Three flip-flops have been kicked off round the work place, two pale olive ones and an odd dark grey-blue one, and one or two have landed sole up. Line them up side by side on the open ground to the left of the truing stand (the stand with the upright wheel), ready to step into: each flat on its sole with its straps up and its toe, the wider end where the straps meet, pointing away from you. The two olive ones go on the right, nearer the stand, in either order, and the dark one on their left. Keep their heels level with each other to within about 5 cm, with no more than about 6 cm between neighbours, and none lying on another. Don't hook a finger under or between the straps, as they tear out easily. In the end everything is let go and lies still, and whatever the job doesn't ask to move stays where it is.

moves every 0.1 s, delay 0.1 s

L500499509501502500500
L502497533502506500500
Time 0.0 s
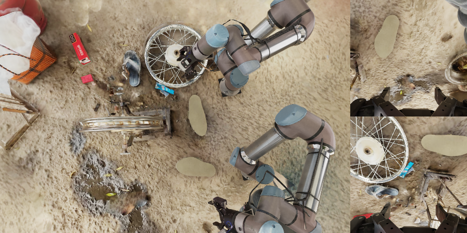C584 R506736332455589489522500403087 L540731158451586490518499402088

L507494570504513500500
L519491613507521499500
L518491600506518499500
L536490629508524498500
L531493598506518499500
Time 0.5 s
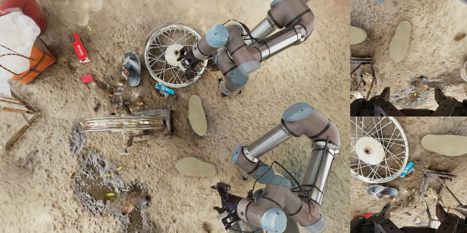C584 R506736332455589489522500403087 L543730178451587501505504400088

L555493627508525498500
L547495597506519498500
L577496624508526497500
L564497595507521497500
L599499616509528496500
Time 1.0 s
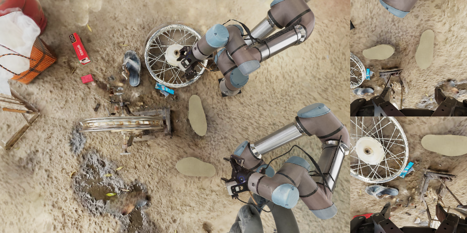C584 R506736332455589489522500403087 L557728212455587518483511402088

L581500587507522496500
L616503600508528495500
L593503573506521496500
L626506579507527494500
L599505556505520496500
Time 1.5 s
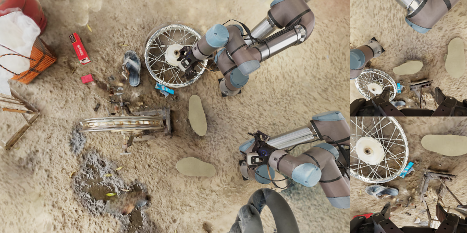C584 R506736332455589489522500403087 L585729241466587535459520411088

L627509556506525494500
L599507539505519496500
L620511535505522494500
L627513525505523494500
L603511517504518495500
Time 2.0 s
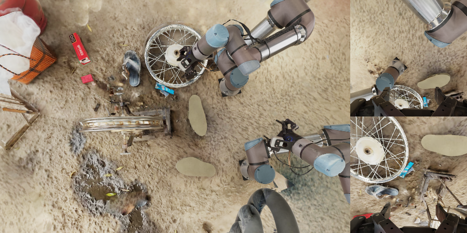C584 R506736332455589489522500403087 L618731256480586546441527424088

L598511510504517495500
L576509504503513496500
L553506502502509497500
L534504500501506498500
L518502500501503499500
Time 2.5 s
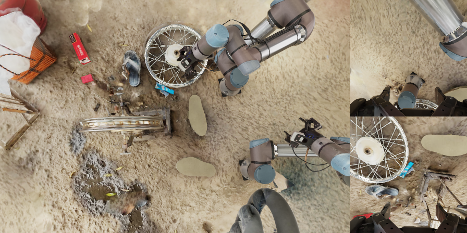C584 R506736332455589489522500403087 L645734260492585552431533435088

L509501500
L505500500
L502500500
hold
hold
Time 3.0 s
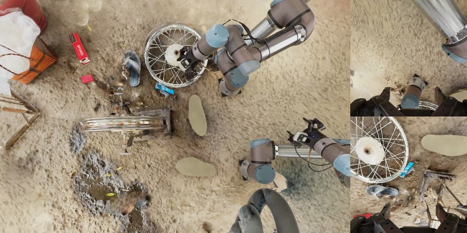C584 R506736332455589489522500403087 L649735259494585552430534437088

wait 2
R498502494501498499500
R493508479504491498500
R487518454508480495500
R483530423514466493500
R484543390519453490500
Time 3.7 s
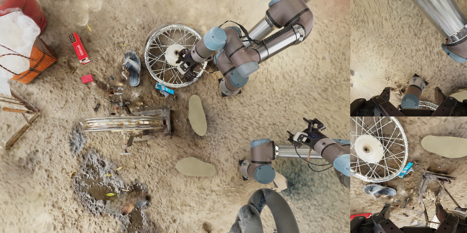C584 R505738327458590489529502404087 L649734259494585553430534437088

R488537405516460492500
R496548383519451490500
R510560364522443490500
R511550388518452492500
R528564368521443490500
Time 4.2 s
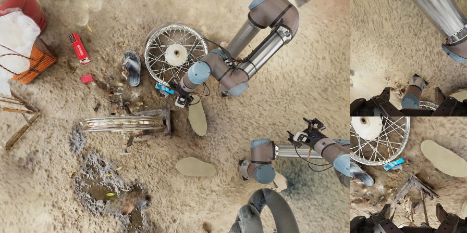C584 R501751295472596490570513430087 L649734259494585553430534437088

R525548402516457493500
R543562384520448492500
R537548412515460494500
R557563395519450493500
R546549421514461494500
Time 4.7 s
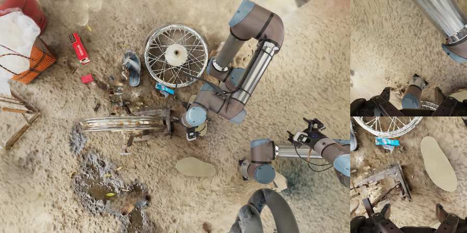C584 R510768262484599498596515476087 L649734259494585553430534437088

R566563407518452493500
R553549431513463495500
R571561422517455494500
R584568422518452493500
R570556438515461495500
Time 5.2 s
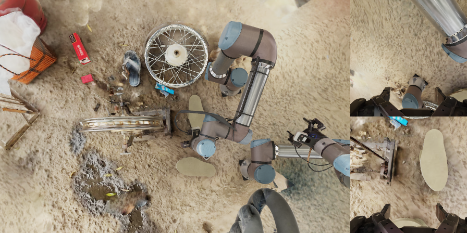C584 R527785237489599509597509522087 L649734259494585553430534437088

R575558443515460495500
R570552453514465495500
R558543464511471496500
R542530475508480497500
R526519486505487498500
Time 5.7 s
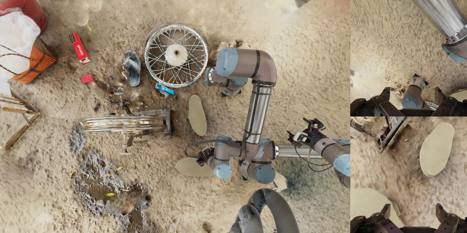C584 R549803220489597520579496561087 L649735259494585553430534437088

R514510492503493499500
R507505496501497500500
R504502498
R502501499
hold
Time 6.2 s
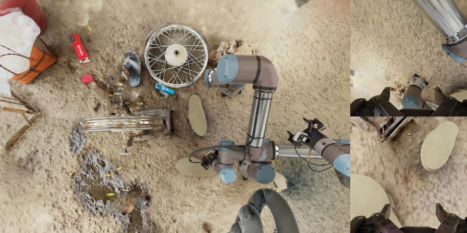C584 R553805218489597522576494565087 L649735259494585553430534437088

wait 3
R502504492500496500500
R508513474499486500500
R517527449498472501500
R527539425497459502500
R536548411497451504500
R540550411497450504500
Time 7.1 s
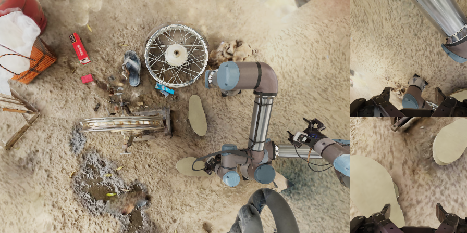C584 R557812205483597516558497581087 L649735259494585553430534437088

R536543426498458504500
R526531449499471503500
R517519469499482502500
R509510484499491501500
R504504492500495501500
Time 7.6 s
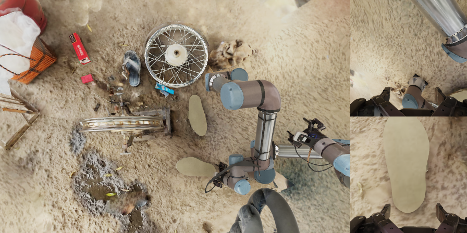C584 R565822188475597508528500596087 L649735259494585553430534437088

R502502496
R501501498
R500500498
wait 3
R500506499
R500512500
R499518500
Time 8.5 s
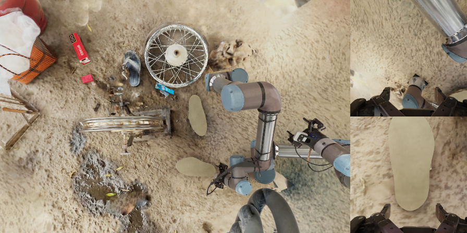C584 R566823187474596507525500597087 L649735259494585553430534437088

R499522501
R498523502
R498524502
R497525502
R497521502
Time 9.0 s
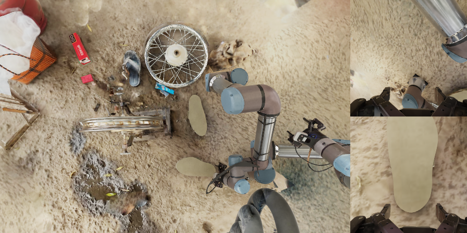C584 R566829187474596507525500597087 L649735259494585553430534437088

R496520502
R496519502
R495517502
R494514502
R493511503
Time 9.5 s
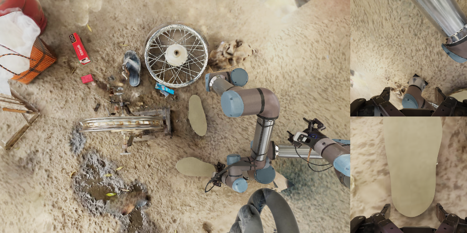C584 R565835187474596507525500597087 L649735259494585553430534437088

R492509503
R490507503
R489505504
R491503503
R493502503
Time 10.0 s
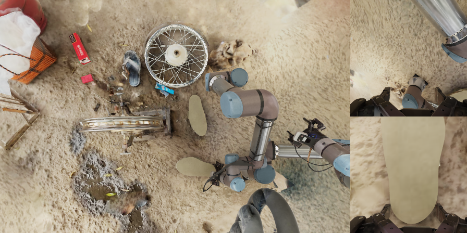C584 R563837187474596507525500597087 L649735259494585553430534437088

R496502502500500499467
R497501502500500499467
R498501501500500500467
hold
R499501501500500500477
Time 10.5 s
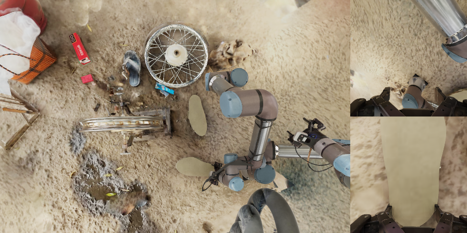C584 R562837188475597507525500597077 L649734259494585553430534437088

R499501501500500500477
R499501501500500500477
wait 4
R499494501
R499488501
R499482501
R500477500
R501478498
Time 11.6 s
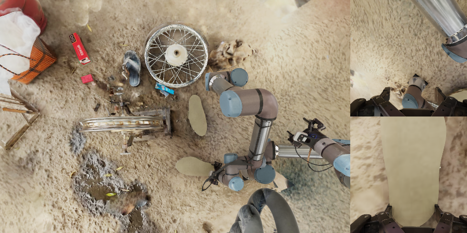C584 R561836188475596507525499597077 L649734259494585553430534437088

R501478498
R501477499
R501475499
R500473499
R500477498
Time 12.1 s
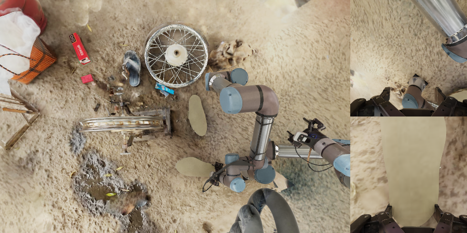C584 R561830189475596507525499597077 L649734259494585553430534437088

R500483498
R501489498
R501493498
R501495499
R501496499
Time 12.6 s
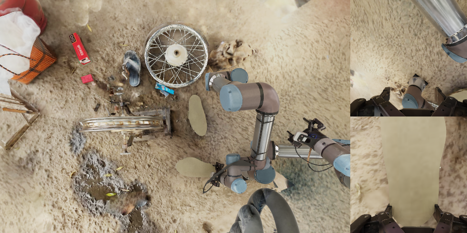C584 R561826188475596507525499597077 L649734259494585553430534437088

R501496499
R500496499
R500497499
R500497499
R500497499
R500498499
R501498499
R501498498
R501498499
R500499499
R500499499
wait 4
R474492488494506503490
R423475471482519510490
R395466465477525514490
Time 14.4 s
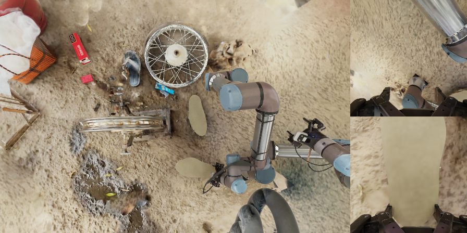C584 R558824187474596505527503596077 L649734259494585553430534437088

R407470470480523512490
R432479481486516509490
R460489490492510505490
R480495496496505503490
R490499498498502501490
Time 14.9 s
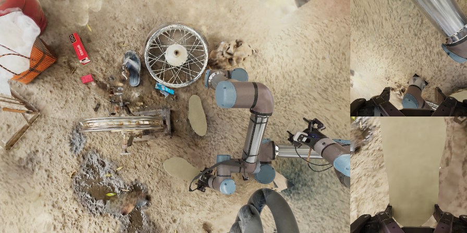C584 R536816180464593495543522588077 L649734259494585553430534437088

R496501500
R498502500
R499502501
R500503501
R500503501
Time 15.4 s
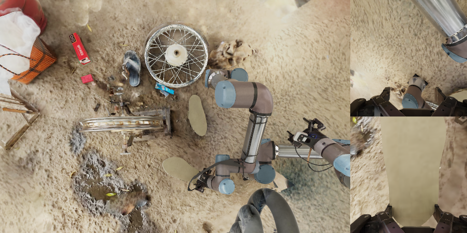C584 R535816179463593493544523587077 L649734259494585553430534437088

R500503501
R500503501
R500503501
R500503502
R500503501
R500502501
hold
R498500497499501500490
R491497485495504501490
R480492466488508503490
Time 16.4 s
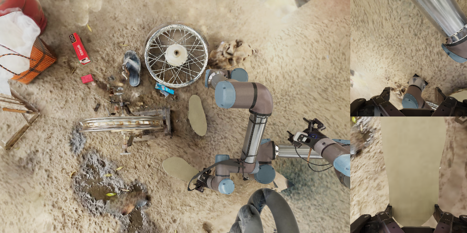C584 R535817179463593494544523587077 L649734259494585553430534437088

R465484444480513504490
R448476423471519506490
R431468407463524506490
R415459397455529507490
R430466419463524505490
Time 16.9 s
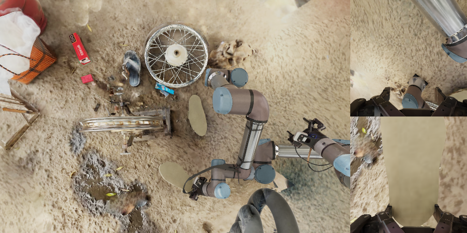C584 R521811159456587477556547569077 L649734259494585553430534437088

R418459420458526505490
R406452424453529505490
R423460442462524504490
R408453445455527504490
R397448454448530504490
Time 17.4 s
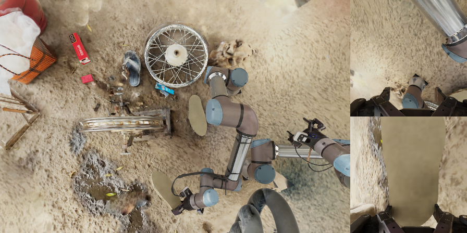C584 R498800137444571458565570530077 L649734259494585553430534437088

R382441464440534504490
R404452477451527504490
R399451492447528503490
R399453510444527503490
R394454526438528504490
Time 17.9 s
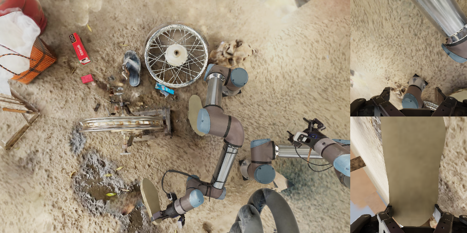C584 R468785127426542447562573471077 L649734259494585553430534437088

R394457544434528504490
R401464558434526505490
R412472569437523505490
R426481573443520505490
R441488570451516505490
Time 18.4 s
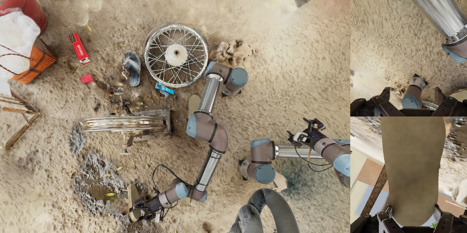C584 R437773139411505455544537418077 L649734259494585553430534437088

R455494562460512504490
R469497547471508503490
R481499531481505502490
R489499518489503501490
R495499510494502501490
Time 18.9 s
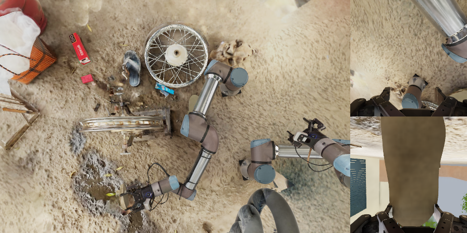C584 R424771156406486468532504405077 L649734259494585553430534437088

R498499505497501500490
R499499502
hold
hold
R504503502
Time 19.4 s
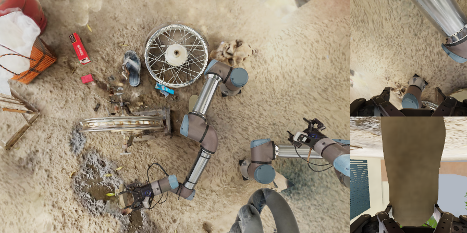C584 R423771158406484470531501405077 L649734259494585553430534437088

R508507503
R513511504
R513508503
R516506504
R518506505
R520506505
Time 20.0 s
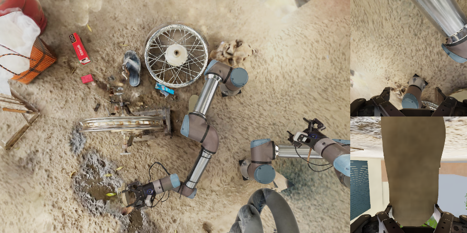C584 R426775159406485470531501405077 L649734259494585553430534437088

R518504505
R519504505
R520505504
R522505505
R520504504
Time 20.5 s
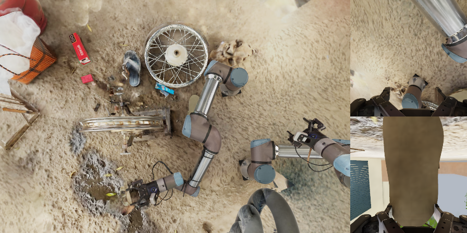C584 R431777161406484470530500405077 L649734259494585553430534437088

R520504504
R521504504
R522504505
R520503504
R520504505501500499490
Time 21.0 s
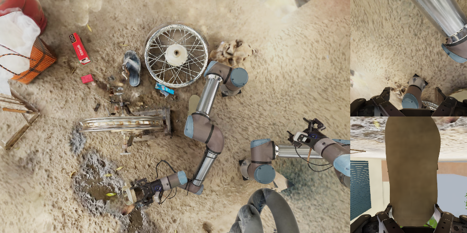C584 R438779163406484470530500405077 L649734259494585553430534437088

R521504505501500498490
R522504506
R519503505500500497490
R519504505500500497490
R520505505501500496490
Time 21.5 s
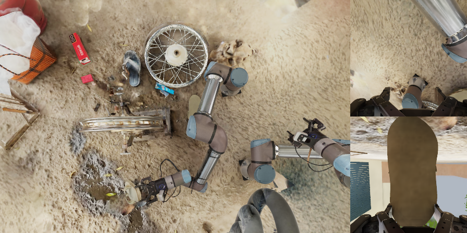C584 R443781164406486470530501405077 L649734259494585553430534437088

R521506505501500495490
R518504505501500496490
R519505505501500495490
R519506505501500495490
R520508505501500494490
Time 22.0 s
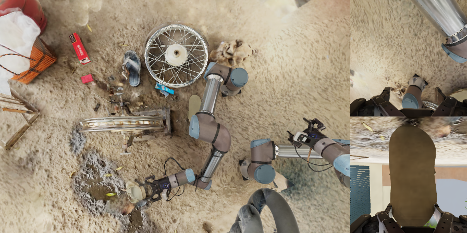C584 R448783166405491470530501405077 L649734259494585553430534437088

R518507504501499495490
R518508504501499495490
R519508504502499494490
R520509505502500494490
R517508504502500494490
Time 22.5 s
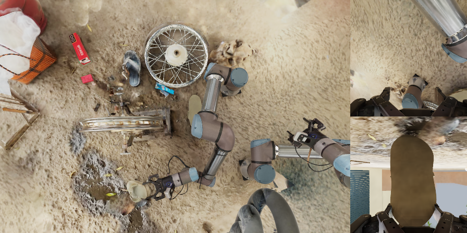C584 R453786167405497469531500405077 L649734259494585553430534437088

R517509505502500494490
R517510505502500493490
R518511505502500493490
R516509504501500494490
R516510504501500494490
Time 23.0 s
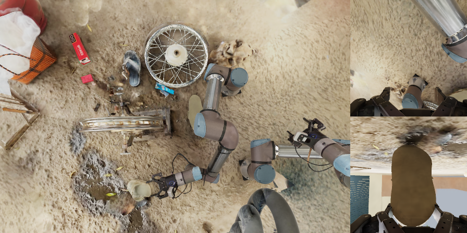C584 R458790169405504470531501405077 L649734259494585553430534437088

R517511504501500493490
R517513504502500493490
R515511503502500493490
R515512504502500493490
R515513504502500493490
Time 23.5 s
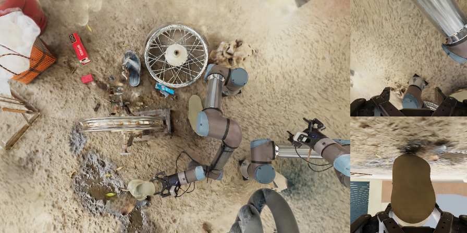C584 R462794170405511470530500405077 L649734259494585553430534437088

R516514504502500492490
R514512503502500494490
R514513503502500493490
R514514503502500493490
R515516503502500492490
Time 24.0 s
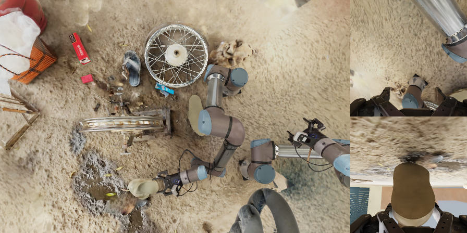C584 R466798171406519470530500405077 L649734259494585553430534437088

R513513503501499493490
R513514503502499493490
R513515503502499493490
R514517503502500492490
R512515502502500493490
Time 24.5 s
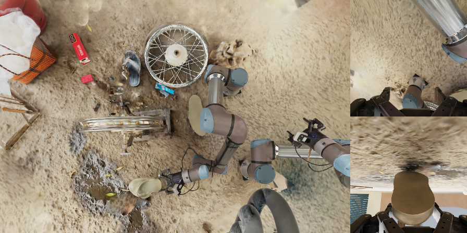C584 R470803172408527471530500405077 L649734259494585553430534437088

R512516502502500493490
R512516502502500493490
R512518502502500493490
R511515502501500494490
R510516502501500493490
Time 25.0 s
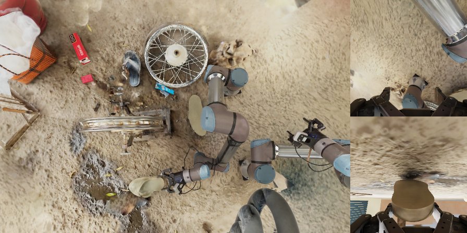C584 R473809173411535472530500405077 L649734259494585553430534437088

R510517502501500493490
R511519502502499492490
R509516502502499494490
R509517502502499494490
R509518502502500494490
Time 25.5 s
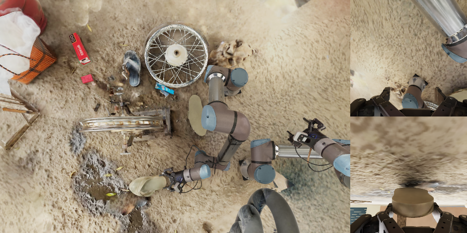C584 R476815174413541472530499405077 L649734259494585553430534437088

R509519501502500493490
R508516501501500494490
R508517501502500493490
R508518501502500493490
R508520501502500493490
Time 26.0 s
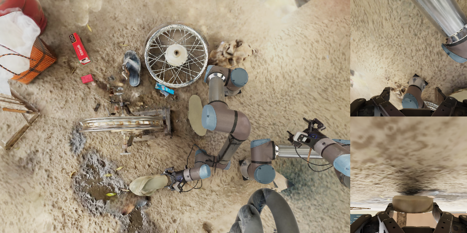C584 R478820174416547473530499405076 L649734259494585553430534437088

R506517501501500494490
R506518501501500494490
R505519502501500494490
R505521502502500494490
R504518502502500495490
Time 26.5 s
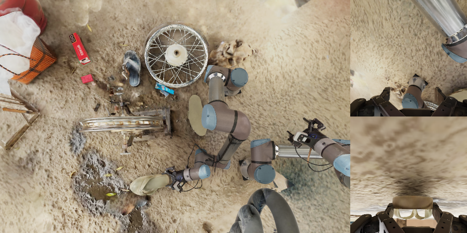C584 R480826175419553474530499405076 L649734259494585553430534437088

R503517502502500495490
R503515501501500496490
R502514501501500496490
R502514501501500496490
R502510501501500497490
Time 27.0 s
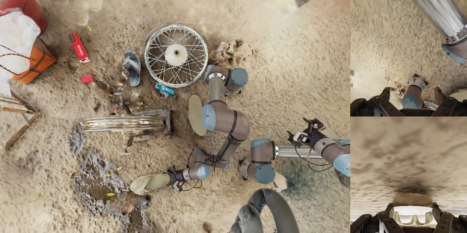C584 R481831175422557475530499405076 L649734259494585553430534437088

R501507501
R501504500500500499514
R500502500500500499512
R500501500500500500512
R500501500500500500512
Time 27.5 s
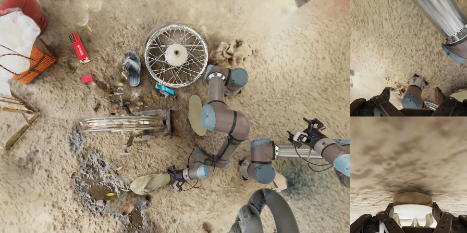C584 R481833175423559475530499405081 L649734259494585553430534437088

R500500500500500500507
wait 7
R501494500
R503488501
R504483501
R505478501
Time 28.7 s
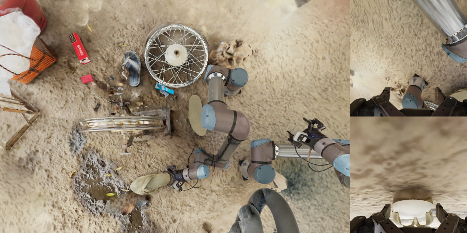C584 R481831175423559475530499405087 L649734259494585553430534437088

R506476501
R506475501
R506474501
R505479501
R505479501
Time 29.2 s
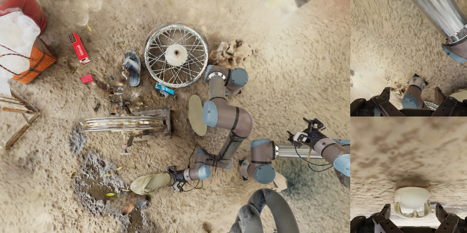C584 R482825176423559475530499405087 L649734259494585553430534437088

R505479502
R505477502
R505476502
R506475502
R506475501
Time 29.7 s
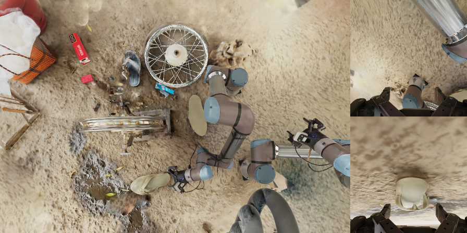C584 R484819176423559475530499405087 L649734259494585553430534437088

R506474501
R505479501
R504485501
R503490501
R502495501
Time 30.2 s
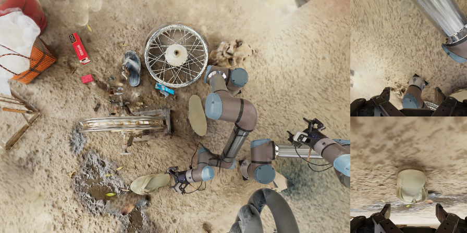C584 R485812176423559475530499405087 L649734259494585553430534437088

R501497500
R501498500
hold
hold
hold
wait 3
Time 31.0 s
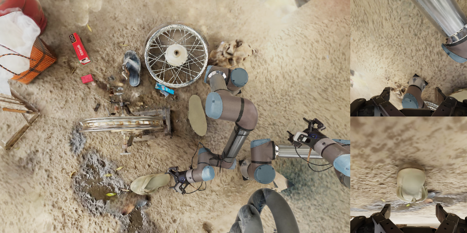C584 R485812177423559475530499405087 L649734259494585553430534437088

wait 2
R501500508500501498500
R505499529498503492500
R513498561495508483500
R524501600493513473500
R538506636491520465500
R534507616493517471500
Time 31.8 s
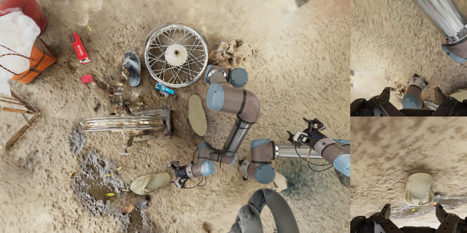C584 R488811189429567477525492403087 L649734259494585553430534437088

R545514632493521468500
R535512597495516477500
R544517609496519475500
R548520609496520475500
R544519597497518478500
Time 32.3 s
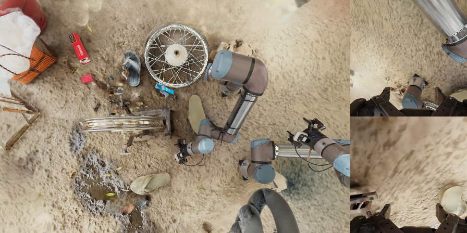C584 R500814224448584483502481402087 L649734259494585553430534437088

R534515572498514484500
R522510545499509490500
R512506524500505494500
R505503512500502497500
R502502506
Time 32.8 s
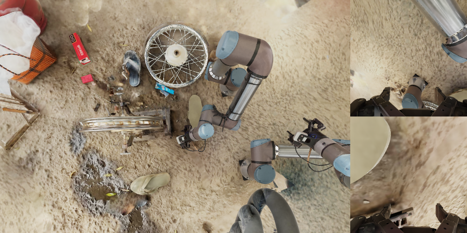C584 R510818244460591487486480403087 L649734259494585553430534437088

R501501503
hold
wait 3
R498501508499503499500
R496502528498510494500
R495504559495520489500
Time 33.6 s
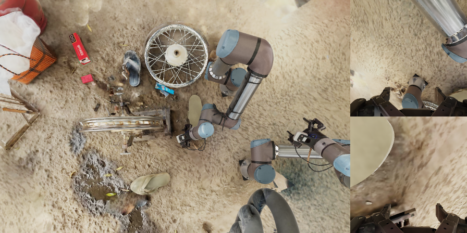C584 R510818245461591487485480403087 L649734259494585553430534437088

R498506592492532482500
R506508622489544475500
R508507602491538479500
R520508613488545476500
R535509617487550474500
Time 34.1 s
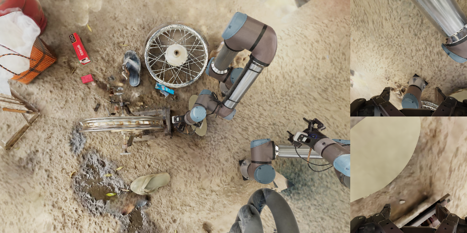C584 R510820271474596490452479415087 L649734259494585553430534437088

R550510623484557471500
R544508596487546476500
R552508588486547476500
R554507574487545477500
R554506563487542479500
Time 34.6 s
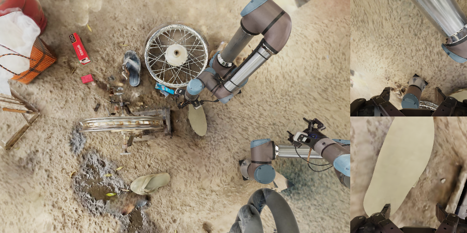C584 R522822303494599484413487453087 L649734259494585553430534437088

R545505548490535483500
R532504530493524488500
R519502517496515493500
R510501508498508496500
R505501504499504498500
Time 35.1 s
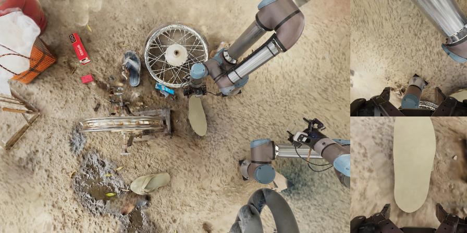C584 R534824316503597475401499484087 L649734259494585553430534437088

R502500502
hold
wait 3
R500506500
R499512500
R499518500
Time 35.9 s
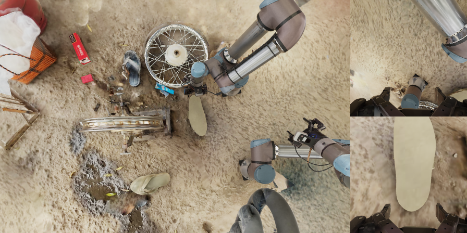C584 R535824317504597474401500487087 L649734259494585553430534437088

R499522500
R499524500
R499525499
R499525499
R500522499
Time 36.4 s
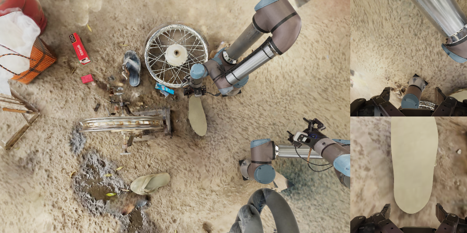C584 R534831317504597474401500487087 L649734259494585553430534437088

R500521498
R501520497
R501517496
R501514495
R501511493
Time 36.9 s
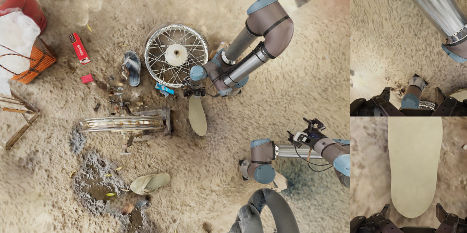C584 R535837316504597474401500487087 L649734259494585553430534437088

R501509492
R501506491
R502505490
R501503492
R501502494
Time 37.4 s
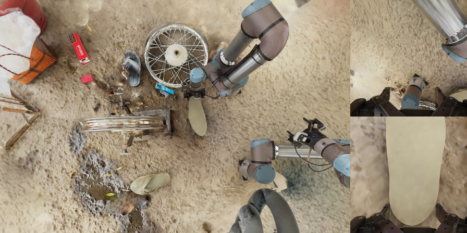C584 R535839314504597474401500487087 L649734259494585553430534437088

R501501496500500500467
R501501498500500500467
R500501499500500500467
hold
R500500500500500500479
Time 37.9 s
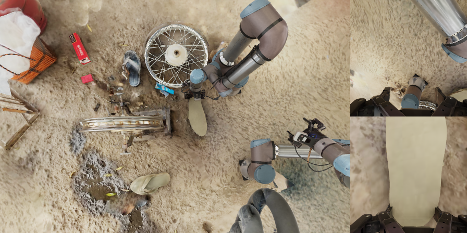C584 R535839313504597474401500487075 L649734259494585553430534437088

R500500500500500500479
R500500500500500501479
hold
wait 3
R500494499
R500488499
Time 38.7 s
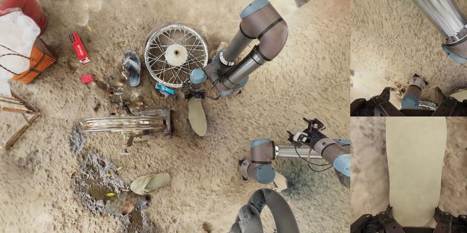C584 R535839313503597474401500487075 L649734259494585553430534437088

R500482500
R499478499
R499481499
R499480499
R499479499
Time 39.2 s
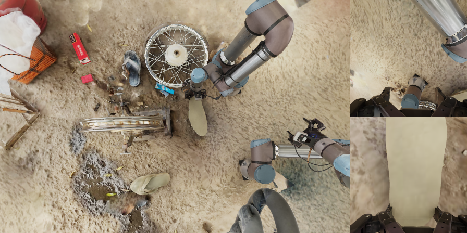C584 R535835313503597474401500487075 L649734259494585553430534437088

R499477499
R499476500
R500480500
R500485500
R500491500
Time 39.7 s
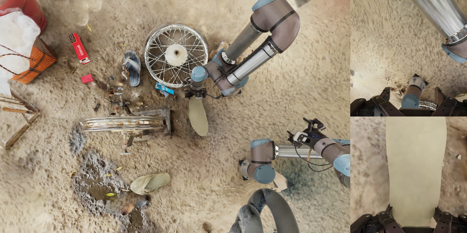C584 R535828313503597474401500487075 L649734259494585553430534437088

R499495499
R499497499
R499498499
R499498499
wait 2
R495497497500497501490
R484493488502490507490
R469486473503478515490
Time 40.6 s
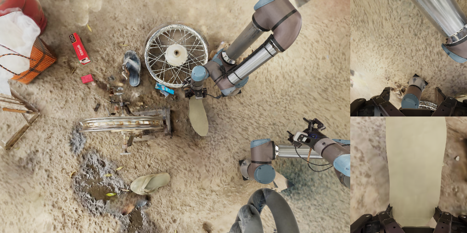C584 R535827313503597474401499487075 L649734259494585553430534437088

R452476453506466525490
R439464430507455535490
R432452407508446542490
R447459421506457535490
R451450407507454537490
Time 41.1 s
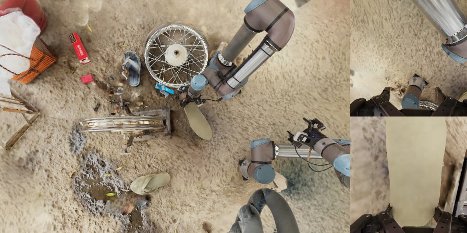C584 R521819298485596478415476452075 L649734259494585553430534437088

R459442396507454539490
R470452415505464531490
R477445406505463533490
R486444406504466532490
R492445410504469530490
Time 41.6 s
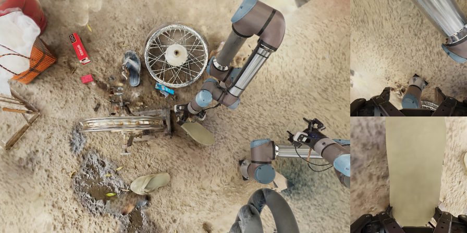C584 R509804271461588472456456421075 L649734259494585553430534437088

R497454425503475525490
R500468448502483517490
R501480469501490511490
R501489483501494506490
R500495492500497503490
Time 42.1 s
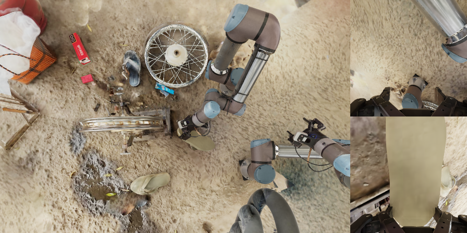C584 R507792251449578464487452413075 L649734259494585553430534437088

R500498496
R500499498
hold
hold
hold
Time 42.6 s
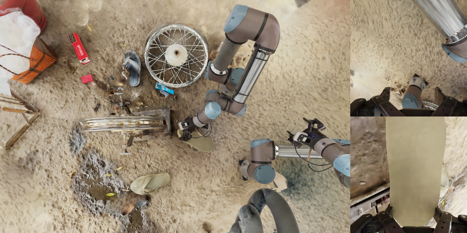C584 R507791250449577463490452413075 L649734259494585553430534437088

R497498496
R490490486500498503490
R479479471499496507490
R464465453498494512490
R449453435497492517490
R433442420497490523490
R419435408498489528490
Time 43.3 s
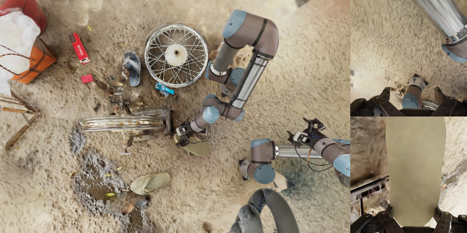C584 R500784240444572460498450413075 L649734259494585553430534437088

R434449426498491523490
R425448422499492526490
R416449420500493529490
R431460437500495524490
R420459433501496528490
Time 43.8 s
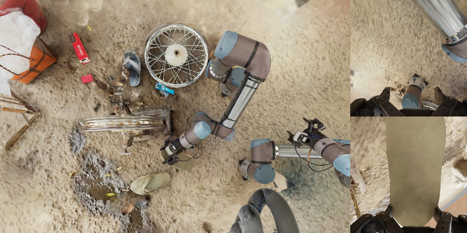C584 R478767215431555452520451415075 L649734259494585553430534437088

R412463434503497532490
R400466433504499537490
R392473438506502540490
R391483449508505541490
R395495463509508540490
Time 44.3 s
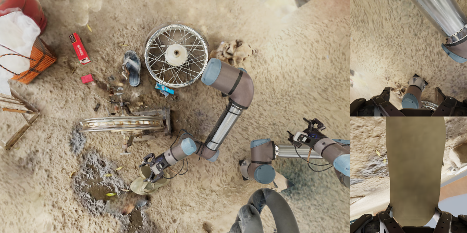C584 R451755195418530451538464415075 L649734259494585553430534437088

R403507478509510538490
R413518492509512535490
R425525503509513532490
R437530512509514528490
R449531516508513523490
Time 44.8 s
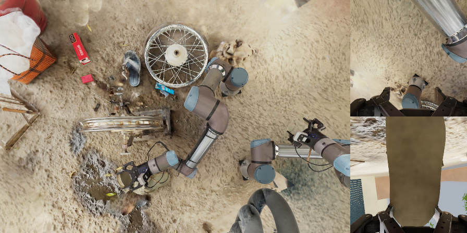C584 R423757187408500461539487409075 L649734259494585553430534437088

R461529518506512518490
R473523515505509513490
R483516511503506508490
R490510507502503504490
R494506505
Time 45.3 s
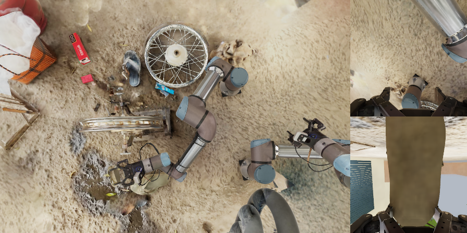C584 R412764191406485471530500405075 L649734259494585553430534437088

R496503503
R498502502
R498502501
R499502501
R499502501
R499501501
R499501501
R498501501
R498502501
R498502501
R498502501
R499502501
R503505502
R507509503
R512513504
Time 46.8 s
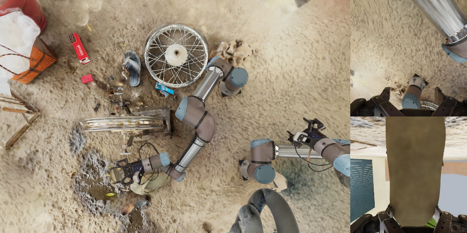C584 R411765192406484471529500404075 L649734259494585553430534437088

R512512504
R515511504
R517508505
R519507505
R517505505
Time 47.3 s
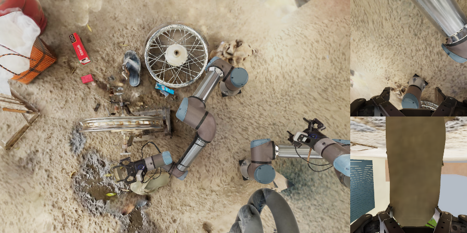C584 R415769194405485471529501404075 L649734259494585553430534437088

R518505505
R519505506
R521506506
R518505506
R518505506
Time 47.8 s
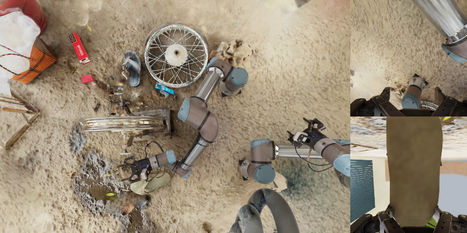C584 R420771195406484471529500404075 L649734259494585553430534437088

R519505506
R520505507
R518504506
R518504506500501499490
R519505506500501498490
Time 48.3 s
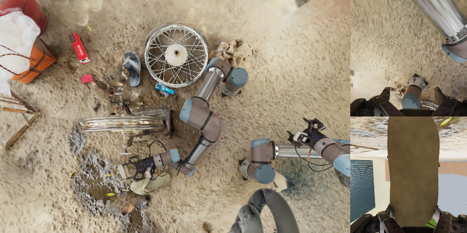C584 R426773196406484471529500404075 L649734259494585553430534437088

R521505507
R518504506500500498490
R519505506501500497490
R519506506501500497490
R520507506501500496490
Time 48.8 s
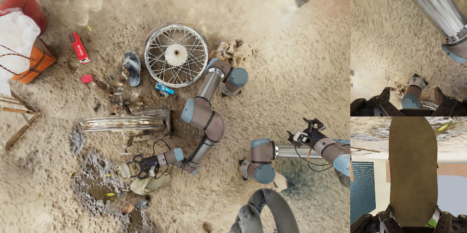C584 R431775198405486472529500404075 L649734259494585553430534437088

R517506505501500496490
R518506505501500496490
R518507505501500495490
R520508505501500495490
R517507505501500496490
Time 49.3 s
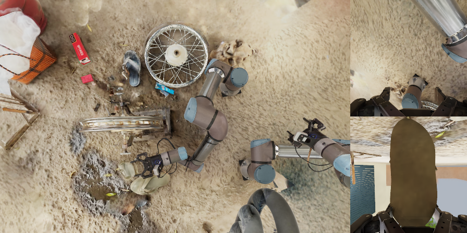C584 R437777200405491472529500404075 L649734259494585553430534437088

R518508505501500495490
R518509505502500495490
R519510505502500494490
R516509505502500495490
R516510505501500495490
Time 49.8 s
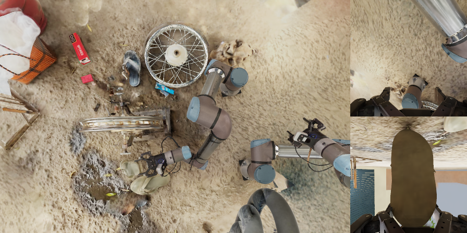C584 R443780201404497471529500404075 L649734259494585553430534437088

R517510505501500495490
R518512505501500494490
R516510504501500495490
R516511504502500494490
R516512505502500494490
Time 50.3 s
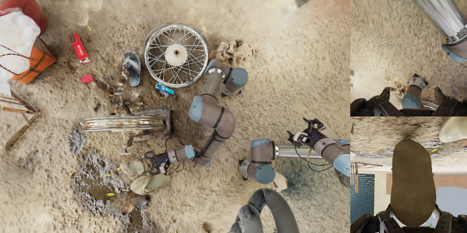C584 R447784202404502471529500404075 L649734259494585553430534437088

R517513505502500493490
R515511505502500494490
R515512505502500494490
R515513504502500494490
R516514505502500493490
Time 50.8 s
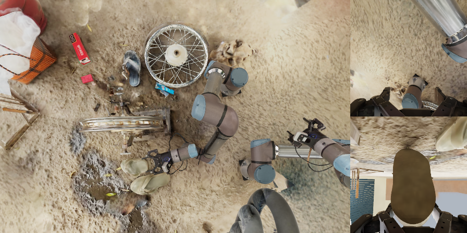C584 R452787204405509472529500404075 L649734259494585553430534437088

R514512504501500494490
R514513504501500494490
R514514504501500493490
R515516504502500493490
R513514503502500494490
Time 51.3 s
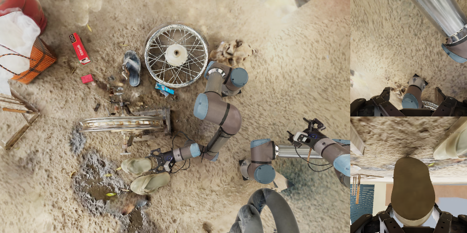C584 R456792205405515472529500404075 L649734259494585553430534437088

R513515503502500494490
R513516504502500493490
R514517504502500493490
R512515504502500494490
R512516503502500494490
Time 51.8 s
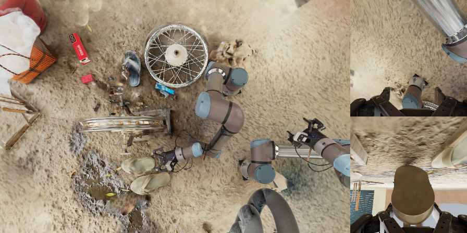C584 R460797206407523472528500404075 L649734259494585553430534437088

R512516503502500493490
R512518503502500493490
R511515503501500494490
R511517503501500493490
R511517503501500493490
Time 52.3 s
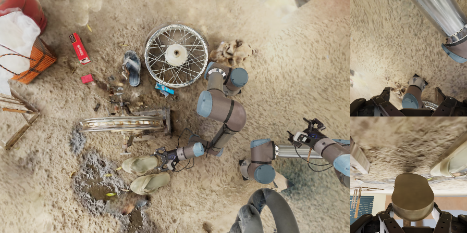C584 R463802207408529473528500404075 L649734259494585553430534437088

R511519503502500493490
R510516502502500494490
R510517502502500494490
R510518502502500494490
R510520502502500493490
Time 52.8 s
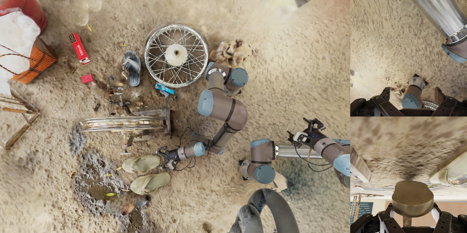C584 R466807208410536474528500404074 L649734259494585553430534437088

R509517502501499494490
R508518502501499494490
R508519502501499494490
R509521502502500493490
R508518502502500494490
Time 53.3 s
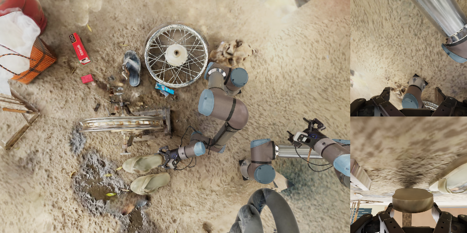C584 R468813208413542474528499404074 L649734259494585553430534437088

R508519502502500494490
R507519502502500494490
R507521502501500494490
R506518502501500495490
R506519502501500495490
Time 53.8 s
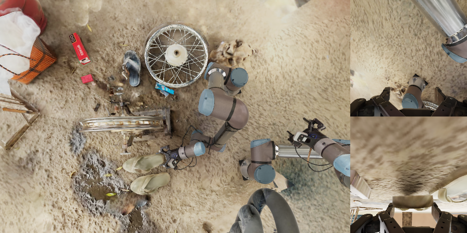C584 R471819209416548475528499404074 L649734259494585553430534437088

R506521502502500494490
R506524502502500494490
R505521502502500495490
R504522502502500495490
R504522502502500494490
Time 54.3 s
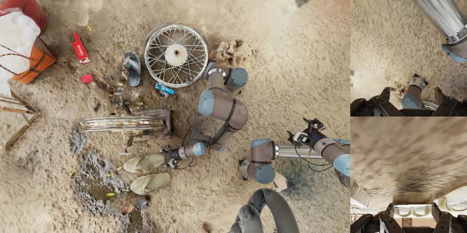C584 R472825209419553475528499404074 L649734259494585553430534437088

R503520502502500495490
R503518502501500495490
R502516502501500496490
R502515502501500496486
R501514502501500497493
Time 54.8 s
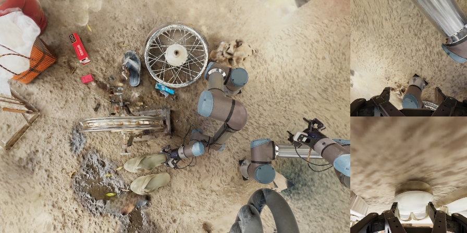C584 R473830209421557476528499404059 L649734259494585553430534437088

R501511502
R500500500500500500500
R500500500
hold
hold
R501494501
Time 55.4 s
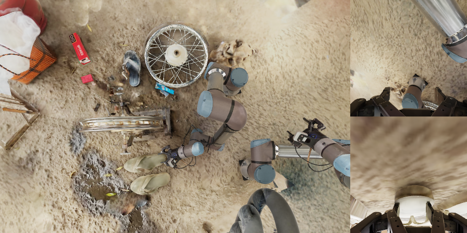C584 R473831209422558476528498404055 L649734259494585553430534437088

R503489501
R504483501
R505478502
R505477502
R505476502500500499520
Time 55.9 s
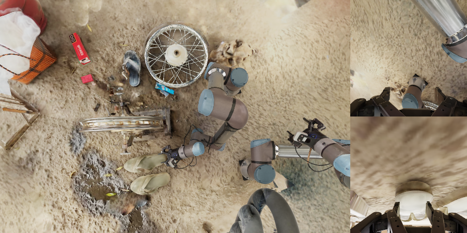C584 R474828210422557476529499404055 L649734259494585553430534437088

R505476502500500499520
R505475502500500500520
R506475502500500500519
R506476502500500500505
R505476502500500500513
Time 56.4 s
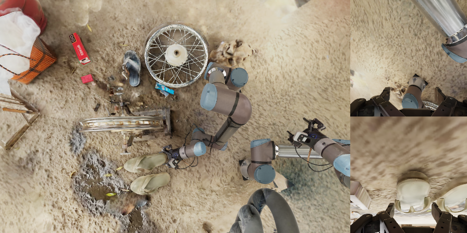C584 R475821210422558476529499404075 L649734259494585553430534437088

R505476502500500500513
R505475502500500500513
R505475502500500500513
R505480502
R503485501
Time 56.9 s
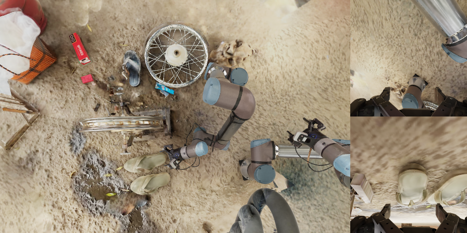C584 R477814211422558476529499404087 L649734259494585553430534437088

R502491501
R501495501
R501497501
R501498501
hold
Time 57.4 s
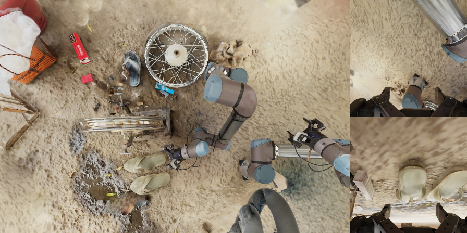C584 R477812211422558476529499404087 L649734259494585553430534437088

hold
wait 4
R501499502502499500500
R507494511508495499500
R516487525516489497500
R528481543526482496500
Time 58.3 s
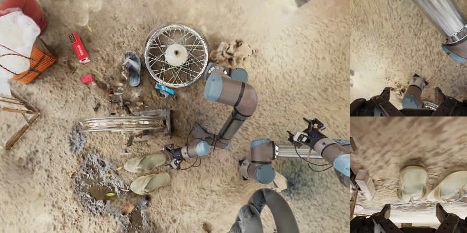C584 R478811212422558476530501405087 L649734259494585553430534437088

R539477562535475494500
R549479582541470492500
R558484598545465491500
R563492610546463489500
R550497588535471491500
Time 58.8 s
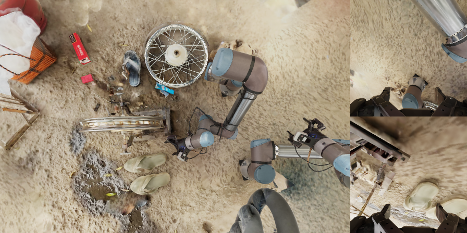C584 R490804231432571481553530421087 L649734259494585553430534437088

R550504589533471491500
R547509585529473491500
R544511580527475491500
R536511566521480492500
R525509546515486494500
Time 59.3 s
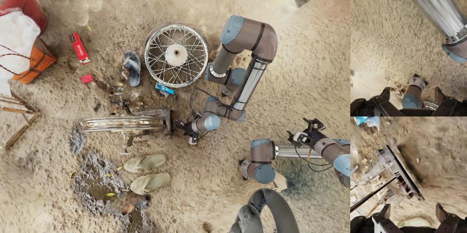C584 R505805257444582489576545454087 L649734259494585553430534437088

R515506527509492496500
R508504514505496498500
R504502507502498499500
R502501503
hold
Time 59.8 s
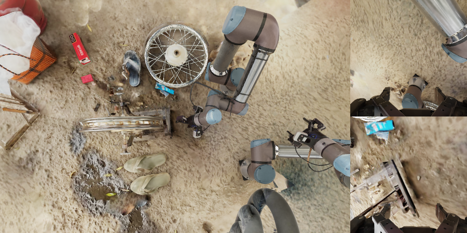C584 R510806266449585493582546466087 L649734259494585553430534437088

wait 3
R498501503
R491501513501501497500
R482502528502503494500
R472503547502505491500
R465502563502506488500
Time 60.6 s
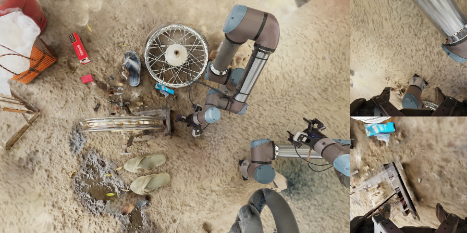C584 R509807269451587493583545466087 L649734259494585553430534437088

R460501578500507486500
R459499590498508484500
R461496597496508484500
R465494599494508486500
R471491596492507488500
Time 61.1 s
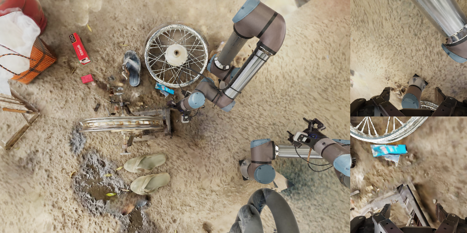C584 R498807293463593496586532460087 L649734259494585553430534437088

R477490589492506491500
R483490576492505493500
R488492557493504495500
R493494538495503497500
R496496522497502499500
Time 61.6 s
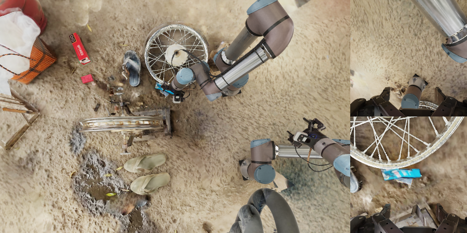C584 R491805317472596491586520453087 L649734259494585553430534437088

R498498511
R498499506
R498499503
R499499502
hold
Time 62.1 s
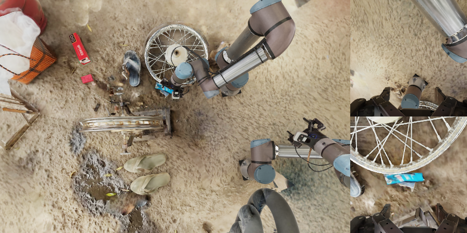C584 R491804321473596489585519452087 L649734259494585553430534437088

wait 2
R495499501501499499500
R483498501503497498500
R465498502506493497500
R443499503509489495500
R421504508512484493500
R404511513513480490500
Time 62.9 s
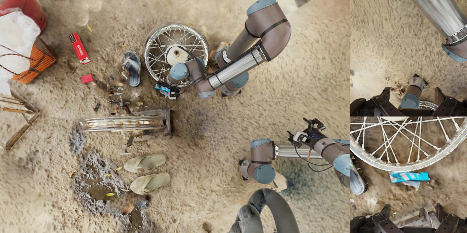C584 R484804322475597492588519457087 L649734259494585553430534437088

R391521520514477488500
R385533528514476487500
R386543535513475486500
R394552541511476485500
R407555542509478486500
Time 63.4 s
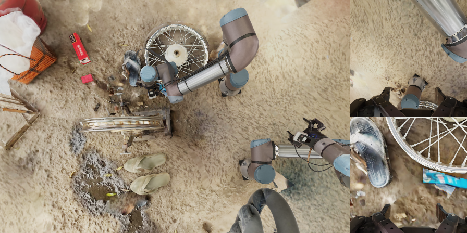C584 R452810328488599501597512481087 L649734259494585553430534437088

R424552540506481487500
R444543532504486490500
R464530522503491493500
R480518514502495496500
R490510508501497498500
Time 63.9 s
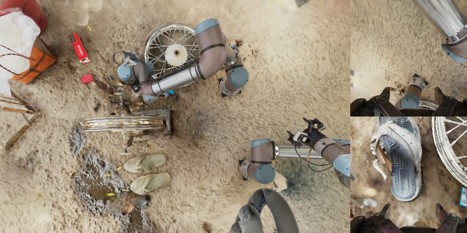C584 R431823338499600506600501499087 L649734259494585553430534437088

R495505504
R497503502
R498502501
R499502501
hold
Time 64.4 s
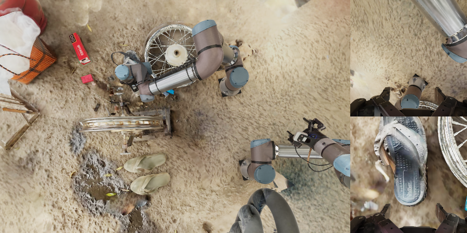C584 R429825340500600507600500501087 L649734259494585553430534437088

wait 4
R500506501
R499512501
R499517502501499500500
R500522502
R501524502
R501525502502499500500
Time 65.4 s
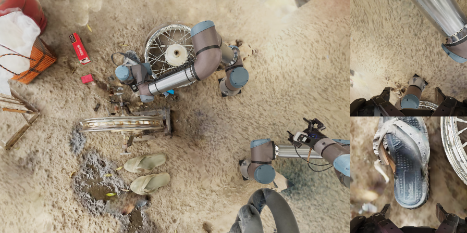C584 R429829340500600508600500501087 L649734259494585553430534437088

R501525502
R501522502
R501521502
R501520503
R501517504
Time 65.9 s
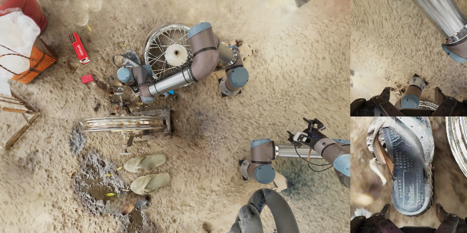C584 R429835341500600509600500502087 L649734259494585553430534437088

R501514505
R501511507
R501509508
R501506510
R501505511
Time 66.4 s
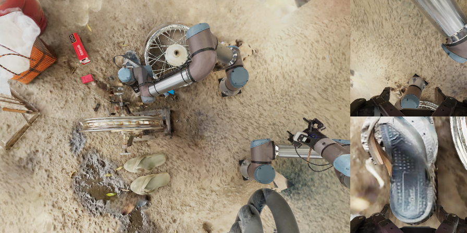C584 R429839342500600509600500502087 L649734259494585553430534437088

R501503509
R501502506
R501501504500499500467
R501501502500499500467
R501501501500499500467
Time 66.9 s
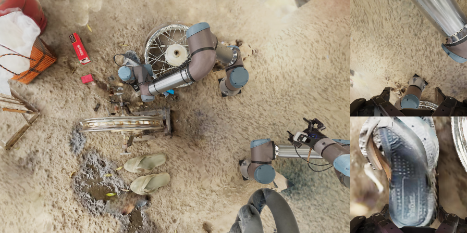C584 R429840345500600509600500502087 L649734259494585553430534437088

hold
R501500500500500500474
R501500500500500500474
R501500500500500500474
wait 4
R501494500
R501488500502501499490
R501482500503501500490
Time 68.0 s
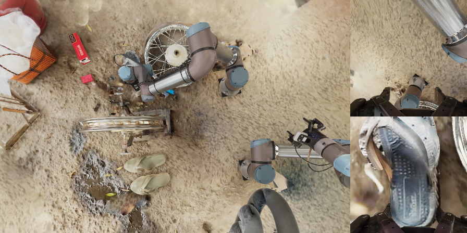C584 R429840345500600509600500503080 L649734259494585553430534437088

R500477500504501500490
R498472498504500501490
R498472498504500501490
R498471498504500501490
R498476498503500501490
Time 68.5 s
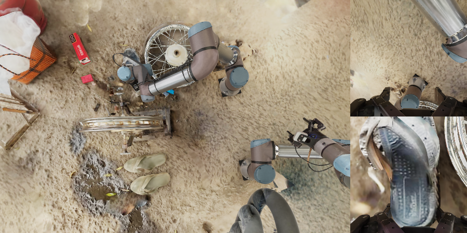C584 R429835345500599513600499503080 L649734259494585553430534437088

R498476498503500501490
R498476498504500501490
R499474498504500501490
R499473499505500501490
R499472499505500501490
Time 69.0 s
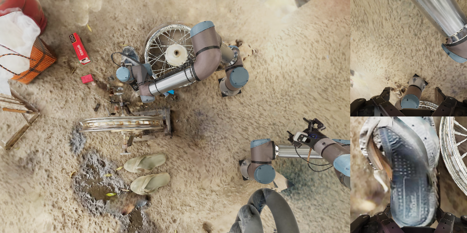C584 R429828346500599517600500503080 L649734259494585553430534437088

R498471499505500500490
R498471499505500500490
R498476498504500500490
R499482498
R499488498
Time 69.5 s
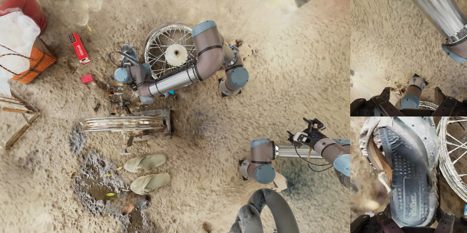C584 R429821346500598522600499503080 L649734259494585553430534437088

R499492498
R499494498
R498495498
R498495498
R499497498
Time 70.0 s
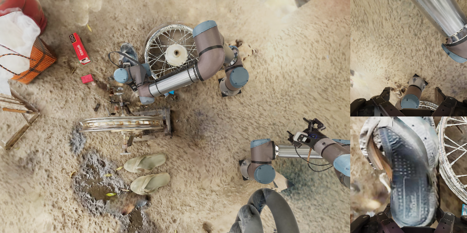C584 R429820346500597523600499503080 L649734259494585553430534437088

R499498499
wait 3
R502495499499500501490
R510483496499500503490
R522465493497500505490
R538446489496500507490
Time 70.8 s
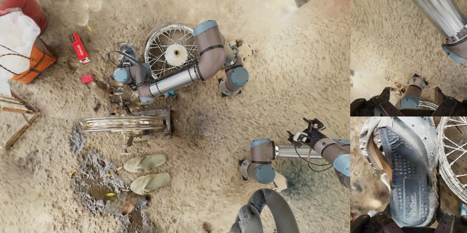C584 R429817345499597522600500503080 L649734259494585553430534437088

R555429487494500509490
R572416486493499511490
R588411487492499512490
R572432490493499510490
R582435492492499511490
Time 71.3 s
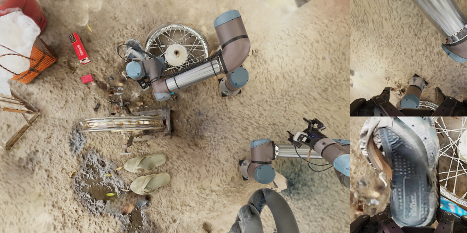C584 R446796341489598517599510503080 L649734259494585553430534437088

R590442495492498511490
R602445497490498513490
R609453499490498513490
R609465502489497513490
R602477504490497512490
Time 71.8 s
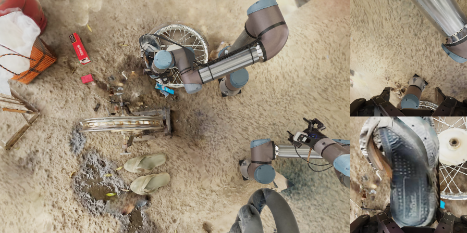C584 R473777339477597508597523503080 L649734259494585553430534437088

R589489505491498511490
R572497504492498509490
R552501503494499506490
R533503502496499504490
R519503501498499502490
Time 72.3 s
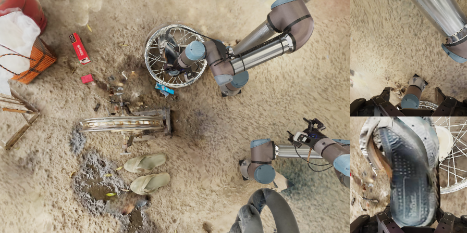C584 R498772341466594499594534503080 L649734259494585553430534437088

R510503500
R505502500
R503502500
R502502500
R501502500
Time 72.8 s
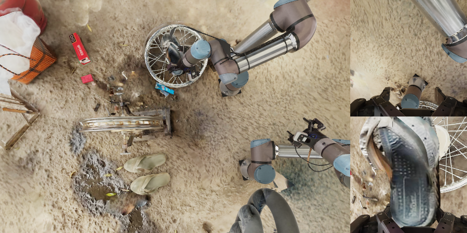C584 R502772341465593497593536503080 L649734259494585553430534437088

R501502500
R501503500
R501503500
R501503500
R500502500
R500502500
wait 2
R500502496
R498503485500499499490
R496504467500497498490
R496506446500494497490
R497507423500492496490
R501508402500489496490
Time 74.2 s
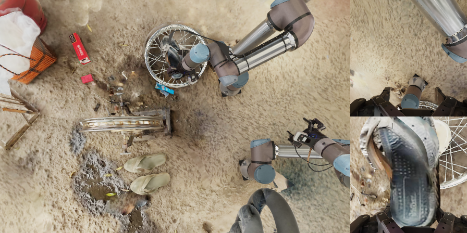C584 R501774334466594496594534505080 L649734259494585553430534437088

R509510384501487496490
R520512370502486496490
R519510396502489497490
R530510390502488497490
R543511386502487498490
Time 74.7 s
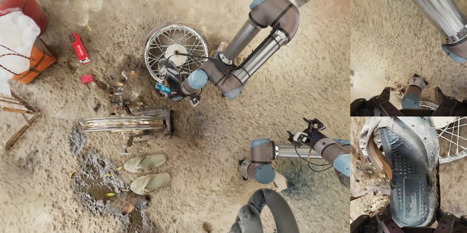C584 R504777302471595493594530517080 L649734259494585553430534437088

R557512376503486498490
R550510402502489499490
R560510401503488499490
R569511405503488500490
R579511405503487501490
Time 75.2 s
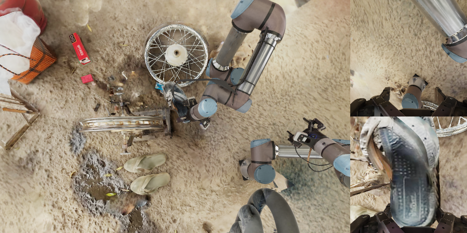C584 R517781269474596492591527530080 L649734259494585553430534437088

R584511410503487501490
R582510422502488501490
R573509438502490501490
R556506456501493501490
R537504472501496501490
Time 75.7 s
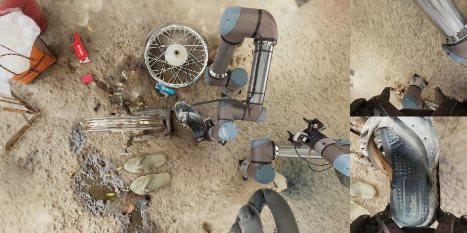C584 R542784243474596492586527543080 L649734259494585553430534437088

R522502484
R511501491
R505500496
R502499498
R501499499
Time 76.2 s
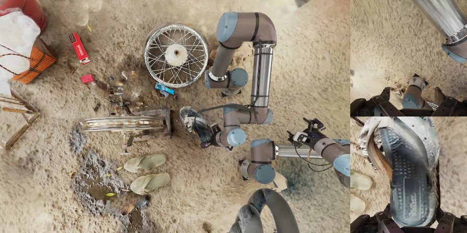C584 R547785239474596492585527544080 L649734259494585553430534437088

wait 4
R500498496500499500490
R498495487500497500490
R495491474502493501490
R491487457503489501490
R486485439505485501490
R480484422507481501490
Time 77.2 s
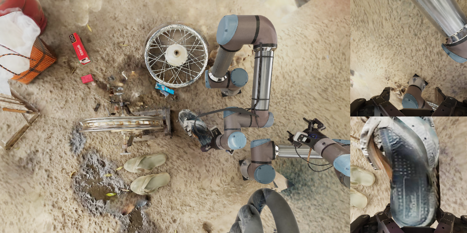C584 R547783233474596491583527549080 L649734259494585553430534437088

R474487406508477501490
R467492392509473501490
R460501382510470501490
R453512375511468501490
R461513404509475501490
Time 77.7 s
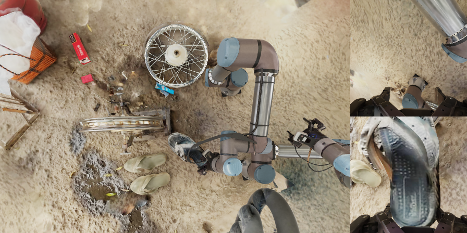C584 R539779205475596493568523570080 L649734259494585553430534437088

R456524403509474501490
R451534403509473500490
R443547397510470500490
R453541419508476500490
R449551421508475500490
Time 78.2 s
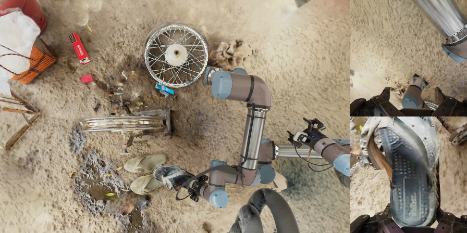C584 R525786173475597495545516588080 L649734259494585553430534437088

R446559426508474500490
R441570427509472500490
R438577431509472500490
R439580440509473499490
R444578451508475499490
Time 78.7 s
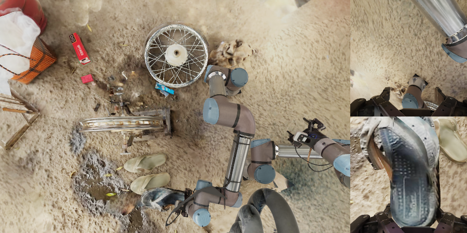C584 R507806148476597497516506598080 L649734259494585553430534437088

R451571462507478499490
R460560473505482499490
R470546482504487500490
R480531490502492500490
R488519495501495500490
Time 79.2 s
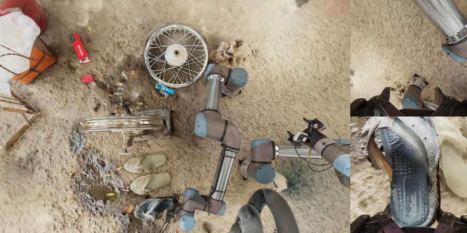C584 R495823139477597499498501600080 L649734259494585553430534437088

R493510498
R496505499
R497503500
R498502500
R498502500
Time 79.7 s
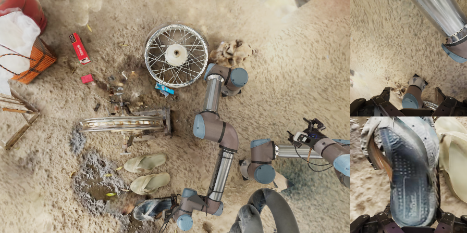C584 R493826138477597498494500600080 L649734259494585553430534437088

R499502501
hold
hold
hold
hold
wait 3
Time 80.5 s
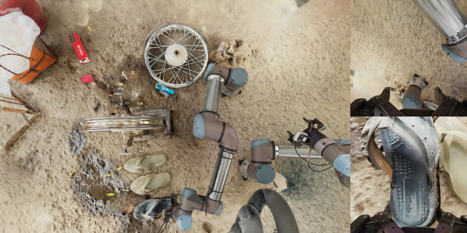C584 R493827138477597499494500600080 L649734259494585553430534437088

hold
R499498499
R500504499500500498490
R500510499501500495490
R500516499501500493490
R501524500501500492490
R501523500501500492490
R501523500501500492490
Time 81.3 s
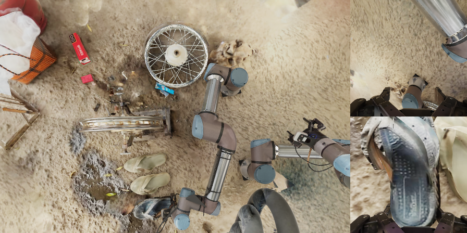C584 R493829138482598499494500600080 L649734259494585553430534437088

R501524500501500492490
R501524500501500493490
R501521500501500494490
R500518500501500496490
R500515500
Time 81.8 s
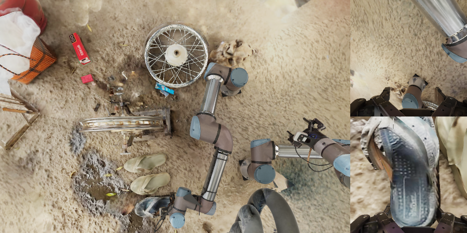C584 R493835138490599499494500600080 L649734259494585553430534437088

R500513500
R500510500
R500507500
R500505500500500500514
R500504500500500500508
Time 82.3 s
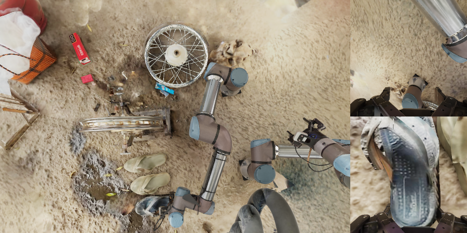C584 R493838138491600500494500600080 L649734259494585553430534437088

R500503500500500500508
R501503500500500500508
R501503500500500500505
R501502500
hold
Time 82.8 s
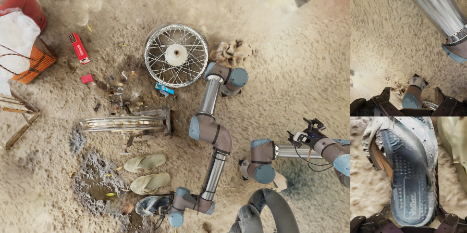C584 R493839138491600499494500600087 L649734259494585553430534437088

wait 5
R500494500
R500488500
R500482500
R500476499
R500477499
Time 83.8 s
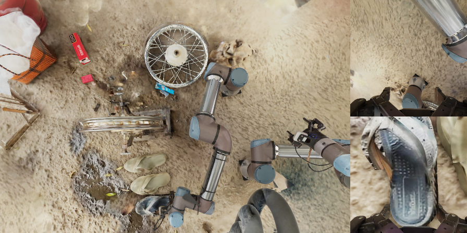C584 R493838139491600500494499600087 L649734259494585553430534437088

R500477499
R500476499
R500474499
R499473499
R499477499
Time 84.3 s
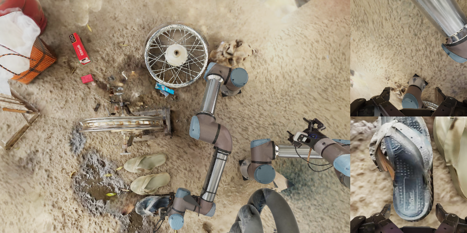C584 R493832139491600500494499600087 L649734259494585553430534437088

R499482499
R499488499
R500492499
R500494499
R500495499
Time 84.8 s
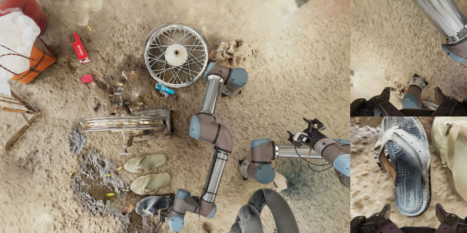C584 R493828138491600500494499600087 L649734259494585553430534437088

R500495499
R500496499
R499496499
R499496499
R499497500
R499498500
hold
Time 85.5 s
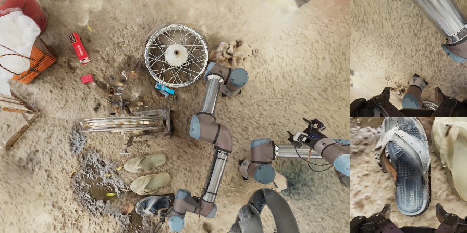C584 R493827138491600500494500600087 L649734259494585553430534437088

hold
hold
hold
hold
hold
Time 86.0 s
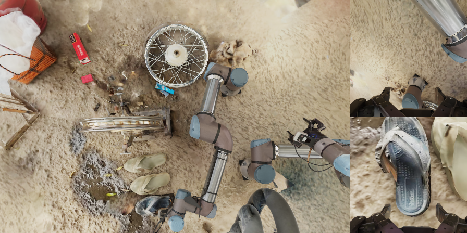C584 R493827138491600500494500600087 L649734259494585553430534437088

hold
hold
hold
hold
hold
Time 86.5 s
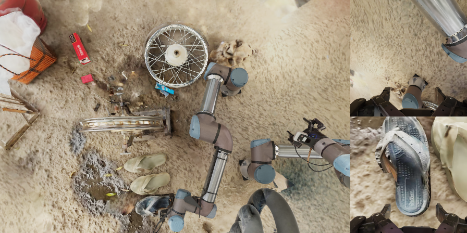C584 R493827138491600500494500600087 L649734259494585553430534437088

done
